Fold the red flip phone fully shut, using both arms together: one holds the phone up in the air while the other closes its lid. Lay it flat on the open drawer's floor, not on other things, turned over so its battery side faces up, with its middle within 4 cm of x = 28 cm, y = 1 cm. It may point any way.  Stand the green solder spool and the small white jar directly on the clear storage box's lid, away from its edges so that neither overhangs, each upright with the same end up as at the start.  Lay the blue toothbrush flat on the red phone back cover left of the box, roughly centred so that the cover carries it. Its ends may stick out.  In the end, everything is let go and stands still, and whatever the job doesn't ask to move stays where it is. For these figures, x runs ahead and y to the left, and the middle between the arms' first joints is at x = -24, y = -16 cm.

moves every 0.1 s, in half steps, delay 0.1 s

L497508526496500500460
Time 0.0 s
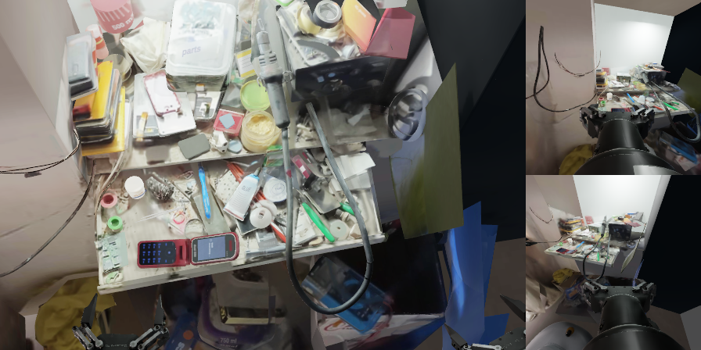C566 R580770317464559572589500545102e601729172 L445774325503531595600498498102e437744163

L494516552490498501460
L490518567488498501460
L492520569488498501474e469548587
L490520567488498501486e466538584
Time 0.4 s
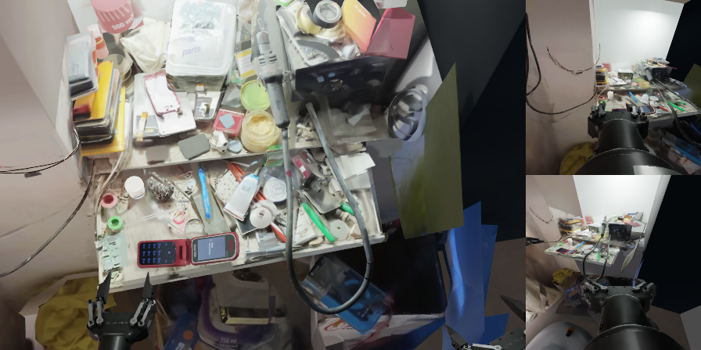C566 R580770317464559572589500545102e601729172 L444777335502538593600498499057e435751174

L492522566488500501494
L492524568488498501500
L489524571488498501500
L497514544492500501500e469510559
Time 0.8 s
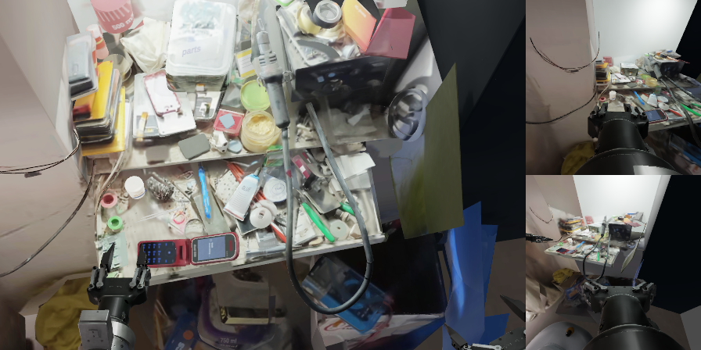C566 R580770317464559572589500545102e601729172 L442781348500546589600498500047e430758191

L493514541492498501500e461502558
L494522546490500501500
L494516552492500501500
L491518539492498501500e432478562
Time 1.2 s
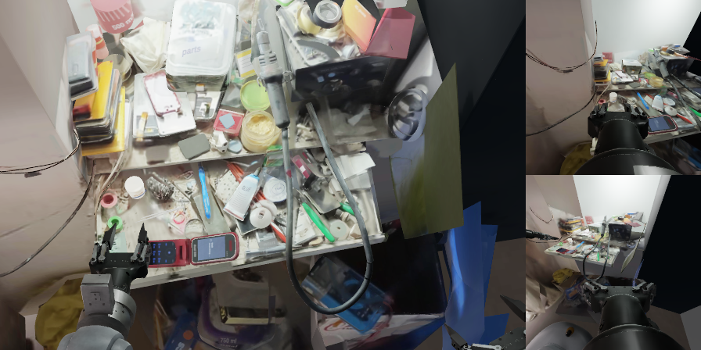C566 R580770317464559572589500545102e601729172 L441783356500551586600498501047e425760203

L495512526e445478542
L496510520496500502500
L500510518494500501500
L498506520e472486533
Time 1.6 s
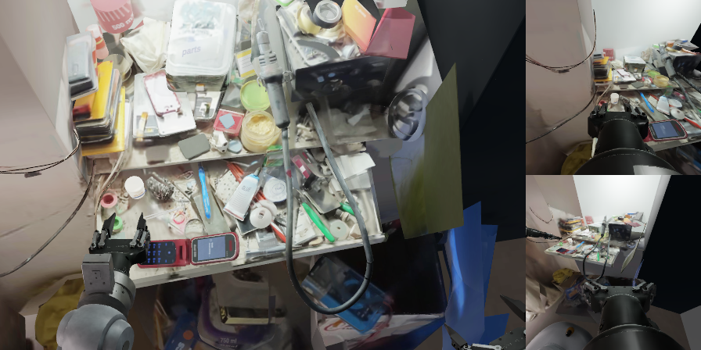C566 R580770317464559572589500545102e601729172 L440786363499555584600499502047e415757213

L498506518e468482528
L496508516496500502500
L498508514
L496504516e473482527
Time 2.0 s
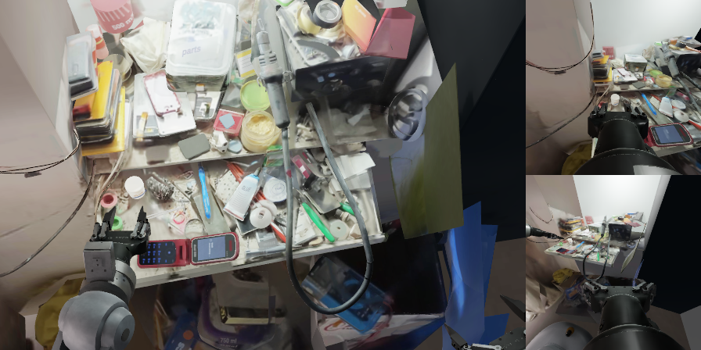C566 R580770317464559572589500545102e601729172 L439787366499556583600500502047e411755218

L501508510496500500500e463476526
L495504507
hold
hold
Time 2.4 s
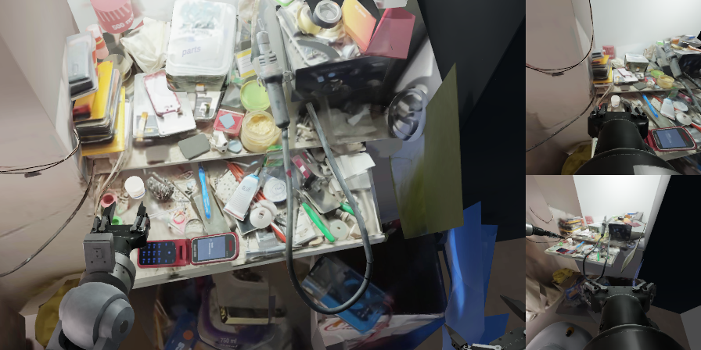C566 R580770317464559572589500545102e601729172 L439787368499557582600499502047e407752222

hold
hold
L500510514
L501520528
L501530540e487488543
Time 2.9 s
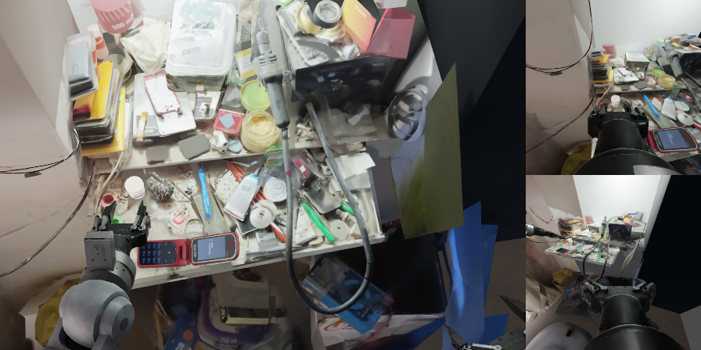C566 R580770317464559572589500545102e601729172 L439789370499558582600500502047e406751224

L498536546e482482550
L493534543
L496532536
L499524526
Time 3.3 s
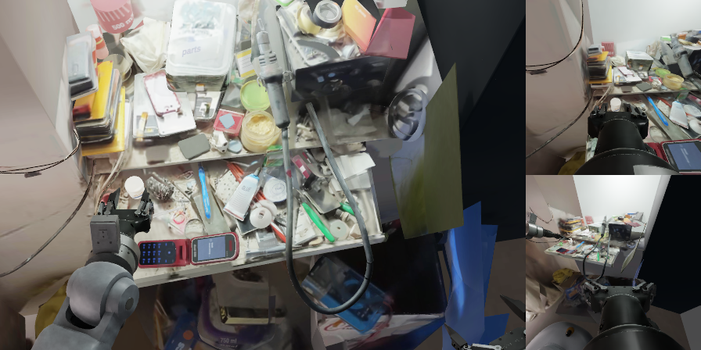C566 R580770317464559572589500545102e601729172 L439795379499558582600499502047e405750232

L498516520e485482526
L499508510500500500460e482482518
L496502503500500502460
L500502500500500500464
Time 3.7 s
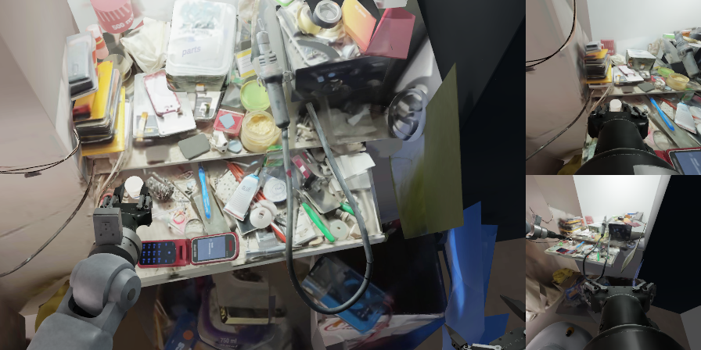C566 R580770317464559572589500545102e601729172 L439797382499558582600499502035e404748236

L500502500500500500468
L500502500500500500468
L500502500500500500468
L500484498
L500464498
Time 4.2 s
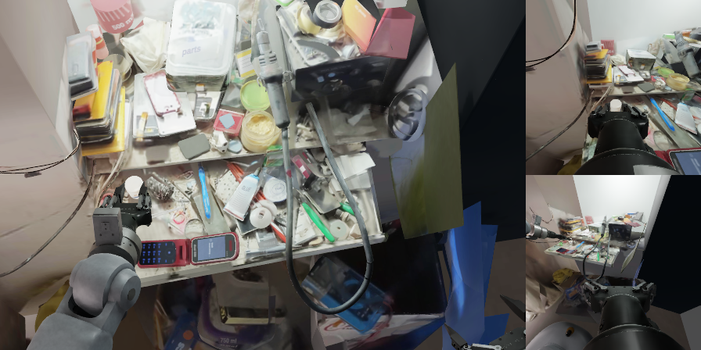C566 R580770317464559572589500545102e601729172 L439797382499558581600499502033e404748236

L502444500
L502434504e468468514
L503436504e462460518
L502440502
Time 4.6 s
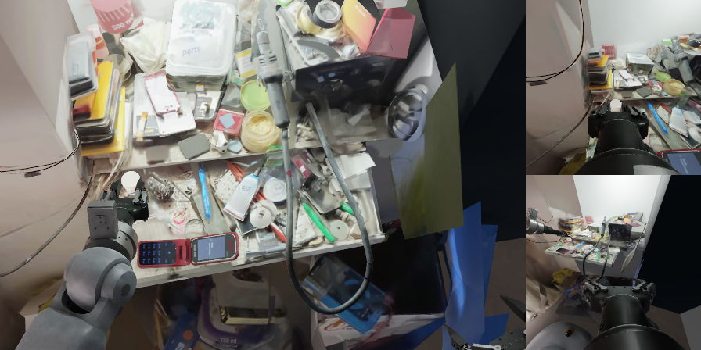C566 R580770317464559572589500545102e601729172 L438788382498559581600499503033e401745237

L508466499
L504484500e491490505
L502494502e494492503
L502494500
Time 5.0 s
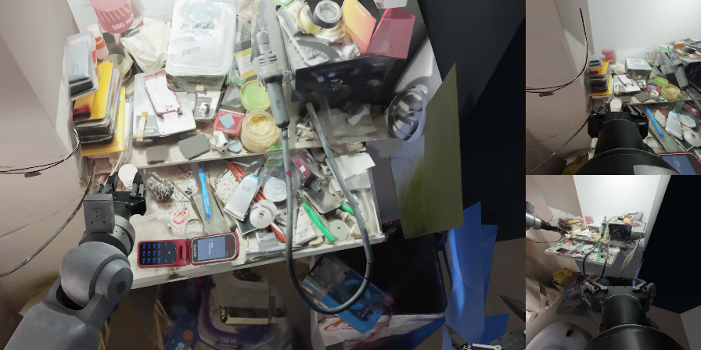C566 R580770317464559572589500545102e601729172 L438783382499558581600499502033e398741239

L502496500
L504496500
L504496500
L502496500
L502496500
L504496500
L504496500
L502496500
L502496500
L504496500
L504496500
L502496500
L502496500
L504496500
L504496500
L502496500
L502496500
L504496500
L504496500
L502496500
L502496500
L516486520
L529478540
L538470555500502500490e510484566
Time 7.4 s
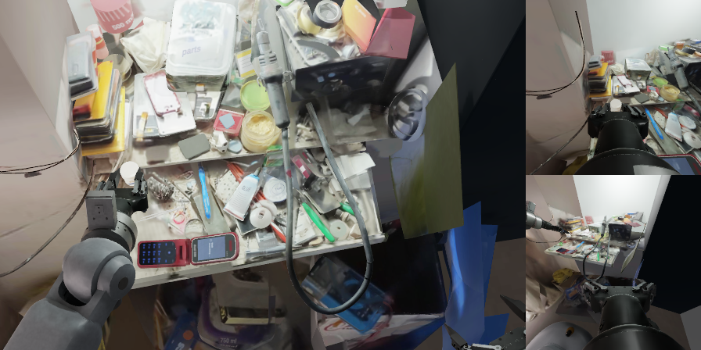C566 R580770317464559572589500545102e601729172 L440782384499558581600499502033e398741242

L535472557498504502490e506470571
L526472551
L530476548
L534478550498502502490e515472562
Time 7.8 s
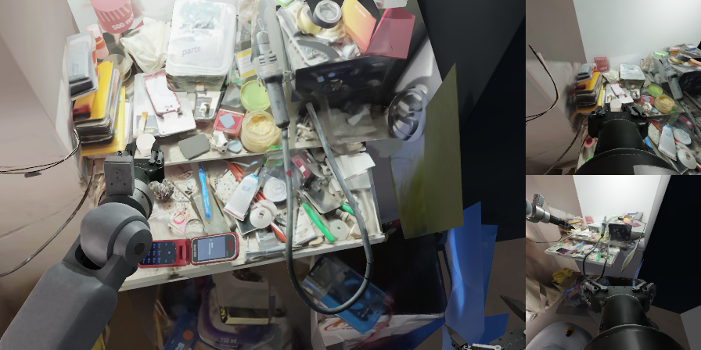C566 R580770317464559572589500545102e601729172 L448776395500559581600500500033e402738255

L536472555498504500490e510460568
L527470560
L533476556498502502490
L538476553498504502490e523462561
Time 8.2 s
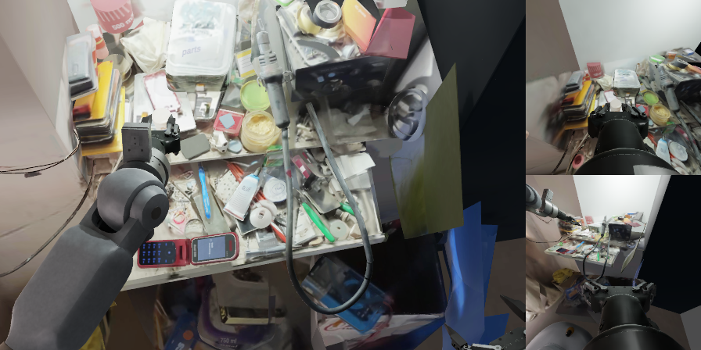C566 R580770317464559572589500545102e601729172 L455771405502560580600500498033e406732267

L532472556e517452560
L529472560500502502490
L534476554
L529482558498502502490
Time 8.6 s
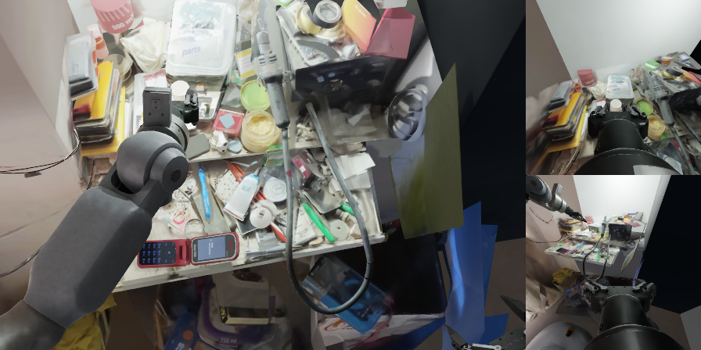C566 R580770317464559572589500545102e601729172 L463766417503560580600501495033e412725279

L527486564e533444558
L521486561e530438554
L510490564
L514500566500500500490
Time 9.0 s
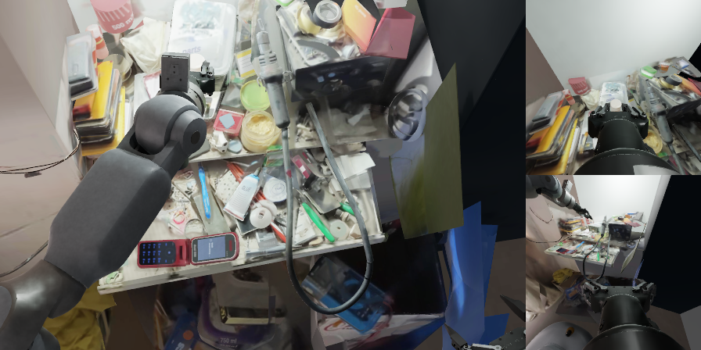C566 R580770317464559572589500545102e601729172 L470762429504561579600501494033e420716290

L511504562
L501510555e552458536
L500514546e551458532
L497512540
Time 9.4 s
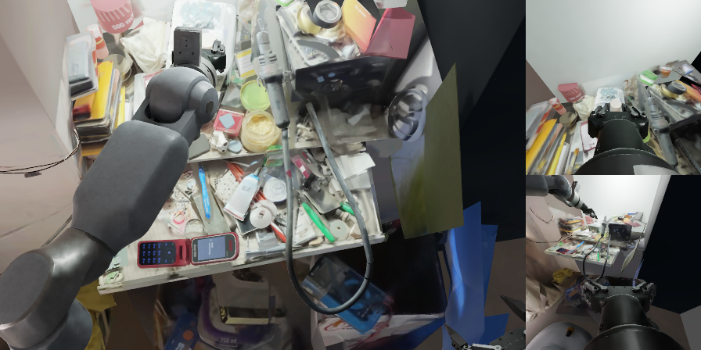C566 R580770317464559572589500545102e601729172 L474763440505561579600500493033e431710298

L493510525
L494514517
L496516514
L501516512
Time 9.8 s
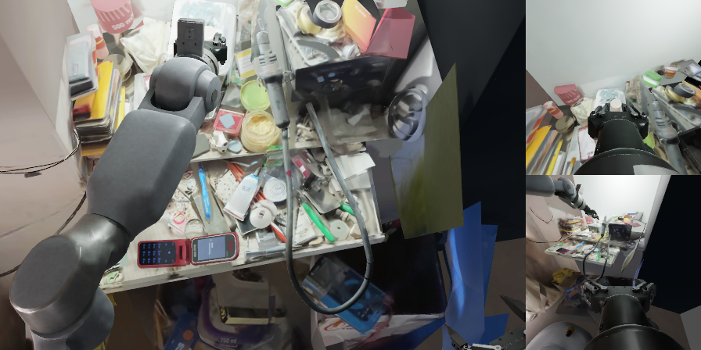C566 R580770317464559572589500545102e601729172 L474766445505561579600501494033e438706301

L499512512e521486509
L497506508e511484507
L495504505
L500510504
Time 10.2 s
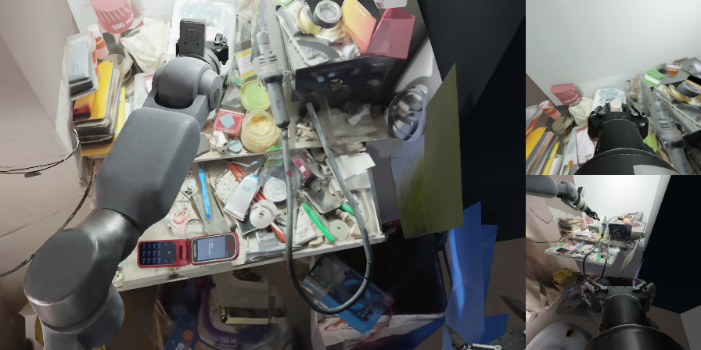C566 R580770317464559572589500545102e601729172 L474768447504561579600501494033e441705302

L502514502
L502512500
L500508500
hold
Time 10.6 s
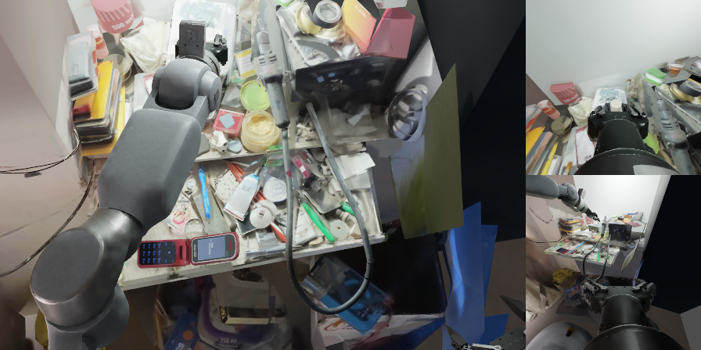C566 R580770317464559572589500545102e601729172 L474770448504561579600501494033e443705302

hold
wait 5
L502502498498502500522
L502502498498502500522
L500500500500500502519
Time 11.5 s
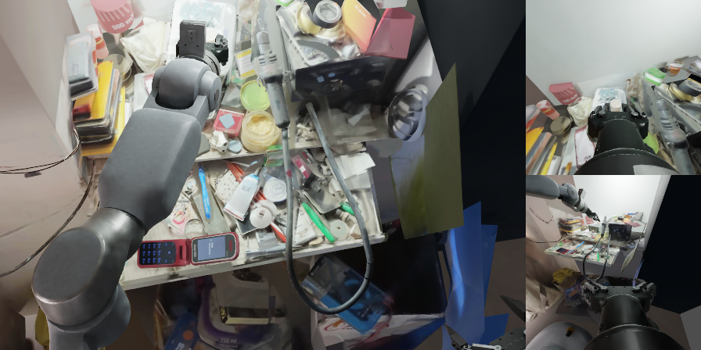C566 R580770317464559572589500545102e601729172 L474771447505561579600501493042e443705302

L500496502502498500506
L500496502
hold
L500496502
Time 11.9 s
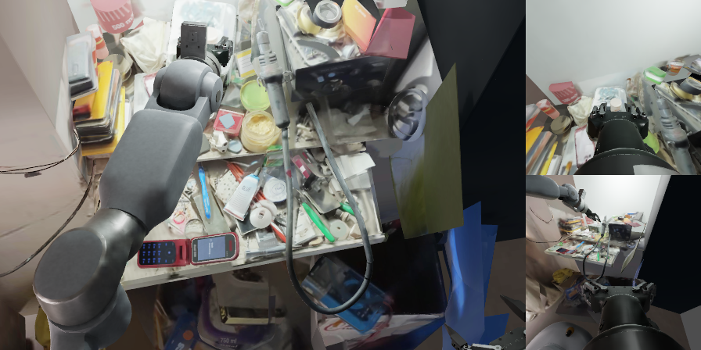C566 R580770317464559572589500545102e601729172 L474771447504561579600502494054e443705302

L499480492
L498466480
L502450466
L511444457
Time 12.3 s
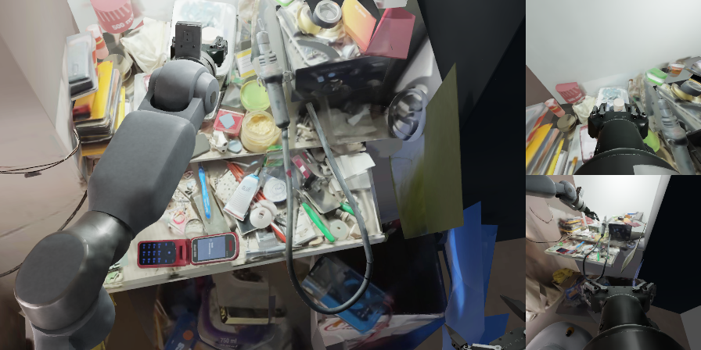C566 R580770317464559572589500545102e601729172 L471767445502561579600502495054e436705301

L504456446500504498485
L498474435500504498485e417492468
L498488449500504500490e438486476
L494494451
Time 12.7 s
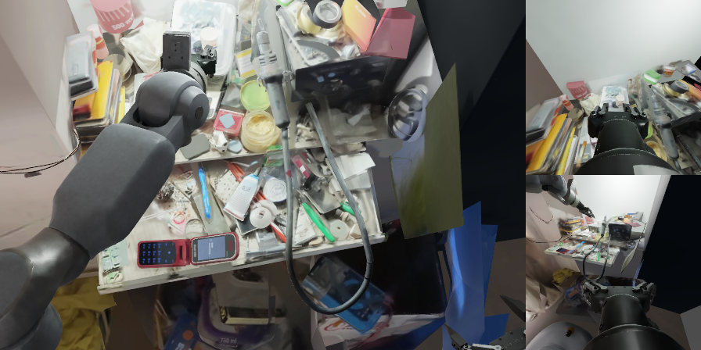C566 R580770317464559572589500545102e601729172 L468761434503562578600501495041e421705295

L487498444
L472508434
L493504457
L497500459
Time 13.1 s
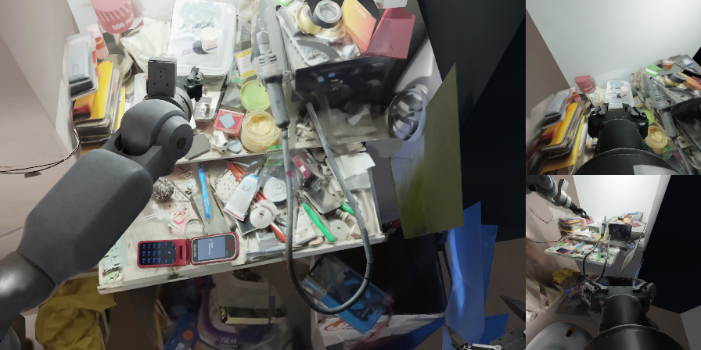C566 R580770317464559572589500545102e601729172 L463762424503562579600502495040e410705289

L484502446e450486466
L468512434e439484454
L487504456
L493500457
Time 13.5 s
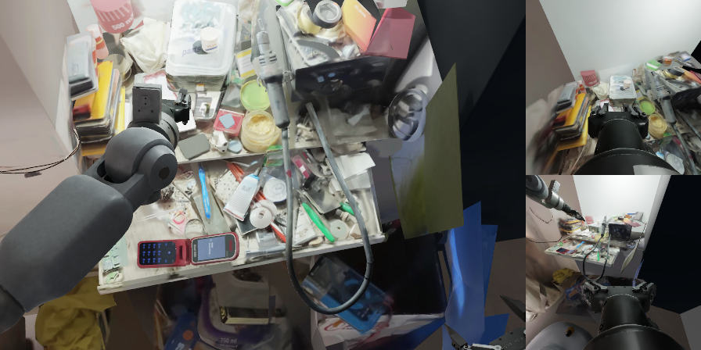C566 R580770317464559572589500545102e601729172 L458764413503562579600502494040e400704281

L483506444
L468512434
L489506456
L489506456
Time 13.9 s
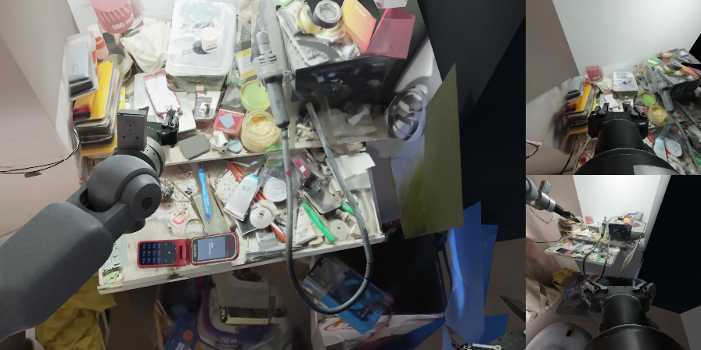C566 R580770317464559572589500545102e601729172 L453765403504562579600502494040e393704273

L481506443
L468512432
L489506456
L489508458
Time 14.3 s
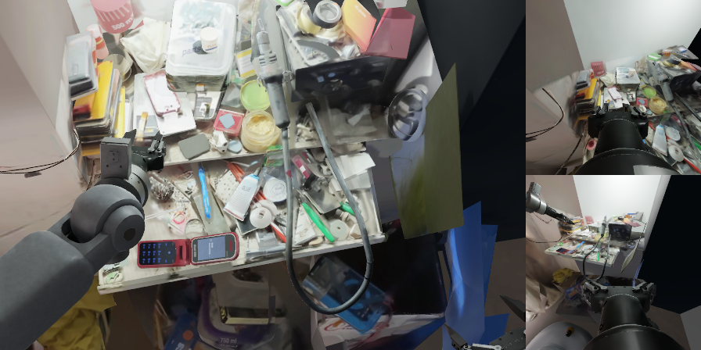C566 R580770317464559572589500545102e601729172 L448767393504562579600502494040e386703265

L478510447
L470518432
L491510457
L493514461502500498500
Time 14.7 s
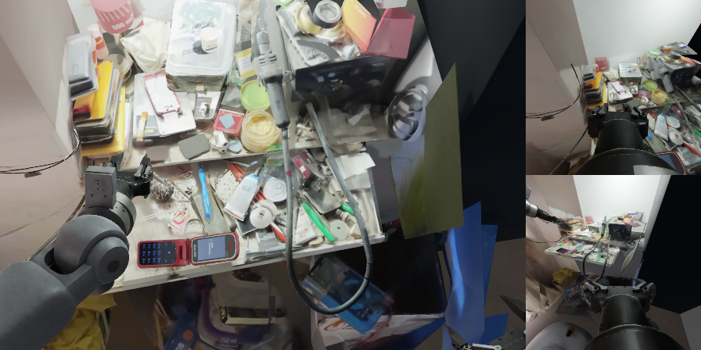C566 R580770317464559572589500545102e601729172 L444769384503562579600502494040e381702257

L484522450
L476538435500498500500
L493520461
L494522463502498498500
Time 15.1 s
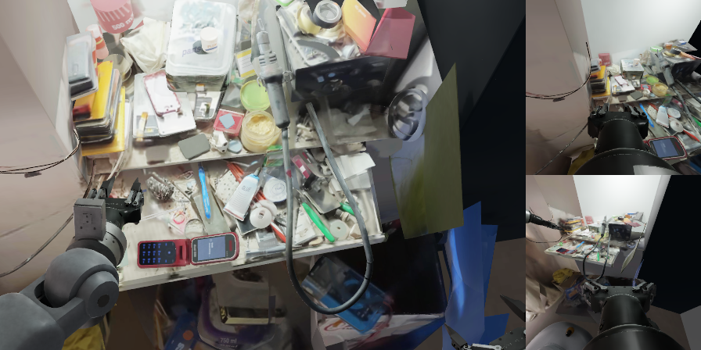C566 R580770317464559572589500545102e601729172 L440775373503561579600501495040e377702248

L485528456504496498500
L477548437500496500500
L490526463
L490524465500498498500
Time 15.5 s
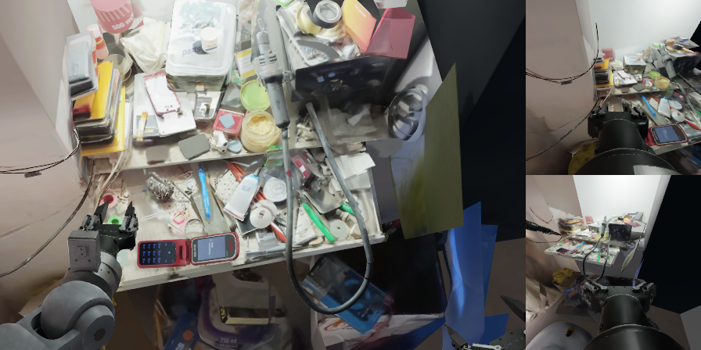C566 R580770317464559572589500545102e601729172 L437780365501559581600501498040e376702243

L488522462502496498500
L485534454
L492524465502498500500
L494512479e498508482
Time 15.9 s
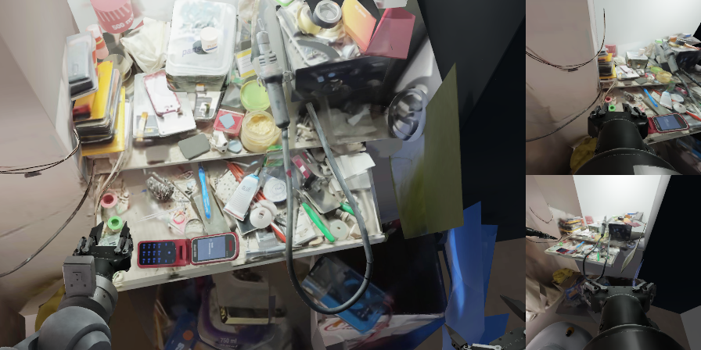C566 R580770317464559572589500545102e601729172 L434786357500559581600500500040e374701238

L496514481
L493508487
L494508485500498498500
L498508486
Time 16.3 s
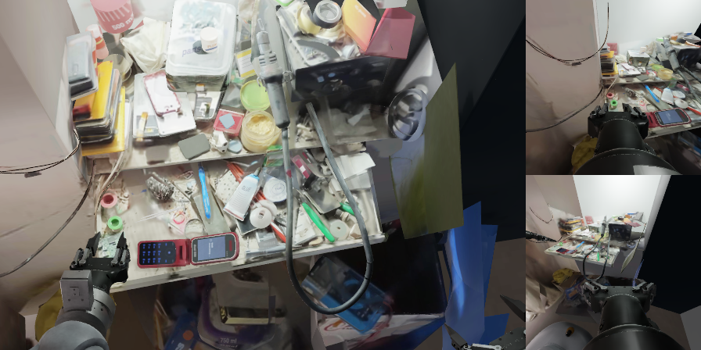C566 R580770317464559572589500545102e601729172 L432789354499558581600500501040e374702235

L499508488
L497508488
L497506488502500500500
L497506490
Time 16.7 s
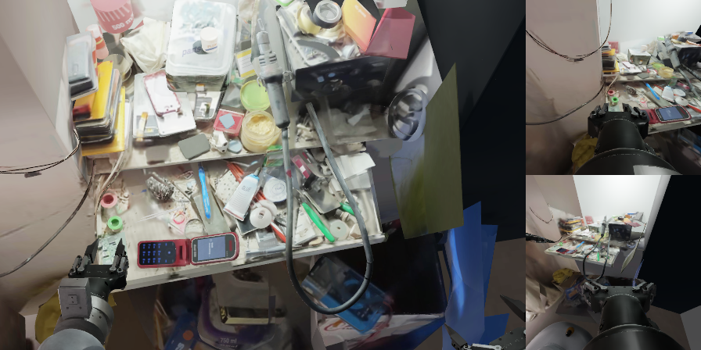C566 R580770317464559572589500545102e601729172 L431790352499558581600499502040e374702234

L499504492
hold
hold
hold
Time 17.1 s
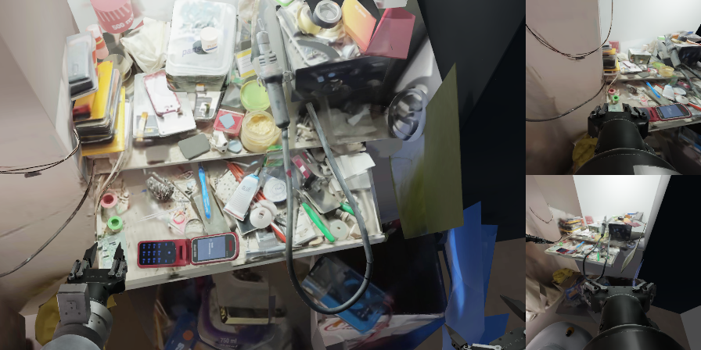C566 R580770317464559572589500545102e601729172 L431791350499558582600500502040e374702233

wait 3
L500508516
L500518530
L496526546
L492530553
L490528549
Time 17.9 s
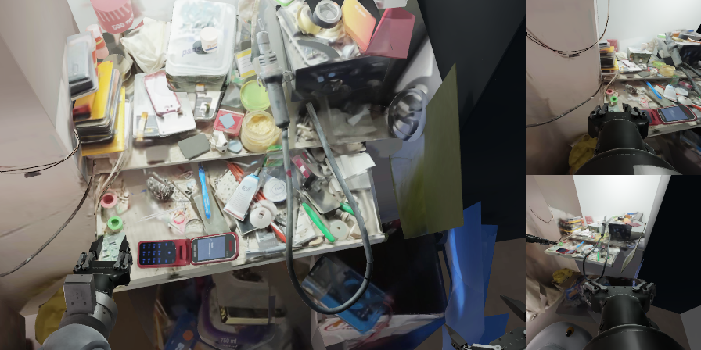C566 R580770317464559572589500545102e601729172 L432795355500558582600499501040e375705236

L489526543
L490518531
L491512525
L492506513500498500460
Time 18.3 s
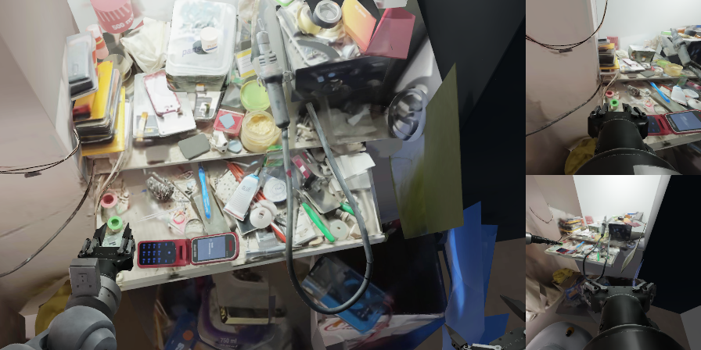C566 R580770317464559572589500545102e601729172 L432800363499558582600499501040e378709242

L495500507500498500460
L496498503500498500472
L496498503500498500475
L498498504500498500475
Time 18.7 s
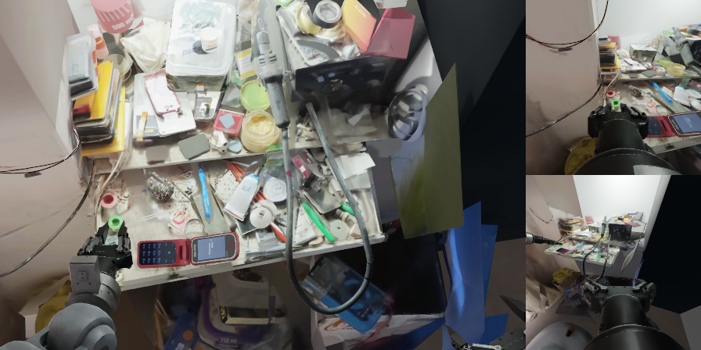C566 R580770317464559572589500545102e601729172 L431801364499558582600499502026e378710243

L498498504500500500475
L500478504
L498460504
L500442504
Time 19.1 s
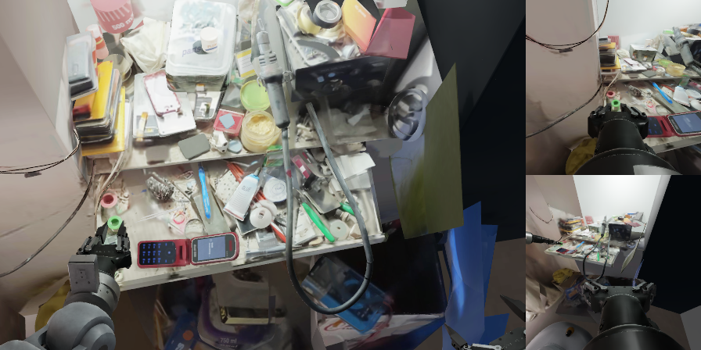C566 R580770317464559572589500545102e601729172 L431799364499558581600500502026e378709242

L502440502e490488481
L502442502e492490481
L504448502
L504470500
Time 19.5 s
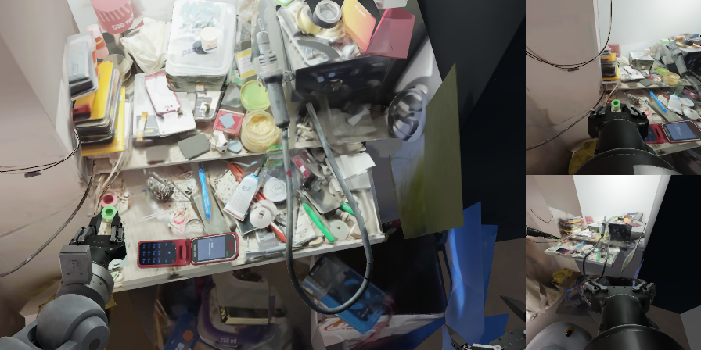C566 R580770317464559572589500545102e601729172 L431788364499558581600500502027e376706239

L502484504
hold
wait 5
L509490525
L520482549
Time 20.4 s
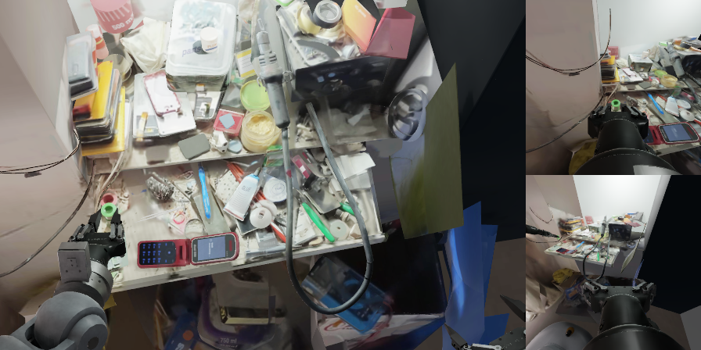C566 R580770317464559572589500545102e601729172 L431785365499558581600499502027e376705240

L528472566500502500490
L524476565
L522474567500502502490
L524476565
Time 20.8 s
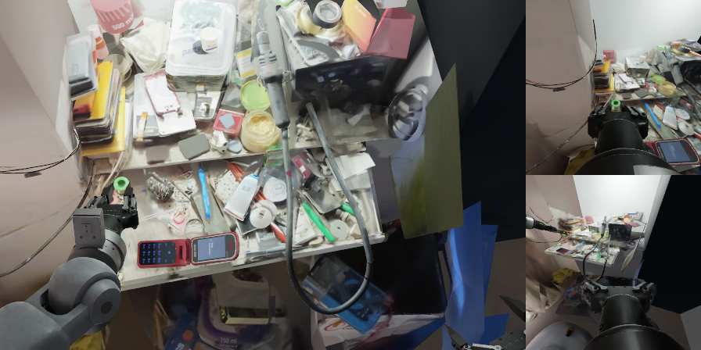C566 R580770317464559572589500545102e601729172 L437781376500559581600500500027e380708249

L522476567500502502490
L522478567e531520546
L513484546e521518527
L515484544500502500490
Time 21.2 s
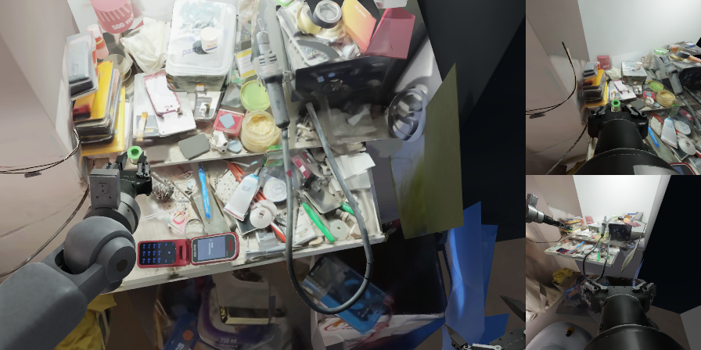C566 R580770317464559572589500545102e601729172 L443775389501559581600501498027e385710259

L518488553
L526474568500502500490
L515484544
L513486544498500500490
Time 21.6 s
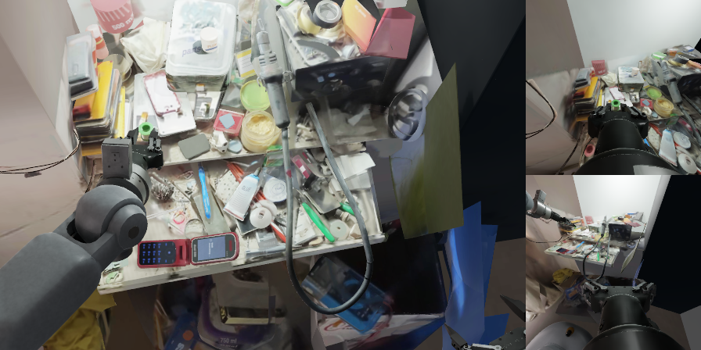C566 R580770317464559572589500545102e601729172 L448772399502559580600501496027e391711267

L518486554
L528474568500502500490
L511484544
L509488545500500502490
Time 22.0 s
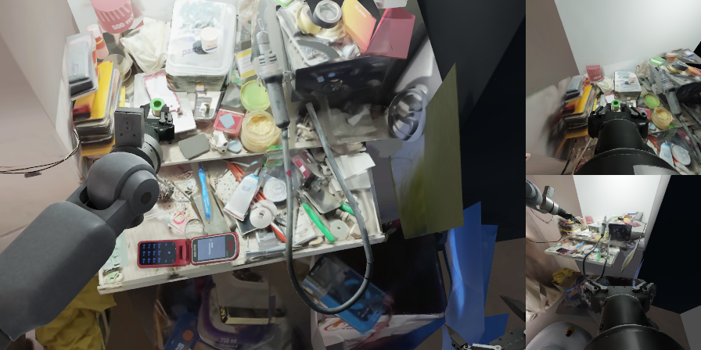C566 R580770317464559572589500545102e601729172 L452768409504560580600500495027e397710275

L517488556498502502490e537476547
L526480570e546470556
L505488545
L503502545
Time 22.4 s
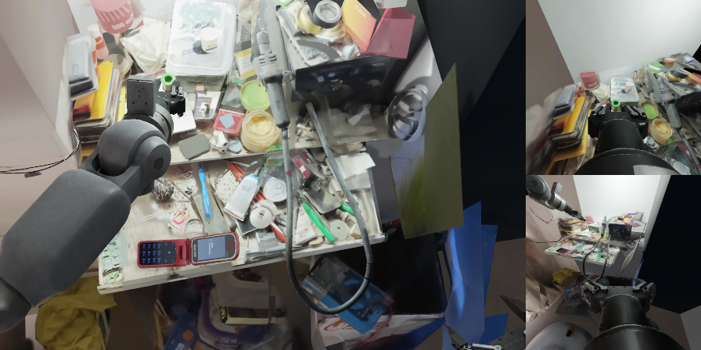C566 R580770317464559572589500545102e601729172 L457764420505561579600501494027e404707284

L513506558
L520496571500502502490
L500498546e536476533
L493508541
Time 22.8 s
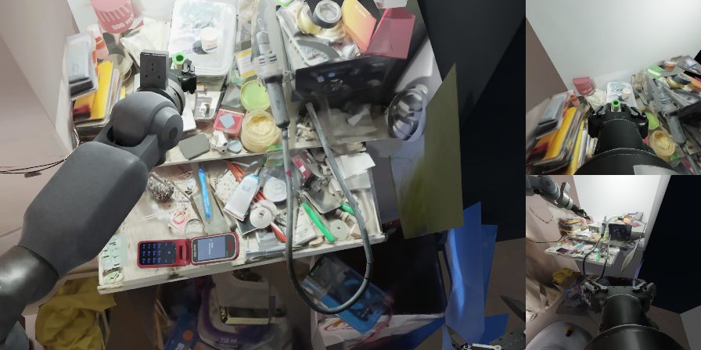C566 R580770317464559572589500545102e601729172 L461764431506561579600501492027e414705291

L500516546
L508514547
L494510534
L489514523
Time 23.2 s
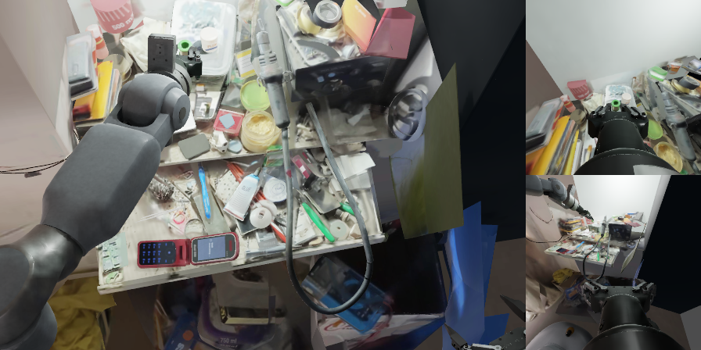C566 R580770317464559572589500545102e601729172 L463766439505561579600501492027e422703297

L496518520
L498520516
L497518512
L495514507e515492508
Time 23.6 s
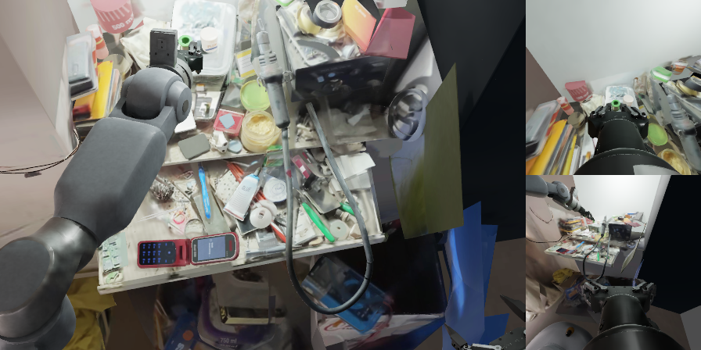C566 R580770317464559572589500545102e601729172 L463768442505561579600501493027e427703299

L498514504e511492505
L498512504
L498516504
L500518502
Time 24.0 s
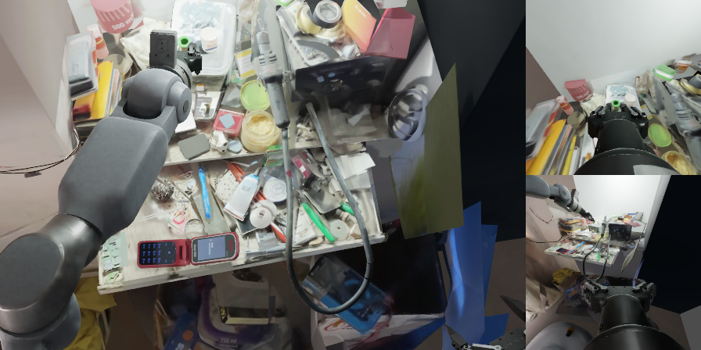C566 R580770317464559572589500545102e601729172 L462771443504561579600501493027e430702300

L498514500
L498506500
hold
hold
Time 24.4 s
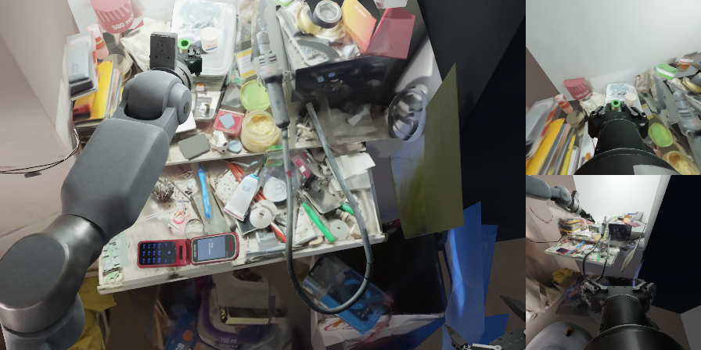C566 R580770317464559572589500545102e601729172 L462773444504561579600501493027e431703300

hold
L502502500500500500514
L500502500500500500514
L500502500500500500512
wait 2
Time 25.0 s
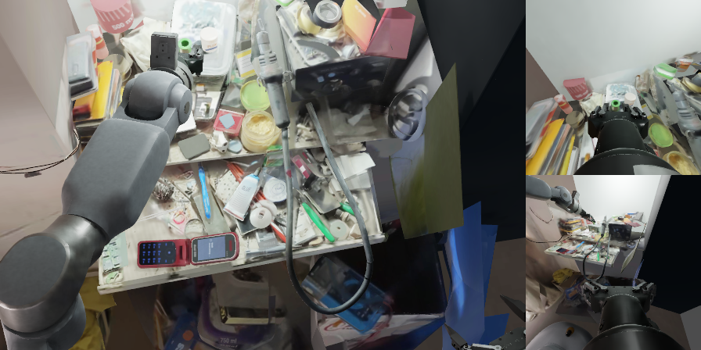C566 R580770317464559572589500545102e601729172 L462773444504561579600502493039e430703300

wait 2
L499484490
L498468480
Re522480499 L504450466
Re529474497 L513440457
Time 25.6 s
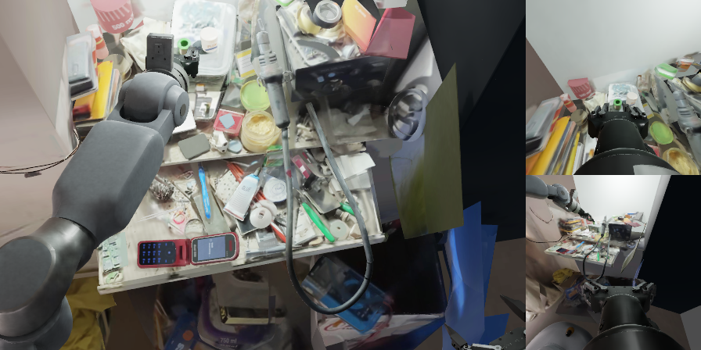C566 R580770317464559573590500544102e601728172 L460770441503561579600502494039e425702298

R498504496 L515450443
L514460433
L514478447
Re522480501 L517488446498504496500
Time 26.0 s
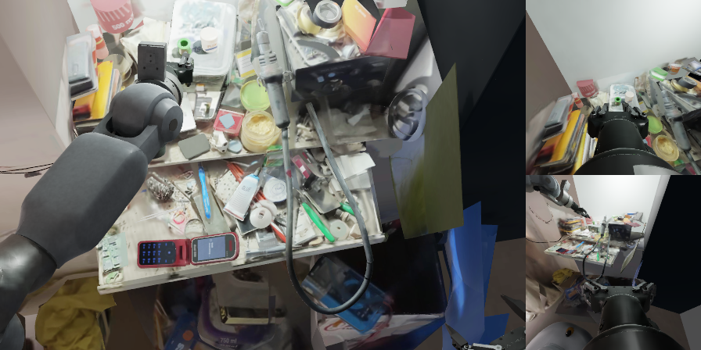C566 R580770317464559573590500545102e604726172 L459762432503561579600502495039e413700293

Re528474501 L510492433e448490466
R498504498 L502494434e448488464
L508492432501502490535
L509492427500502480535
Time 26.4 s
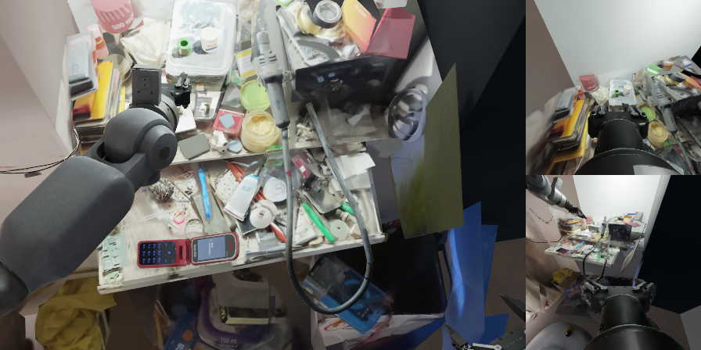C566 R580770317464559572589500545102e608722172 L459760418505561579600499494044e403699285

Re520480500 L500498448498502486525
R477504507498492498476e548482522 L508496453498502480508
R450512514497482496476 L506494446498502468500
R433510522497476494482 L493500443498500466500
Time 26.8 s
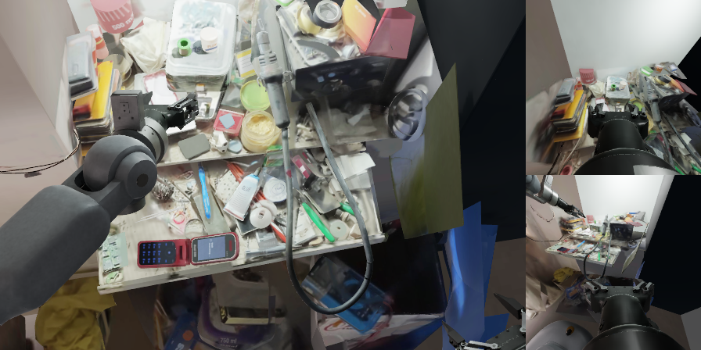C566 R579771317463559572589499546097e612720174 L460759409513561579599487494074e395700277

R430510526497476494500 L500498450500500470500
R437508525498478496500e573500579 L505496458499502476500
R439510525498478496500e576492590 L503496460497502475500
R435514522497476492500 L499494460499500474500
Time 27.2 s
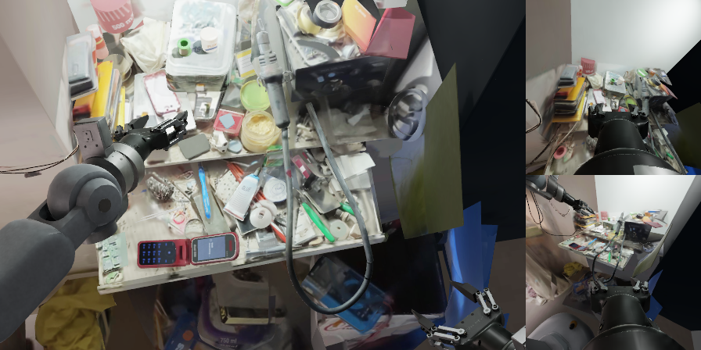C566 R564773322454563563579497561078e627722190 L458759398527557577593464494074e386702265

R432510526497474494500 L495498459499500474500
R430508528497474494500e560496622 L499500458497500473500
R434510528497476494500e557484632 L497496459499500474500
R435512524497476492500 L499496460499500474500
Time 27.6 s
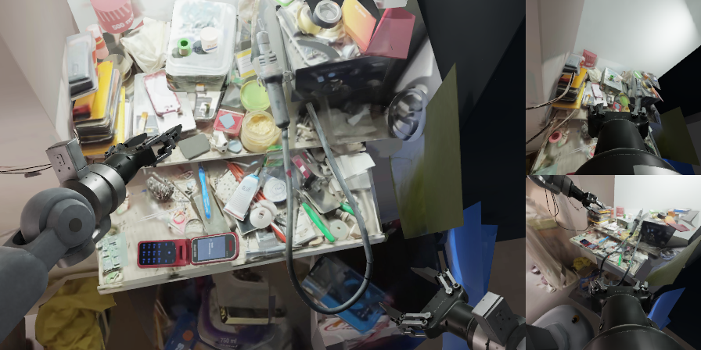C566 R550776327447567552567496574078e638723212 L457759390537552577585447495074e381703255

R434514526497476492500 L497500457497500475500e484512452
R432510530499476494500e513500626 L499496458499500474500e485510454
R434508530499476494500e512484630 L499496460499500474500
R438510531499476492500 L497500459497500475500
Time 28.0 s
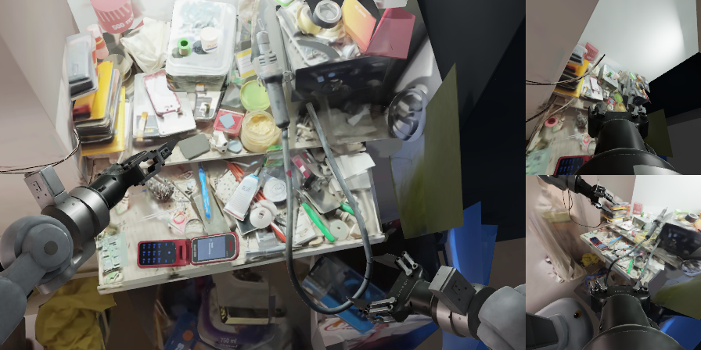C566 R536779331442570541553496584078e643722237 L456759382546545577573432495074e377704246

R436510531497476492500 L497496459497500473500
R436510531497476494500 L495496459499500474500
R439510535499476492500 L495498459499500476500
R434510532499476494500 L495500459497500473500
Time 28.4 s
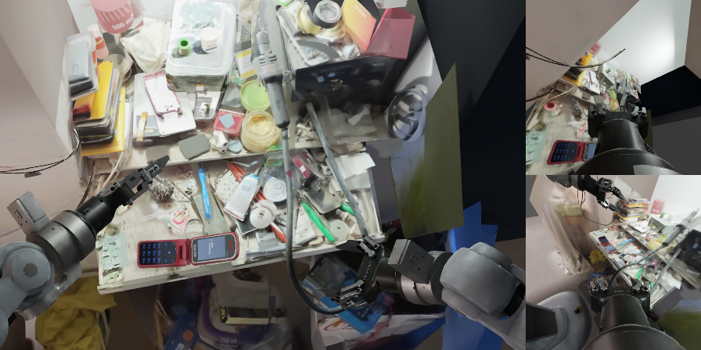C566 R522781336439574528538496592078e641718262 L455758374554536576559419496074e375703238

R434508530499476494500 L497498459497500473500
R434510532497476494500 L495500459499500476500
R432510532497476494500e440490598 L495500459499500476500
R433510534499478494500 L495502459497500473500
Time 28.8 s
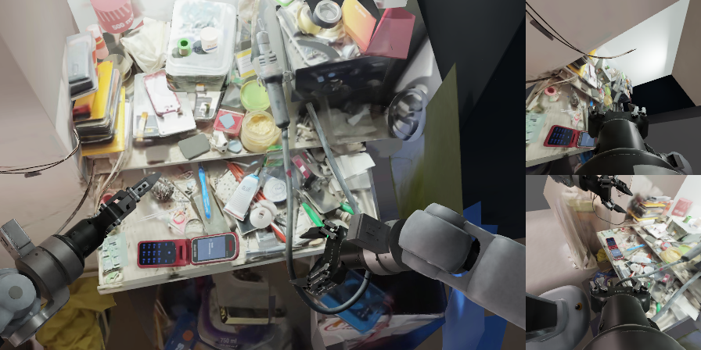C566 R509784340438577515521497598078e631717282 L454757366560526576543410497074e374702232

R434510532499478494500 L495502457497500473500
R434510530499478494500 L493504459497500475500
R440508529499480494500e433478572 L492504463497500477500e499506476
R463504520498488496500e460472550 L494502479498500486500e500508484
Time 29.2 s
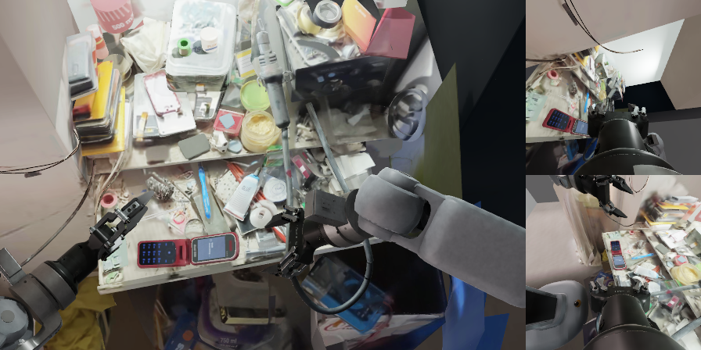C566 R496786345440580504505499600078e619716297 L453757357564515575525403498074e373701228

R476502517500492496500 L492500479498498486500
R474506515498490496500 L493494477500498482500
R468504512498490498500 L495502471498500484500
R474502515500492498500e468474530 L497502477498500486500
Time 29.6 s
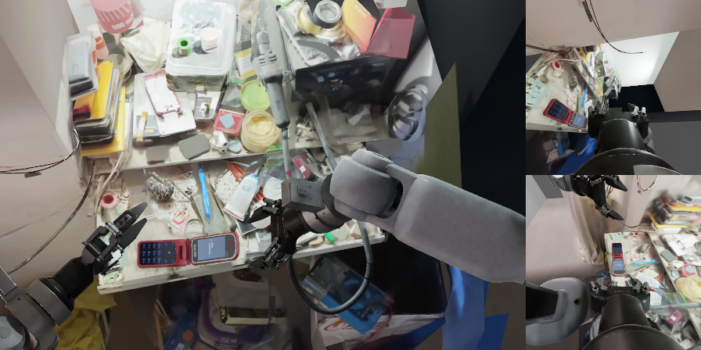C566 R490787348442581498497500600078e611713305 L452757352565508575514401499074e373702225

R485502510e479470526 L494500485499500490500
R493498509 L495502487499500492500
R500500504 L495502489499500492500
L495502487499500492500
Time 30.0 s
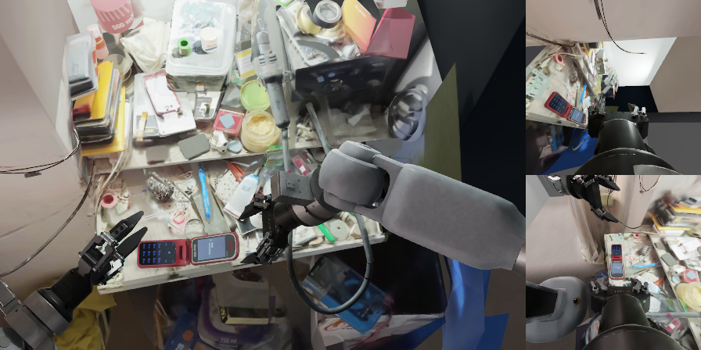C566 R487788349443582497494500600078e607709309 L452757349566504575507400499074e373702224

Re497478510 L495502489499500492500
Re497474512 L497500490497500492500
R502498504 L497500490499498494500
L499500492
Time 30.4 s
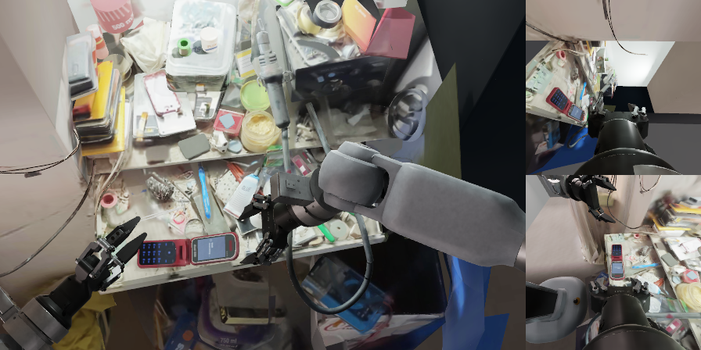C566 R487788349443582497494500600078e607707310 L451757347566500575501400500074e373703224

L502500496
hold
L502496500
L502496500
L502496500
hold
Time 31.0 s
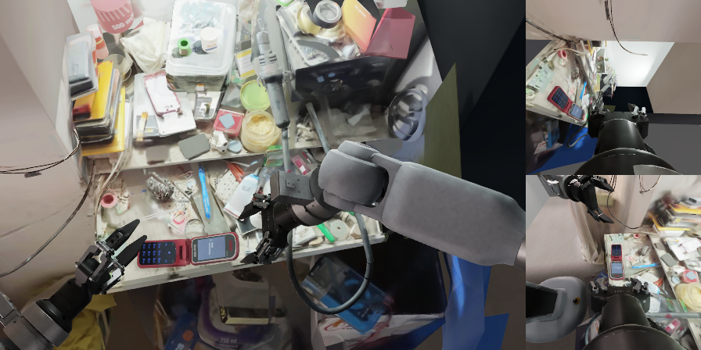C566 R487787349443582497494500600078e607706310 L451757346566500576500400500074e373703223

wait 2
R490510499
R482522500502500500500
R474532497
R474538497502500500500e474506511
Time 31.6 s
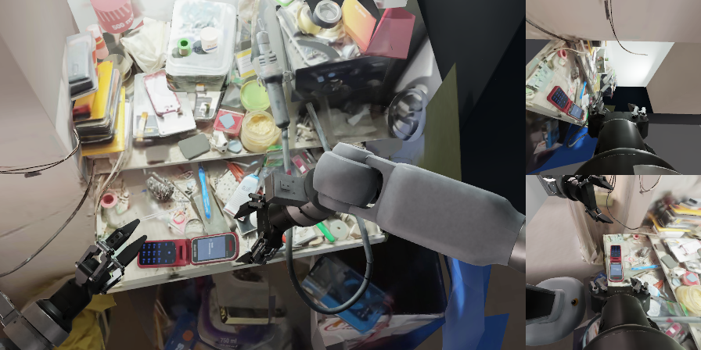C566 R484790350442582498494499600078e605707311 L451757346566500576500400500074e373703223

R476536497e474502513
R482534498
R484526500
R486522498
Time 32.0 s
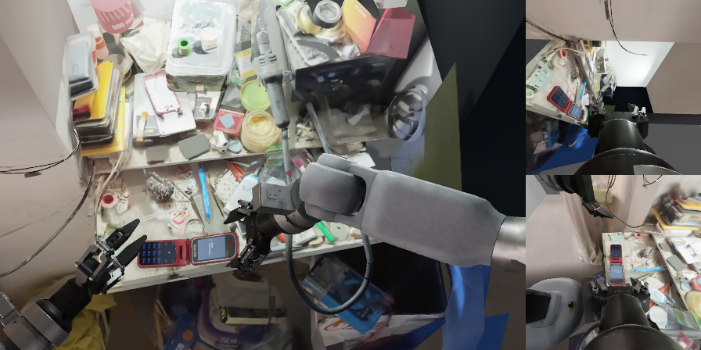C566 R479796350442582499494497600078e600708313 L451757346565500576500400500074e373703223

R494516497500500498460
R500508498500500498460e495492505
R502504496500500500460e500490504
R502500498500500500460
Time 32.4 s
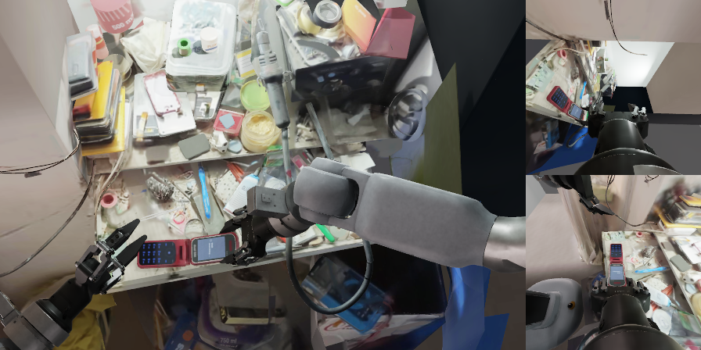C566 R478798350443582499495498600052e598709313 L451757346565500576500400500074e373703223

R500500498500500500460
R500500500500500500460
R502478500
R502454500
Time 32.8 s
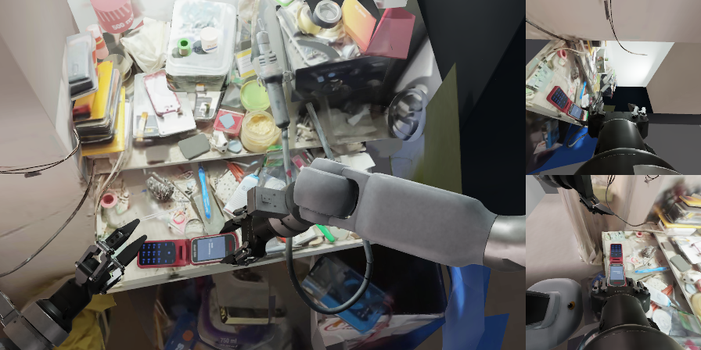C566 R478798350443582499495497600052e598708313 L451757346565500576500400500074e373703223

R498432500498502504490
R496424500495504505490
R498436498489508511490e523472497
R498448496484512514490e527480493
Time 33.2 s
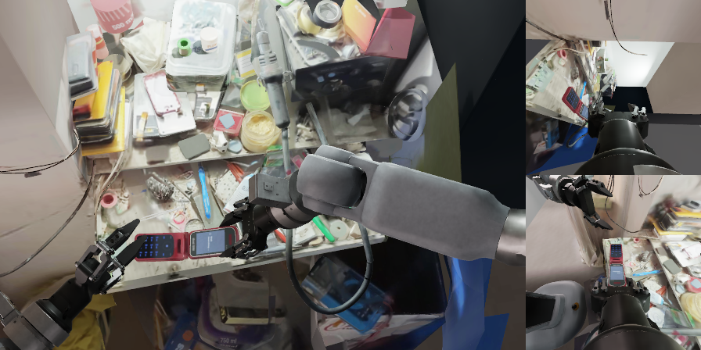C566 R478786349441580497497501600052e602704313 L451757346565500576500400500074e373703223

R506472497482518516490
R505480491478522519490
R503484488475522521490
R501484488475520521490e531508480
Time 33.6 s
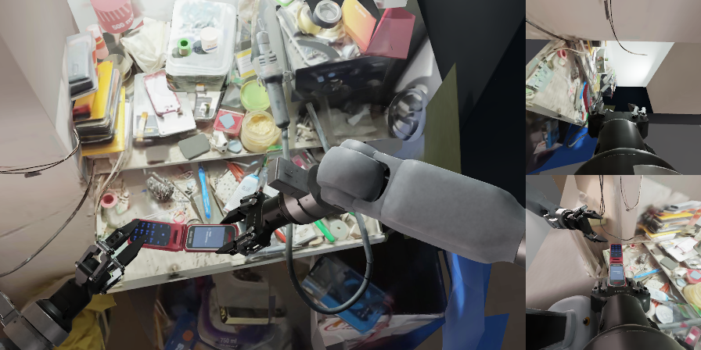C566 R478780348431572495510517598052e607705310 L451757346565500576500400500074e373703223

R501482490475522521490e528502481
R507486491476522519490
R505486489475520521490
R503486490475520521490
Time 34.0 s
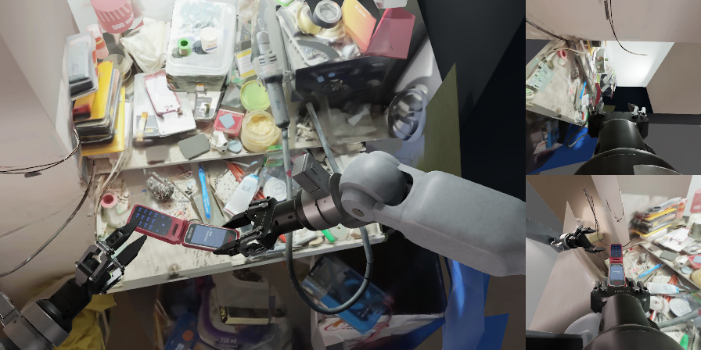C566 R478776346421561494520534592052e613707306 L451757346565500576500400500074e373703223

R503484490475522521490
R503482490475522521490e527512473
R503482488475520521490e525510475
R503486488476520519490
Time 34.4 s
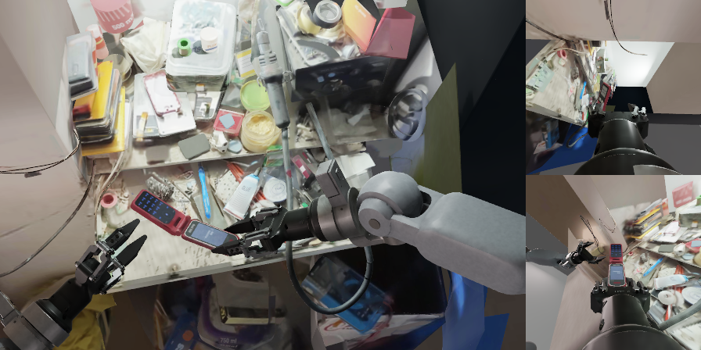C566 R478772345411545498527556579052e618712300 L451757346565500576500400500074e373703223

R504488486476522519490
R502482486475522521490
R502482486475520521490
R503482488475520521490
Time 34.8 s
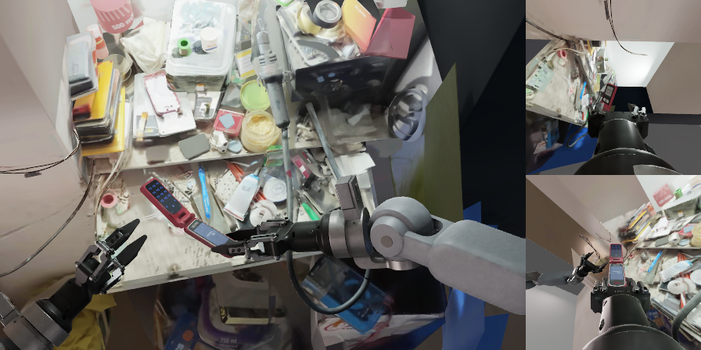C566 R479769343406532506529573563052e622716294 L451757346565500576500400500074e373703223

R503482488475520521490
R504482486475520521490
R502482486475522521490
R501482488475522521490
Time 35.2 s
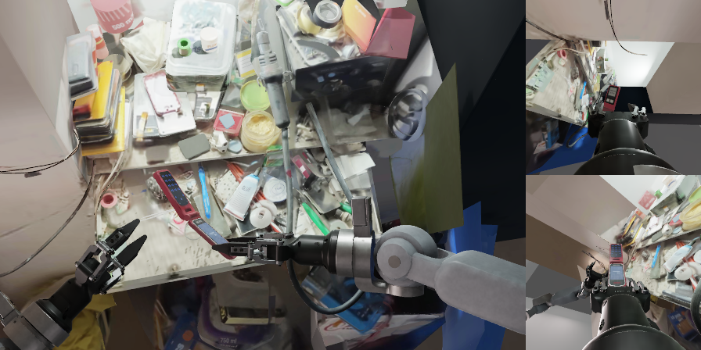C566 R479766341403521514525585546052e625719289 L451757346565500576500400500074e373703223

R502482486475520521490 L511500507
R504482486475520521490e509530459 L523500513
R504482486475520521490e509532459 L540498521
R501482488478520519490 L544498523
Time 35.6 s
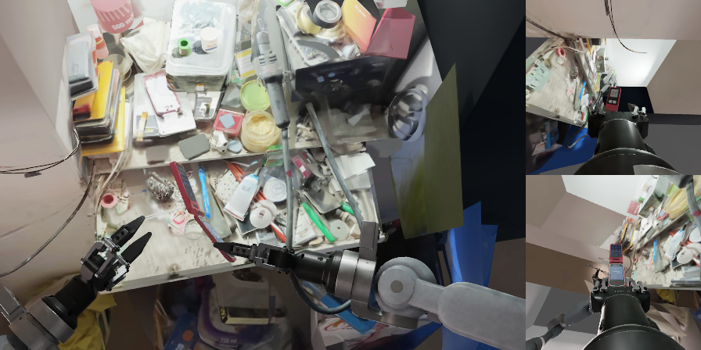C566 R480763340405509528517596524052e627724281 L454758348565500576500400500074e373704225

R501488490486512512490 L530496516
R501488490489510511490 L523498513
R502486496488510513490 L522502515
R501486492489508511490 L524498515
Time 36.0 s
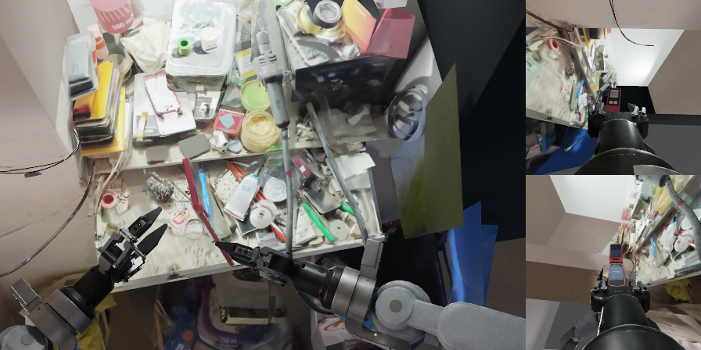C566 R480761339407505537510599513052e628728277 L459757351565500576500400500074e374707227

R500488496491508509490 L519498512
R498490496495506505490 L511498507
R498492496497504506490 L511500505
R498490496495504505490 L511500505
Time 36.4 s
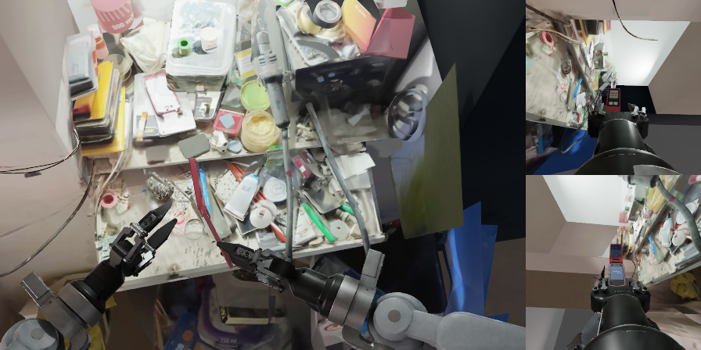C566 R481760338409503541505600506052e628729275 L463757353566500576500400500074e375710229

R500492496495504505490 L511500505
R500490496495504505490 L511500505
R500490498495504505490 L511500507
R498490496497504506490 L509500507
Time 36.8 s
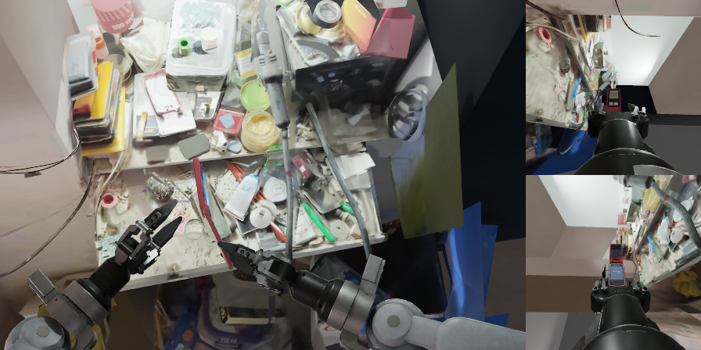C566 R481760337410501544502600502052e628730274 L465757354566500576500400500074e376711231

R498492498 L503500504e504510497
R498494498 Le503508494
R500494500
R500494500 L500504498
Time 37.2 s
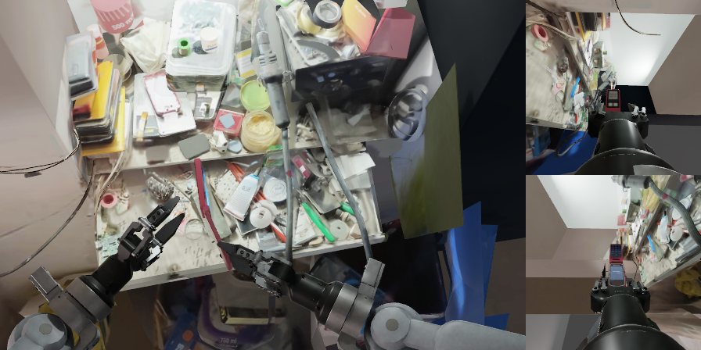C566 R481759337411501546501600501052e628731273 L466757355565500576500400500074e377712231

R500494500 L500504498
R498496498
hold
hold
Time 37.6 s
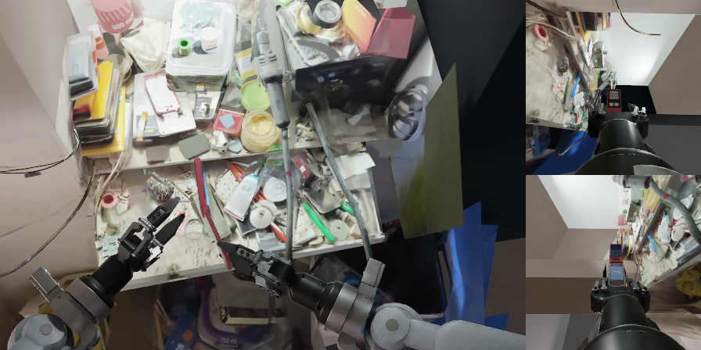C566 R481759337411500546500600501052e628731273 L466757355565500576500400500074e377713231

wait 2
L509502509
L516504520
L521502527500502498500
L517500528
L511500524
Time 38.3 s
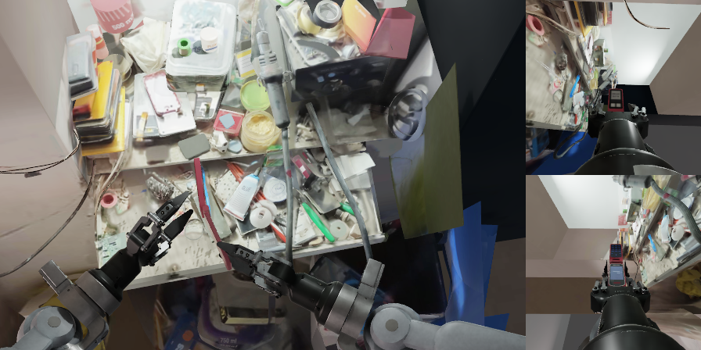C566 R481759337411500546500600501052e628731273 L470758358566500575499400501074e378715233

L510498517
L508498515
L508498515
L506498515
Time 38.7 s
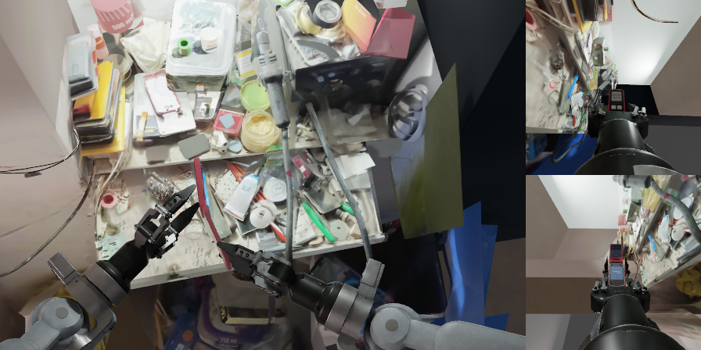C566 R481759337411500546500600501052e628731273 L472758361566500575499400501074e380718236

L506498515
L506496515
L505496511
L501496506500498500460
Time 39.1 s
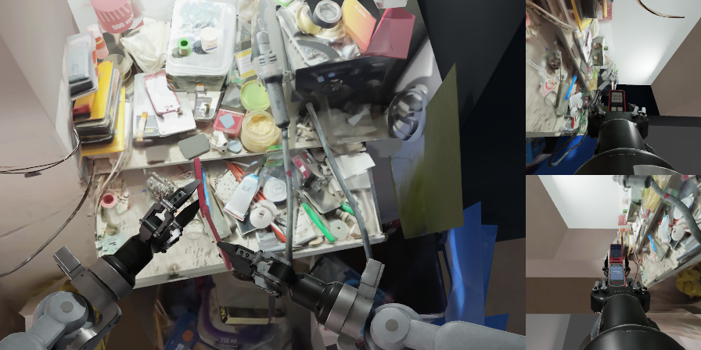C566 R481759337411500546500600501052e628731273 L474759363566500575499400501074e381719238

L500498504498498500460
L500496502500500500460
L500498500500500500460
L500498500500500500460
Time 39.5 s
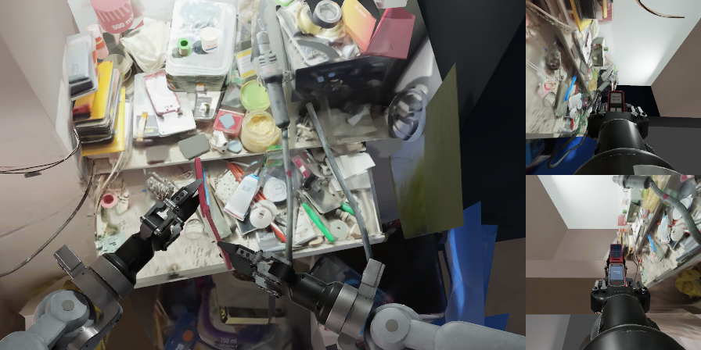C566 R481759337411500546500600501052e628731273 L474758364566500575499400501051e381719238

L500498500500500500460
hold
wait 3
R500500500500500500515
R500500500500500500515
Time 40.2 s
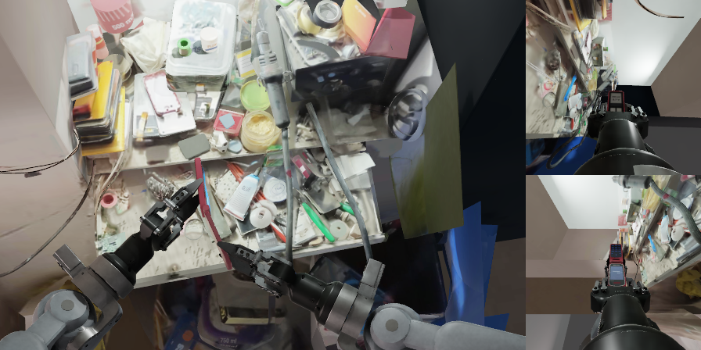C566 R481759337411500546500600501052e628731273 L474758364566500575499400501051e381719238

R500500500500500500513
R502504504498500498505
R503504504
R504502502
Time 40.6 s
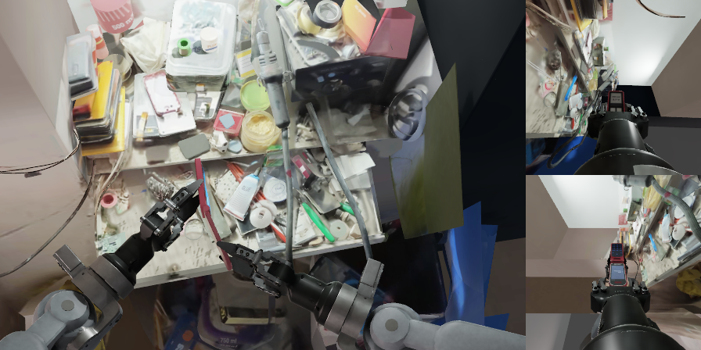C566 R480758337411500545500600501065e628731273 L474758364566500575499400501051e381719238

R504504502
R498504500500510500500
R496504498500520500500
R486506482498526500500
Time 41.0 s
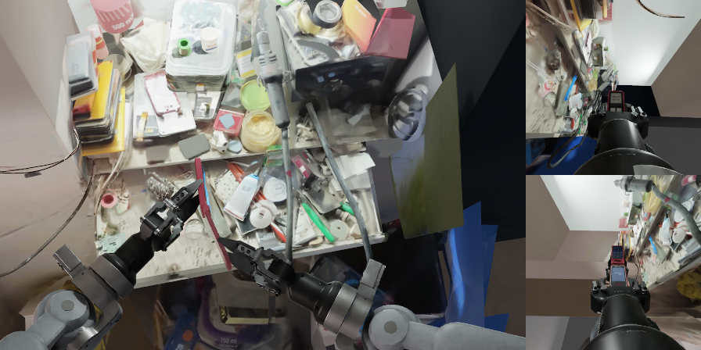C566 R481758338412499548500600502066e628731273 L474758364566500575499400501051e381719238

R482508480496532500500
R479506475496532502500
R481506476498532502500
R484508480498528500500e446570445
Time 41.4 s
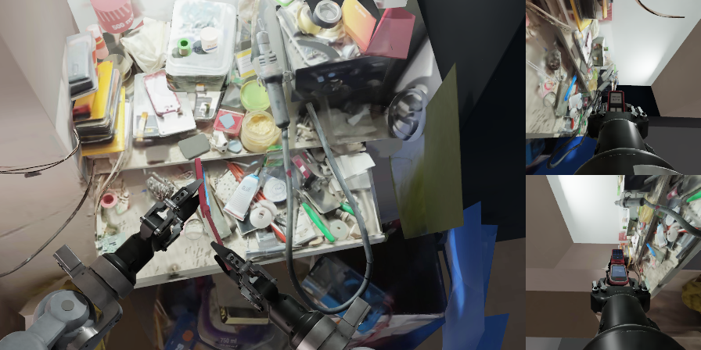C566 R478757336428499569501600502066e620742269 L474758364566500575499400501051e381719238

R484508482496522500500e447566435
R497508494496514502460
R498506496496504502460
R504508502498502500470
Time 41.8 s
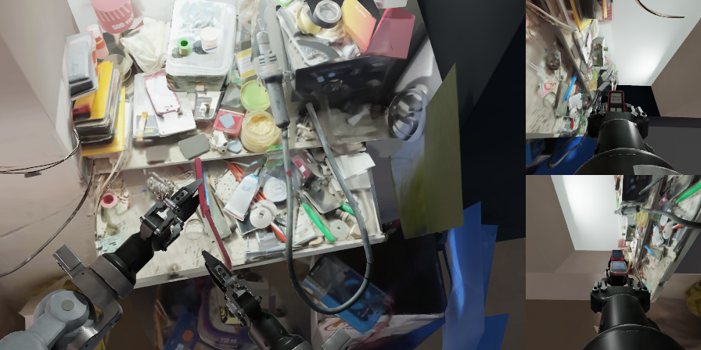C566 R476757333437499577501600502056e612752261 L474758364566500575499400501051e381719238

R504508502498502500490
R502508500
R502508500
R502508500
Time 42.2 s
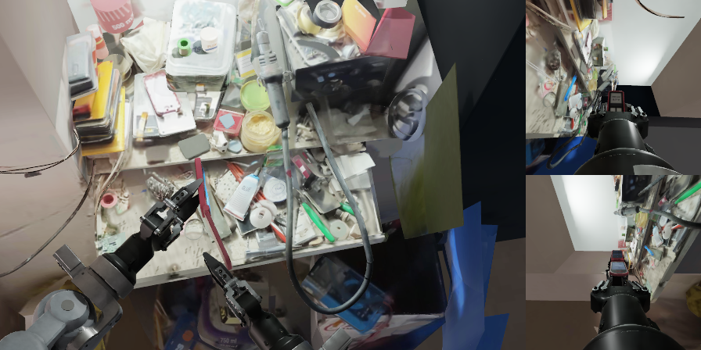C566 R476757333437499578500600501027e612752261 L474758364566500575499400501051e381719238

R502508500
R520504504500494498500
R537502511500490500500
R559500529500484498500e567458476
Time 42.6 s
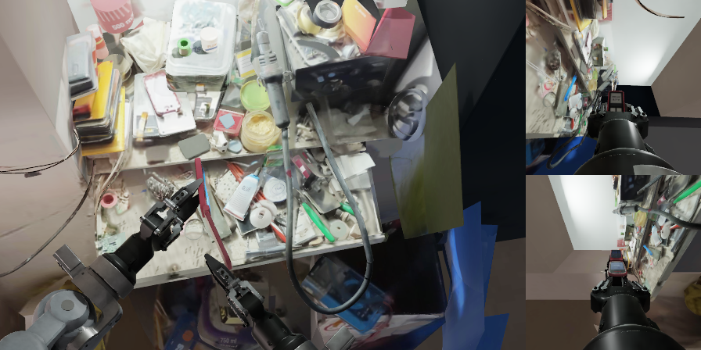C566 R478758333435500576500600500027e615750260 L474758364566500575499400501051e381719238

R564498536500478498500e573446479
R552498533502488498500
R542500539502486498500
R537500547500474500500
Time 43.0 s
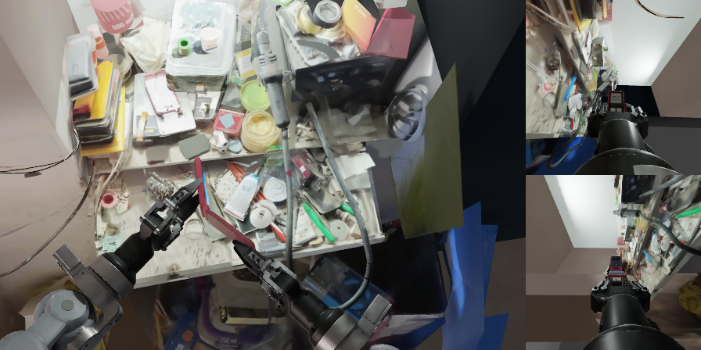C566 R487758338425500567500600500027e626741258 L474758364566500575499400501051e381719238

R542500553504484497500
R529500560502484496500
R513500560500474500500
R519496561504484498500
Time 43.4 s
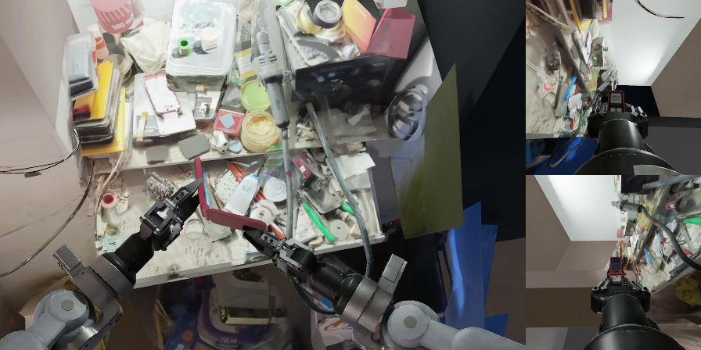C566 R491758346415500552500600499027e630735263 L474758364566500575499400501051e381719238

R503502561502484496500
R481504558500472498500e462514550
R473498571502472498500e446518564
R470500565502476498500
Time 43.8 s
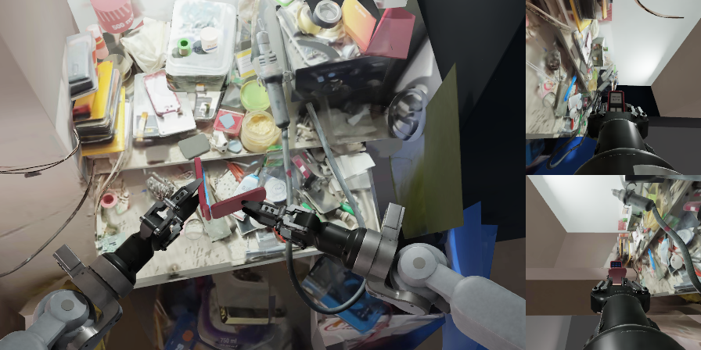C566 R489758357407500536500600500027e625734272 L474758364566500575499400501051e381719238

R479500540500486498500
R477502525500486500500
R470504515500482500500
R474502517500488498500e474480551
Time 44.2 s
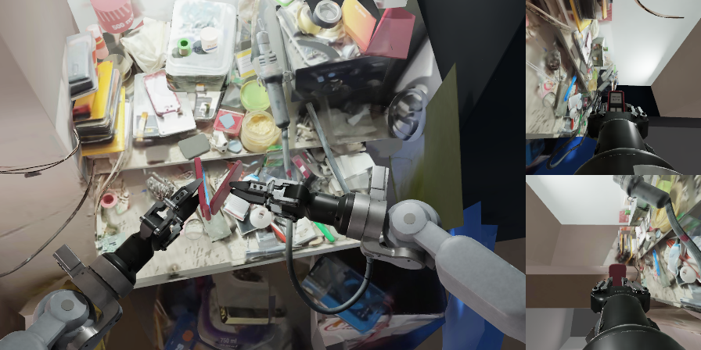C566 R484758364403500523500600501027e617736282 L474758364566500575499400501051e381719238

R480502512500492498500e485472544
R481504504500492498500
R481504504500494498500
R484502500
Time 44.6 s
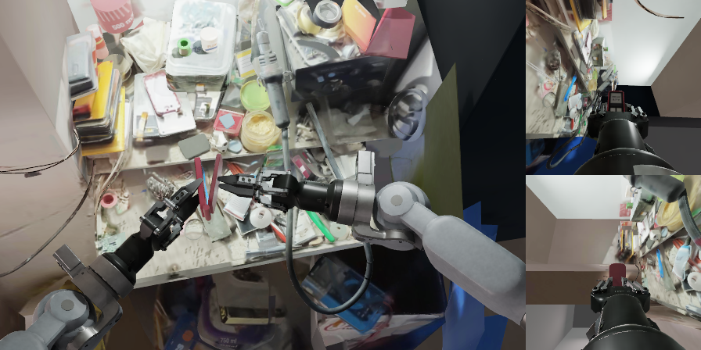C566 R480758366402500518500600501027e613733289 L474758364566500575499400501051e381719238

R486502498e497480522
R486502498e499474524
R490502497
R494502499
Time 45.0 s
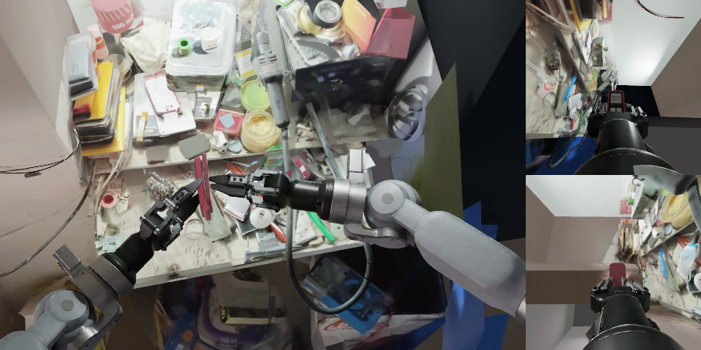C566 R476758365401500516500600501027e612730293 L474758364566500575499400501051e381719238

R490502499
R490502497e496482518
R493500495e498482516
R497502494 L504500498
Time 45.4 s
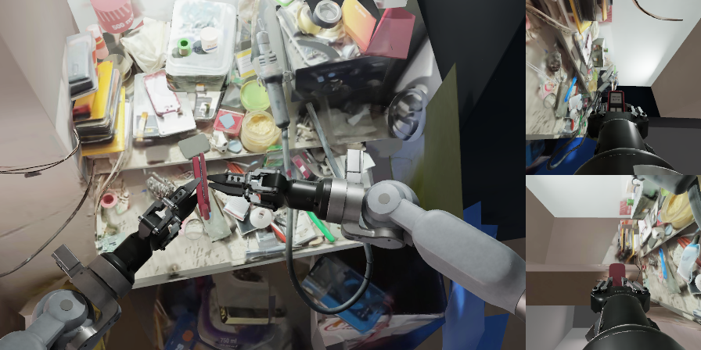C566 R476758366402500517501600501027e611729294 L473758365565500576500400501051e381719238

R497500496 L504500498
R497500496 L504500498
R497500494 L504500498
R497500494 L504500498
R497500496 L504500498
R497500496 L504500498
R521500490 L504500498
R548500486 L504500498
R568502484502498498500 L494506497499500508490
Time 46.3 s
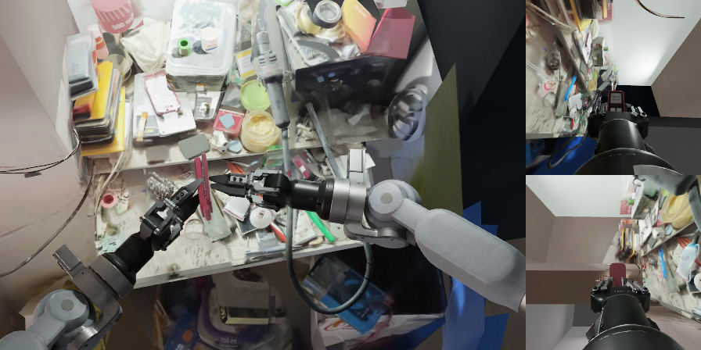C566 R478758365401500516500600501027e613727294 L474758364566500575499400501051e381719238

R574506485503500494500 L486512498498498516490
R556504487 L486508498498498514490
R555502480507500489540e546456485 L487512494497500522490
R562502473514500482540e555444478 L479522493496500532490
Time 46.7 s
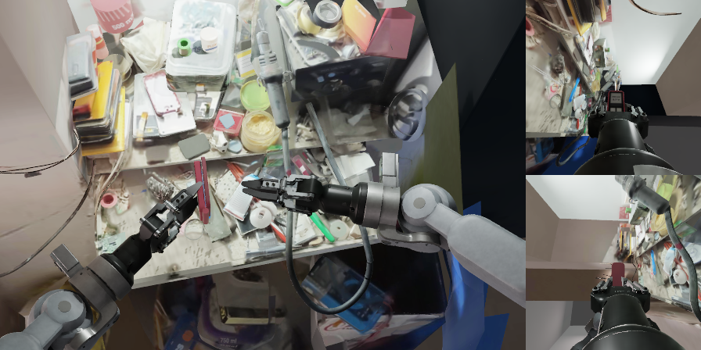C566 R491758363401503517504600503032e623722289 L473761363566508575509400503051e379716237

R566500474521502474540 L475520493496498536490
R556500470521502472540 L477520491496498536490
R550496466522500470534 L479520489496500536490
R552496468522500470522 L477520491495500538490
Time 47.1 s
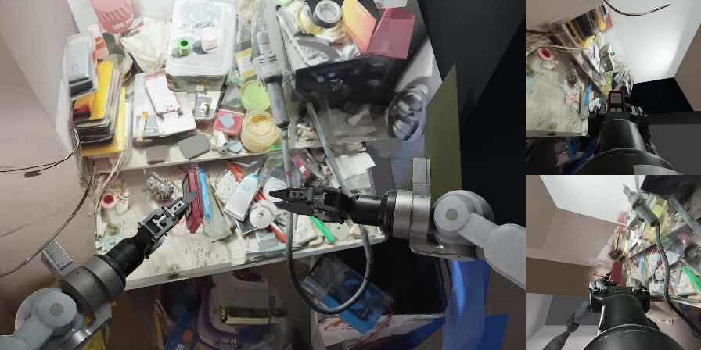C566 R503759358404519520522596517087e633712283 L469767361561527575534406506051e377710235

R552494468524500471508 L477520491495500538490
R552498466524502471500 L479520489496500536490e495492491
R552496466522502470500 L477522491496498536490e499496494
R552498466522500470500 L477520491496498536490
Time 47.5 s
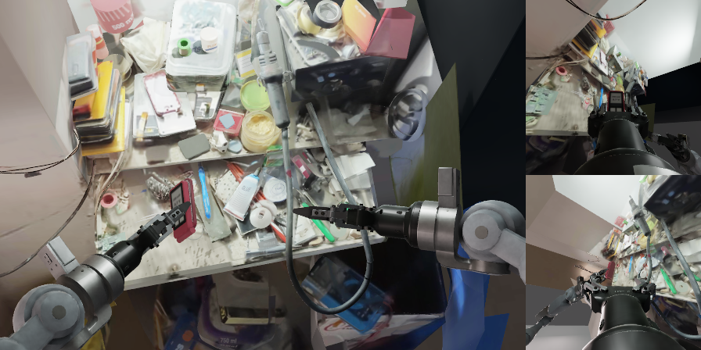C566 R513759353409533525540587530102e641703275 L465772360552544573556418509051e375707234

R552494468524500471500 L477518491496500536490
R552496468522502470500 L477520491496500536490
R550496466521502472500 L477522489495500538490
R550498466523502473500 L481522490495500538490
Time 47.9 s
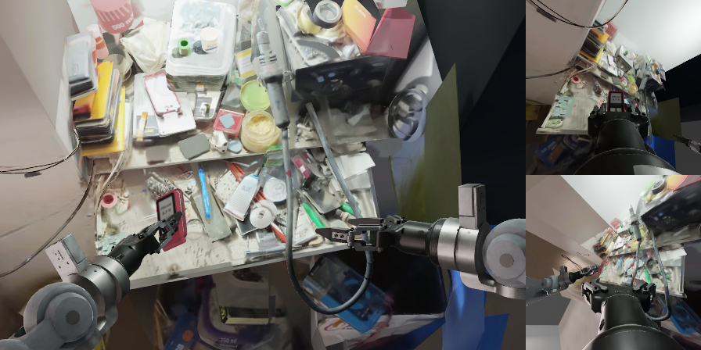C566 R525760347420549534560567543102e648693264 L459778357535561571578439513051e375706236

R552500468522502470500 L481520492496500536490
R552498466522502470500 L479522489496500536490
R552496468522502470500 L477522491496498536490
R550498466522502470500 L479524489496500536490e517526526
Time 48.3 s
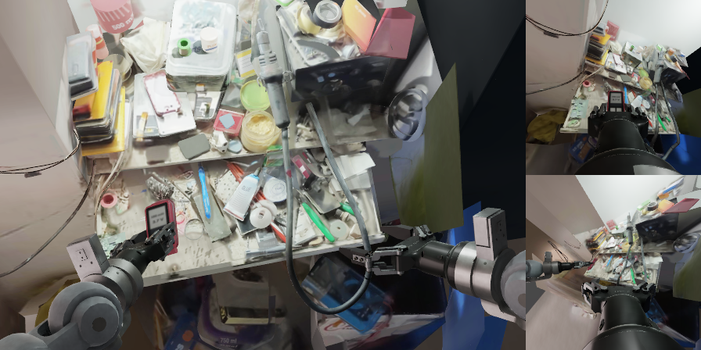C566 R536759341432559544573545552102e652685253 L454784355517571569592463515051e377708241

R551500464521500472500 L479524491496500536490e519530528
R551502462519500472500 L479526489494498536490
R552504466519502472500 L483528492496500530490
R542502469517502476500 L486528496497500522490
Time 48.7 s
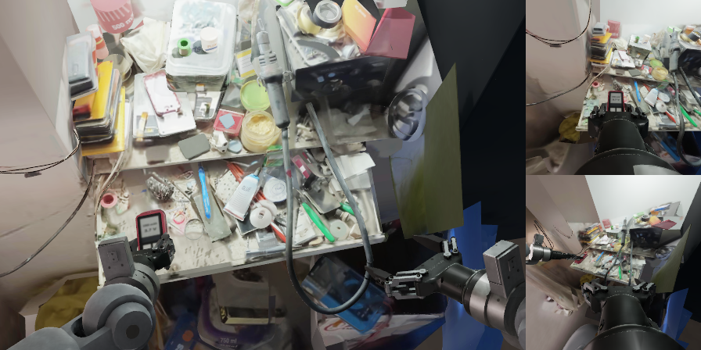C566 R547759336446563555580519557102e653677242 L450789353498575566598488516051e381712247

R527504475510502483500 L482524496498498516490
R518502482507502489500 L488524501499498508490
R518502486507500491500 L490528501
R518502486505500491500 L490528499500498504490
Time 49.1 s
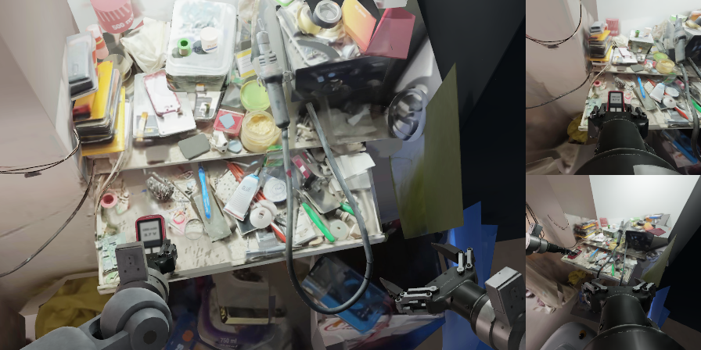C566 R553759332454564561582505557102e653673237 L449794352492575566599497515051e383715250

R515502490503502492500 L490524499
R507502493 L492514501
R503502494 L490512501
R502502496 L494512501
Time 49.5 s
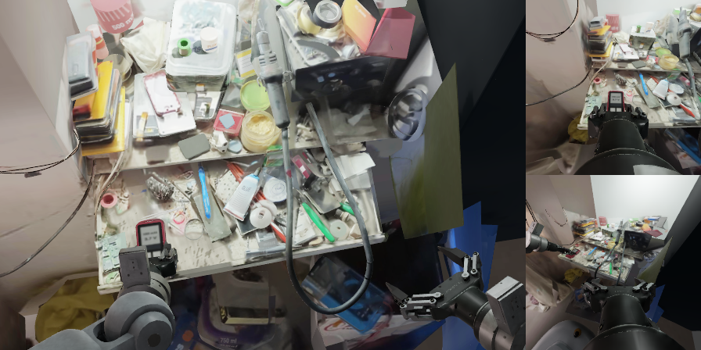C566 R555759331457564563582500557102e653671235 L449798352491575565599499515051e384717250

R502502498 L494514501
R502502498 L494514501
R502502498 L492514501
L492512499
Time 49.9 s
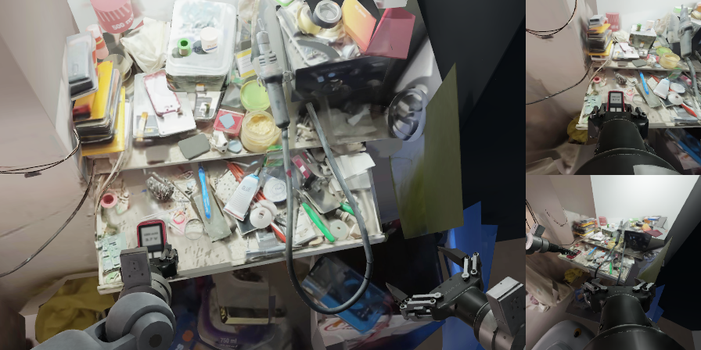C566 R555759331457564563582500557102e653671235 L449800352491575565599499515051e384717250

L492508501
L494502503
L494502501
L494502501
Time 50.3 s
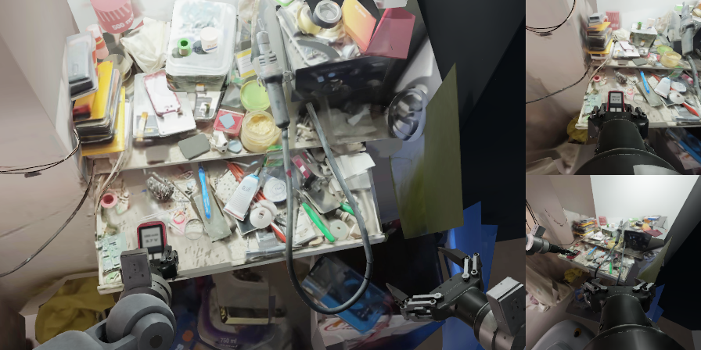C566 R555759331457565563583500556102e653671235 L449801352491575565599499515051e384718250

L492502501
L492502501
L492502501
L494502501
L492502501
L494500501
L494500501
L494500501
L494500499
L496502500
L498500502
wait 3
L498500500500498500514
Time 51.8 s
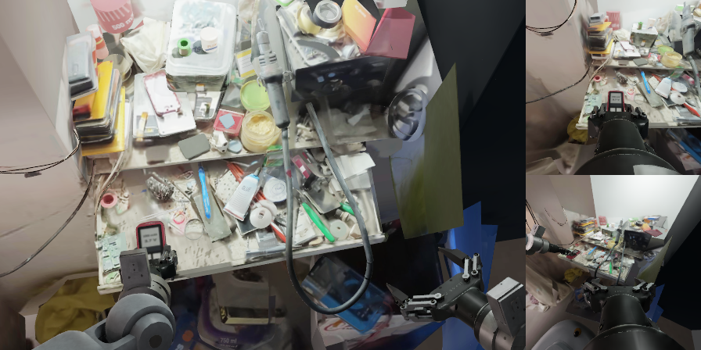C566 R555759331457565563583500556102e653671235 L448801352490575565599499516051e384718250

L498500500500498500514
L500500500500500500512
hold
hold
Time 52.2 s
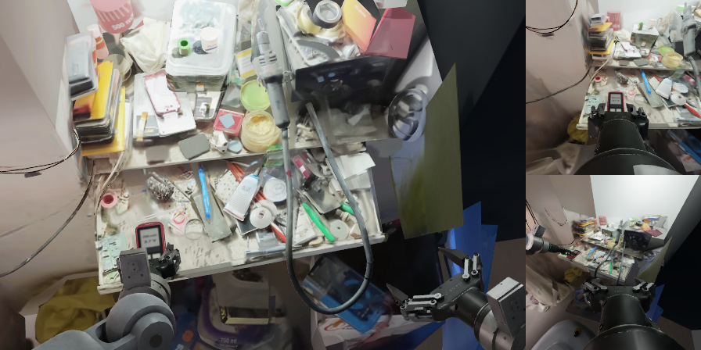C566 R555759331457565563583500556102e653671235 L448801352490575565599499516063e384718250

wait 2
L501486492
L502470484
L508452481
L515444480
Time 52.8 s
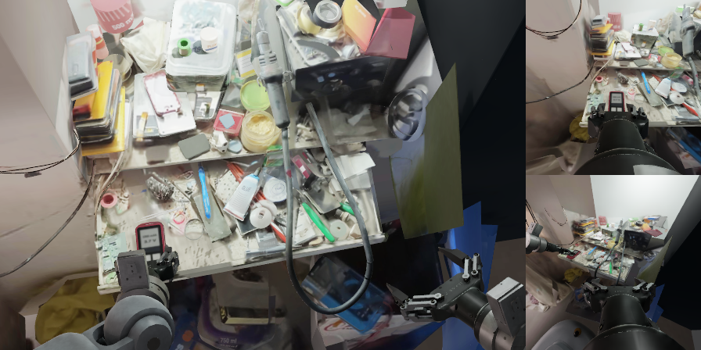C566 R555759331457565563583500556102e653671235 L448798350489575565599500517063e384716250

L529450493500500500463
L543458507500500500463
L557474527500500498473
L560488537498498498491
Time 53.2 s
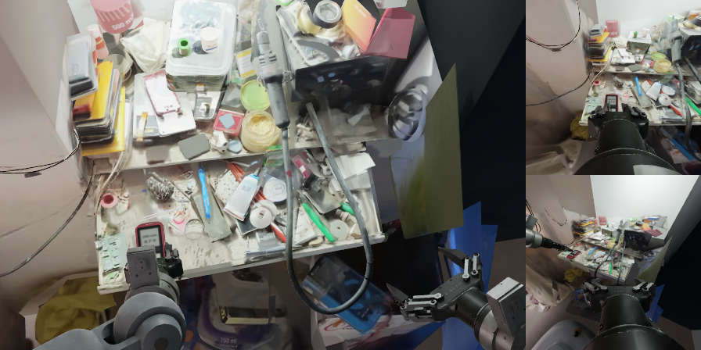C566 R555759331457565563583500556102e653671235 L454789350489576565599500517031e385716253

L546496536e541532543
L538498535e540528537
L534504532
L535502530
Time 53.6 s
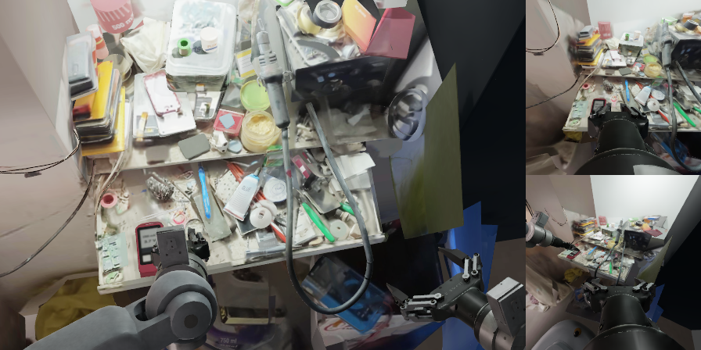C566 R555759331457565563583500556102e653671235 L464788356489576564598499517026e393722262

L525500525498498502500
L514502514
L510500513
L510500513
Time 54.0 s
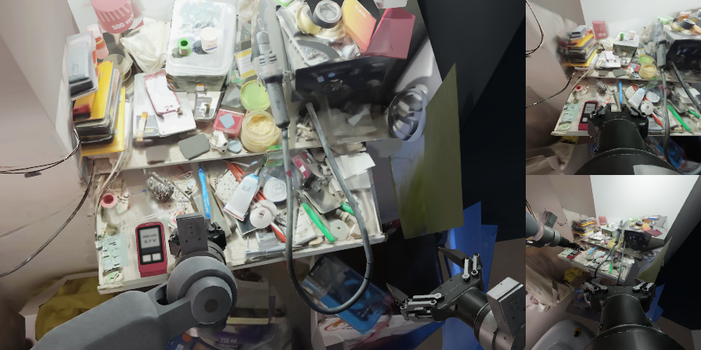C566 R555759331457565563583500556102e653671235 L470789360489577563598500518026e398724267

L515500512
L511500509
L509500509500498500500e508490517
L509500511e508488519
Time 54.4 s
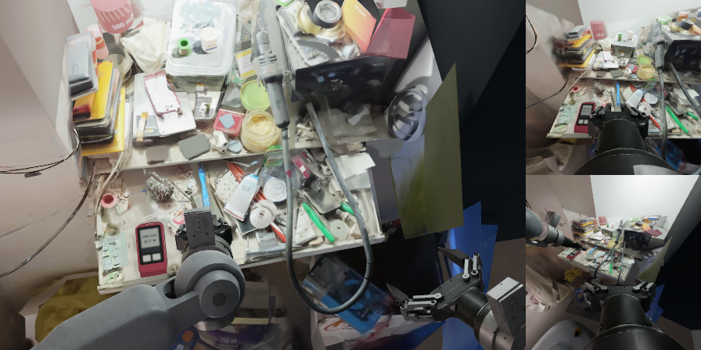C566 R555759331457565563583500556102e653671235 L472789362489577563598500518026e401725270

L509500511
L507502507
hold
hold
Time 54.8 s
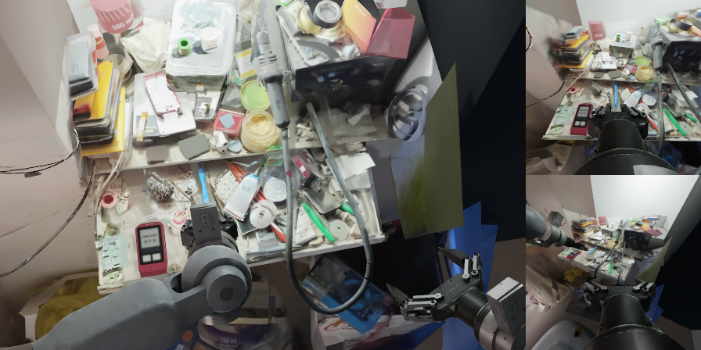C566 R555759331457565563583500556102e653671235 L474789364489577563598500518026e402724272

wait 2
L496512514
L494522530
L491532543
L488538547
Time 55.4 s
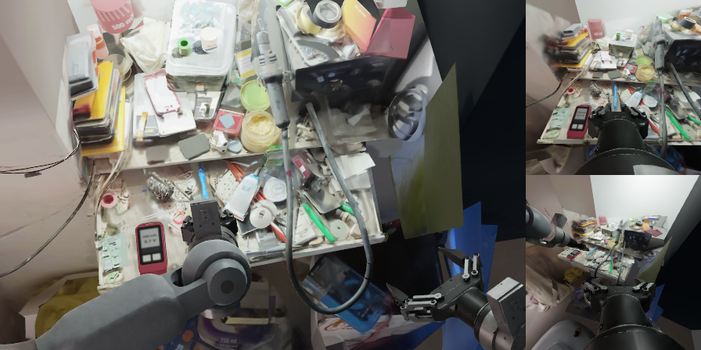C566 R555759331457565563583500556102e653671235 L474792368489577563598499518026e404724273

L487538539
L488534531
L493524521
L494518513
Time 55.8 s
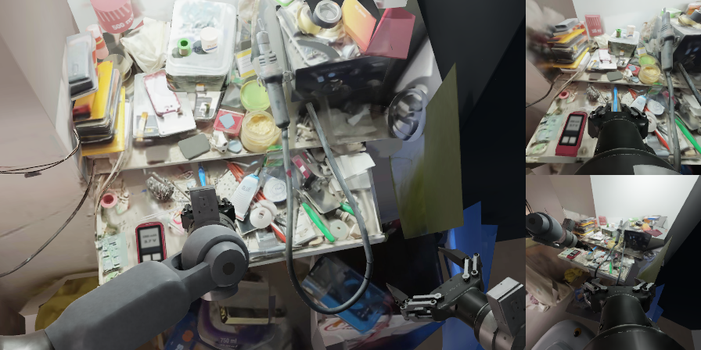C566 R555759331457565563583500556102e653671235 L473797375489577563598499519026e406725275

L495510505500498500474
L498506500500500500474
L500502500500500500484
L500502500500500500491
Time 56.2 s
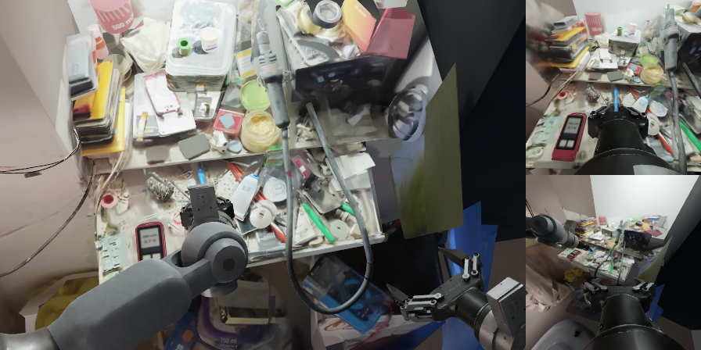C566 R555759331457565563583500556102e653671235 L472799377488577563598499519010e407725276

L500502500500500500491
L500502500500500500491
L501500492
L502498482
L506496468
L511496461
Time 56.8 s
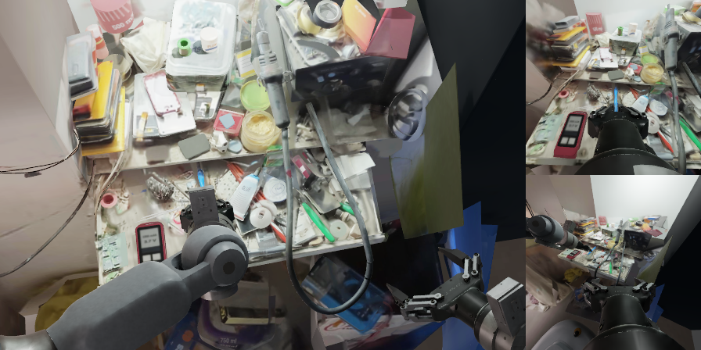C566 R555759331457565563583500556102e653671235 L472799375488577563598500520010e407726275

L513486457
L513474455
L512454465
L513442473
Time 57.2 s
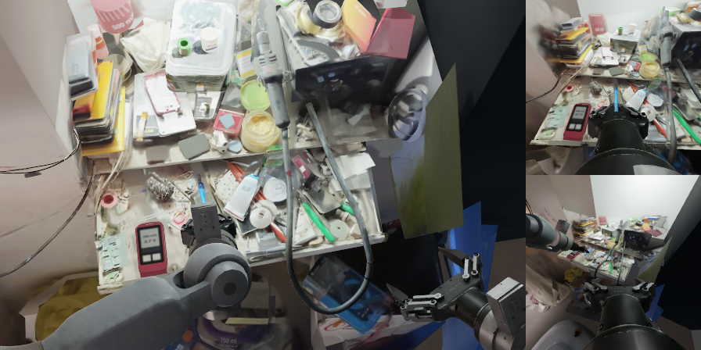C566 R555759331457565563583500556102e653671235 L473796366487577563598500520010e404725273

L509434489
L507438495
L504462498
L504484498
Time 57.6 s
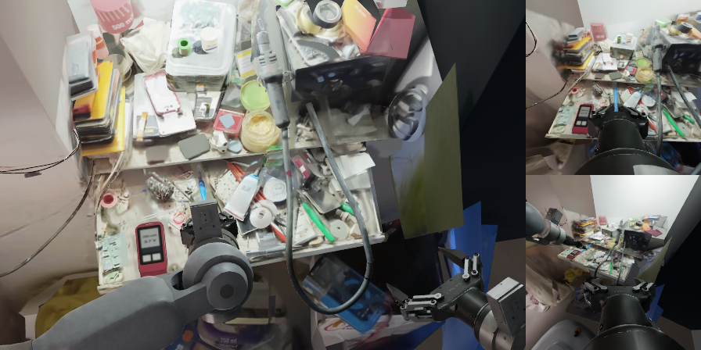C566 R555759331457565563583500556102e653671235 L474785364488577563598500520010e402723273

hold
hold
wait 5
L489498523500498500491
L478496546500494500491
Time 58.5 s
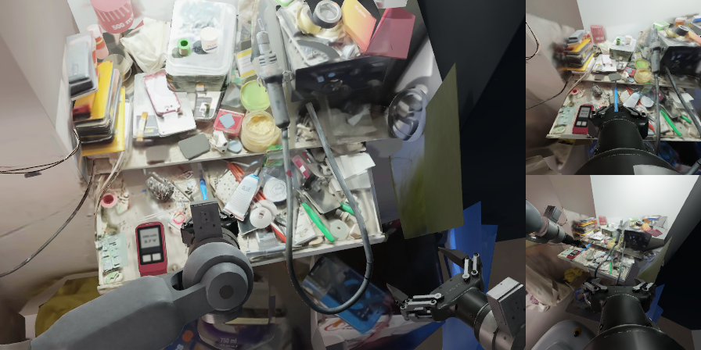C566 R555759331457565563583500556102e653671235 L474784364488577563598499519010e402722273

L468492567500490500491
L467494571500490500491
L471496561500490500491
L471496561500490500491
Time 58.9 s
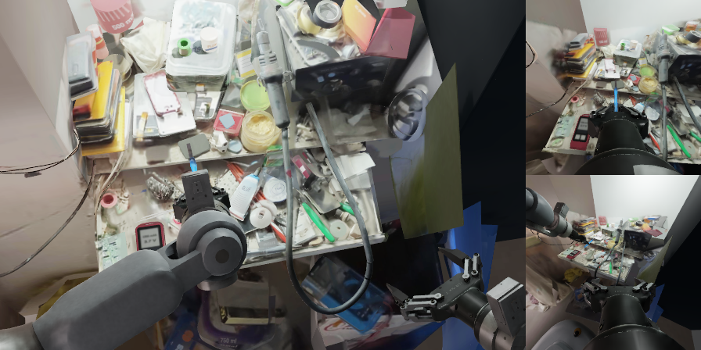C566 R555759331457565563583500556102e653671235 L469783375485577562597499524010e405721277

L470496567500490500491
L466494568502490500491
L464496566500490500491
L464496568500488500491
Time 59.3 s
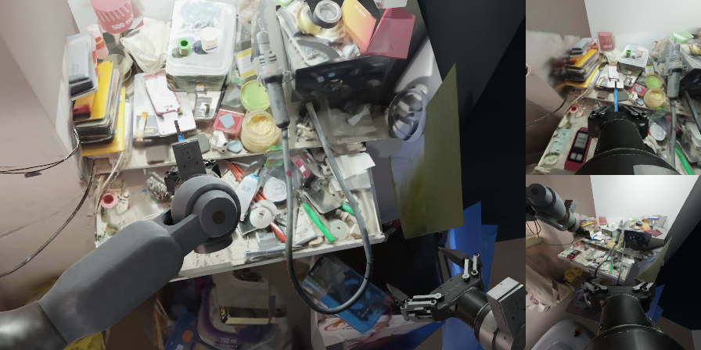C566 R555759331457565563583500556102e653671235 L464783388482577561595499530010e409719281

L466492568500488500491
L466496566500490502491
L466500568500492500491
L469500559500492500491
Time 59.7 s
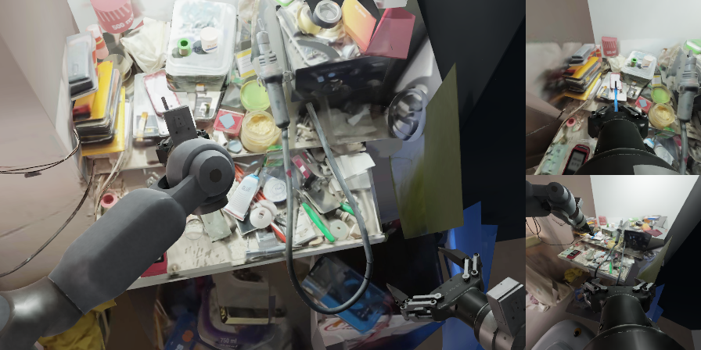C566 R555759331457565563583500556102e653671235 L460782399478577560594499535010e414717286

L465504560500494502491
L470506563
L470506547502496502491
L473510539
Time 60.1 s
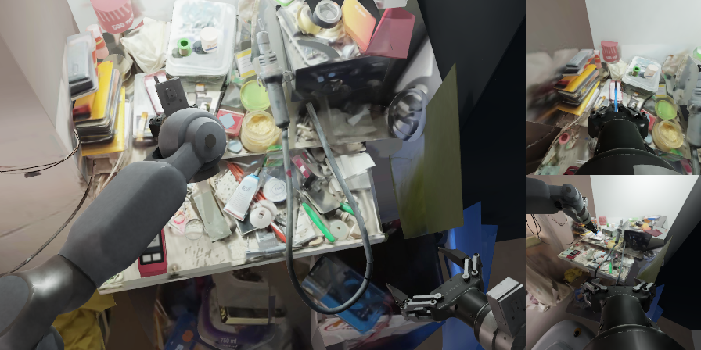C566 R555759331457565563583500556102e653671235 L455782412477577559593499537010e421714292

L484516536
L482512534
L483506520
L490510515
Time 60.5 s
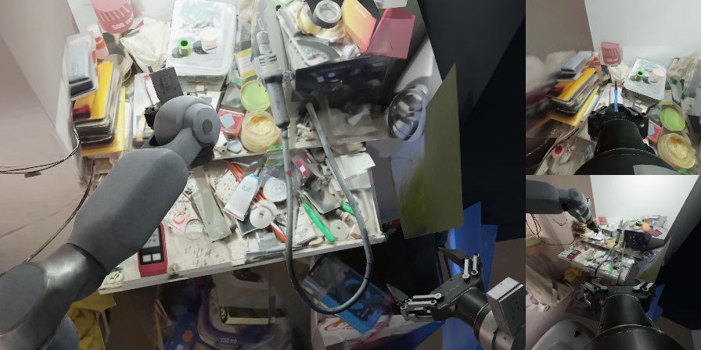C566 R555759331457565563583500556102e653671235 L452785419476577559592499538010e426713294

L494514515
L492514513e513486512
L491510511e509484509
L493504509
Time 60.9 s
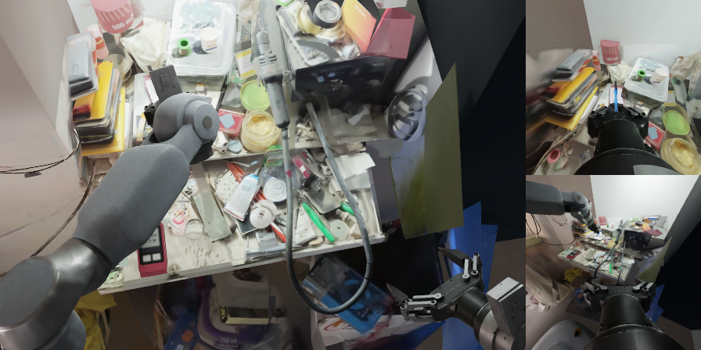C566 R555759331457565563583500556102e653671235 L451788421476577559592499538010e428712296

L497508506
L497512506
L497514506
L498512504
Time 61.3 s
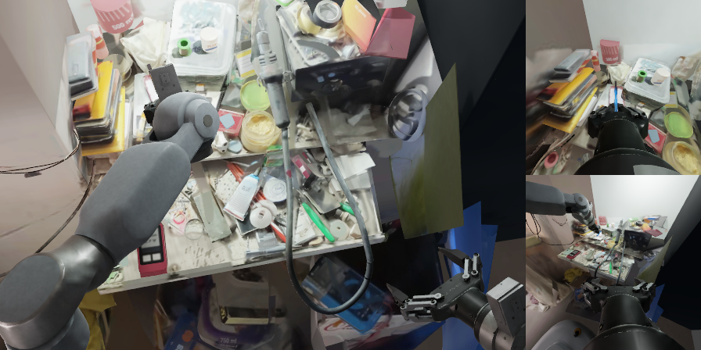C566 R555759331457565563583500556102e653671235 L451789422476577560592499538010e429712296

L498506502
L498504500
L498504500
L498504500
L498504500
L498504500
L498504498
L498504498
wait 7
L498502498498500500516
L498502498498500500516
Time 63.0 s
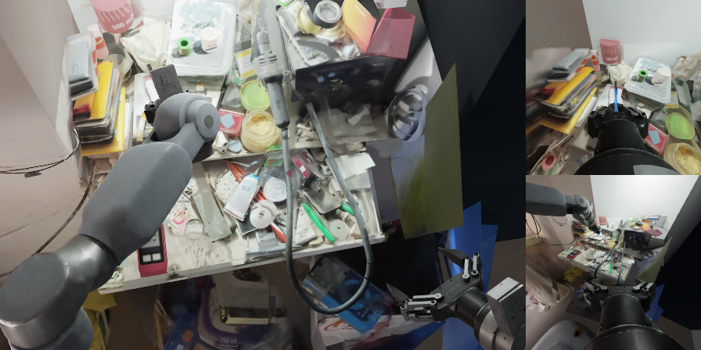C566 R555759331457565563583500556102e653671235 L451790423475576560592499539010e430712297

L498500500500500500514
L498498502500498500505
hold
hold
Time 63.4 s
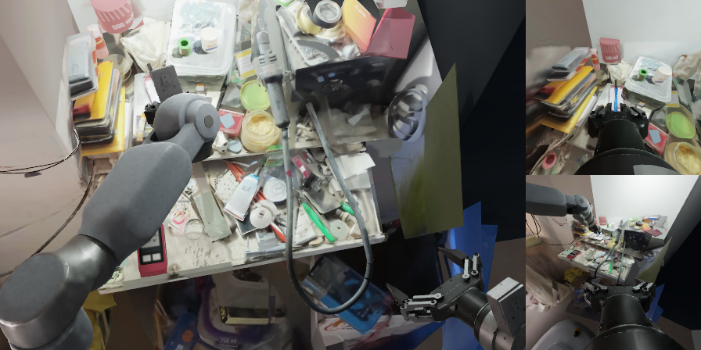C566 R555759331457565563583500556102e653671235 L451790422476577559592500538025e430712297

hold
hold
L501482494
L505464489
L514444482
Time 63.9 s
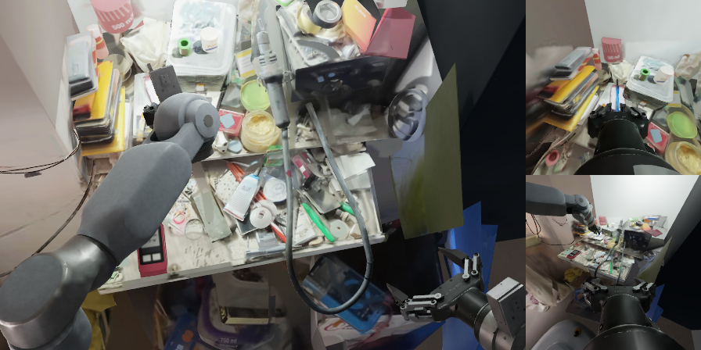C566 R555759331457565563583500556102e653671235 L450789421474577558592501540025e429712296

L525430477504506498500
L529430461508510499535
L529436445508512499535
L534450436508516499525
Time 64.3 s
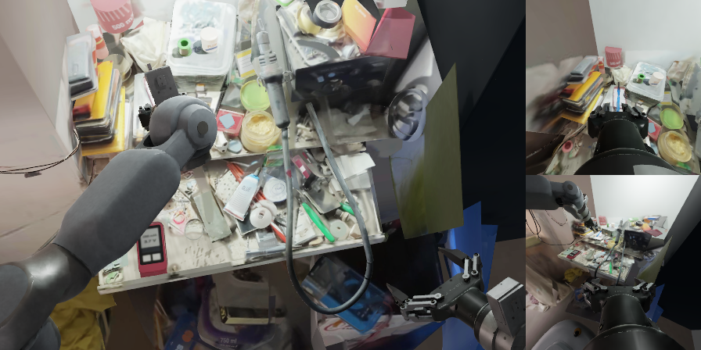C566 R555759331457565563583500556102e653671235 L451778414475576560593500538044e419710292

L534460436510518501508
L529468439510518501500
L529472441510518501500
L525472447510514501500
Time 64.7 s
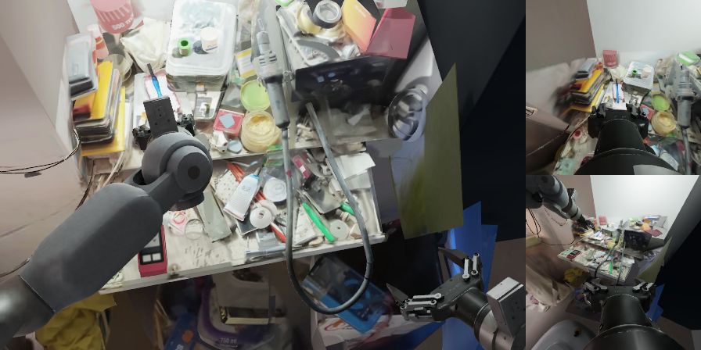C566 R555759331457565563583500556102e653671235 L454773402480573565596500530060e407710285

L522476454508512501500
L520480464506512501500
L513484479504508500500
L514486484504506500500
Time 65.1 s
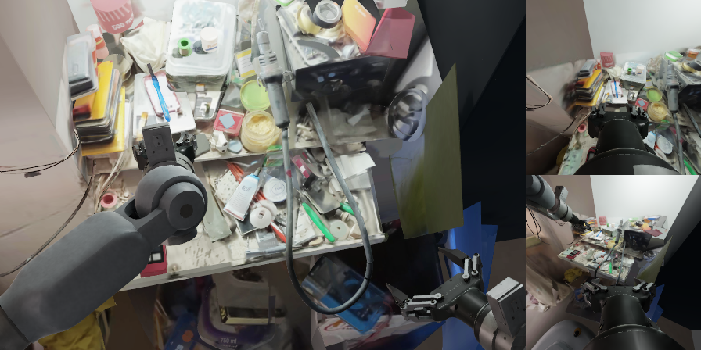C566 R555759331457565563583500556102e653671235 L456769392485570570598500522060e399710278

L512486483504506500500
L508488481
L508488485504504498500
L510488487504504498500
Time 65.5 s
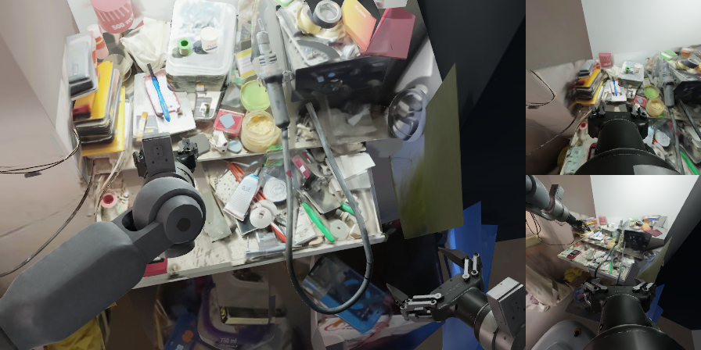C566 R555759331457565563583500556102e653671235 L457768389486569571598500519060e397710276

L510490487504504500500
L510488487504504500500
L507490491
L504492497
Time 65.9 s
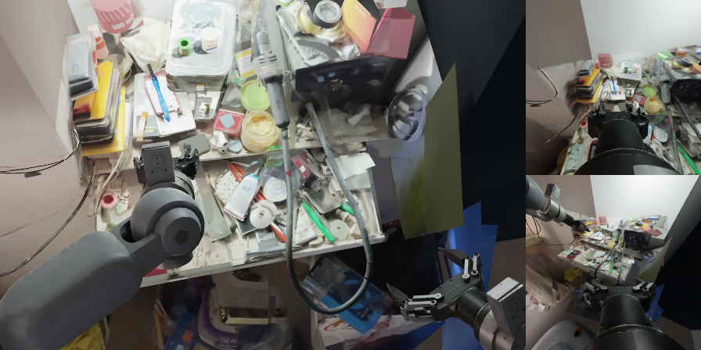C566 R555759331457565563583500556102e653671235 L457767386488568572599500517060e395710274

L506492501
L504492502
L504492502
L504492502
L504492502
L504492502
L504494502
L504496502
L502496500
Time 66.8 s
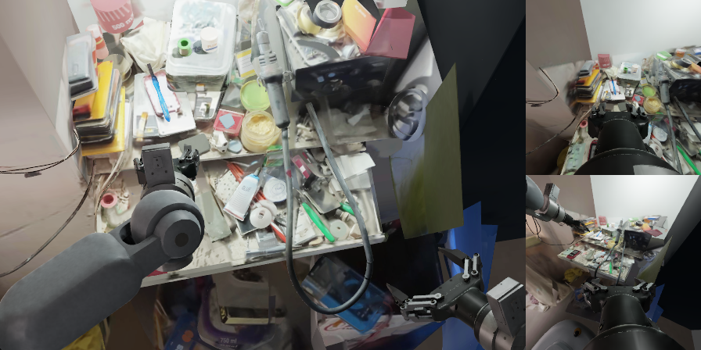C566 R555759331457565563583500556102e653671235 L458766386488567573599499517060e395709274

hold
hold
hold
hold
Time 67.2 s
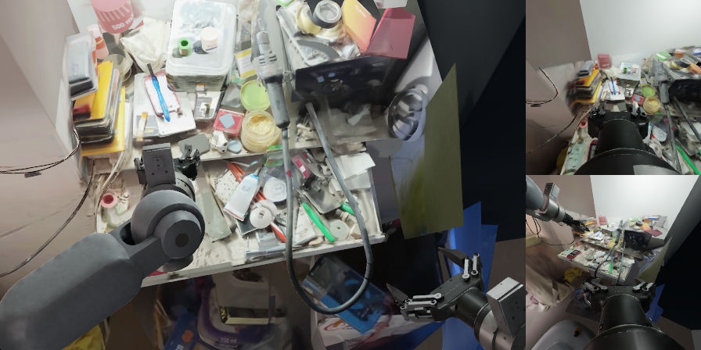C566 R555759331457565563583500556102e653671235 L458766386488567573599499517060e395709274

hold
hold
hold
hold
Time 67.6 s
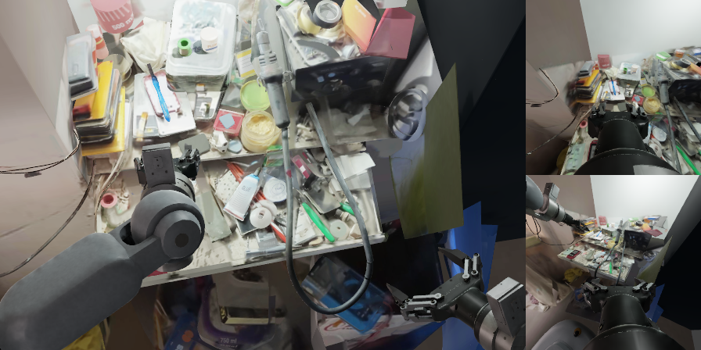C566 R555759331457565563583500556102e653671235 L458766386488567573599499517060e395709273

hold
hold
hold
hold
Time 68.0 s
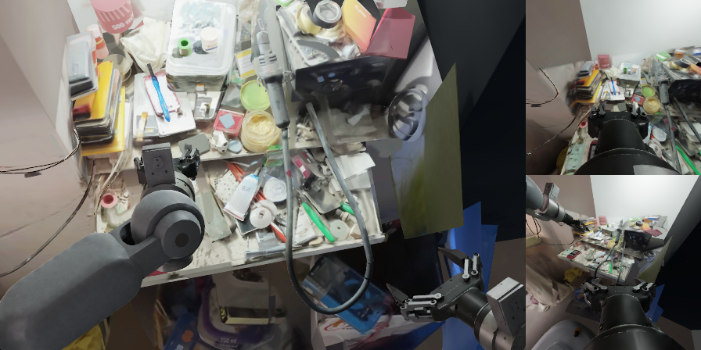C566 R555759331457565563583500556102e653671235 L458766386488567573599499517060e395709273

hold
hold
hold
hold
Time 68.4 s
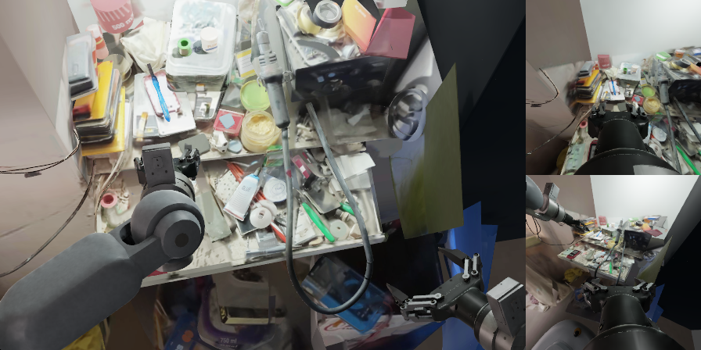C566 R555759331457565563583500556102e653671235 L458766386488567573599499517060e395709273

done
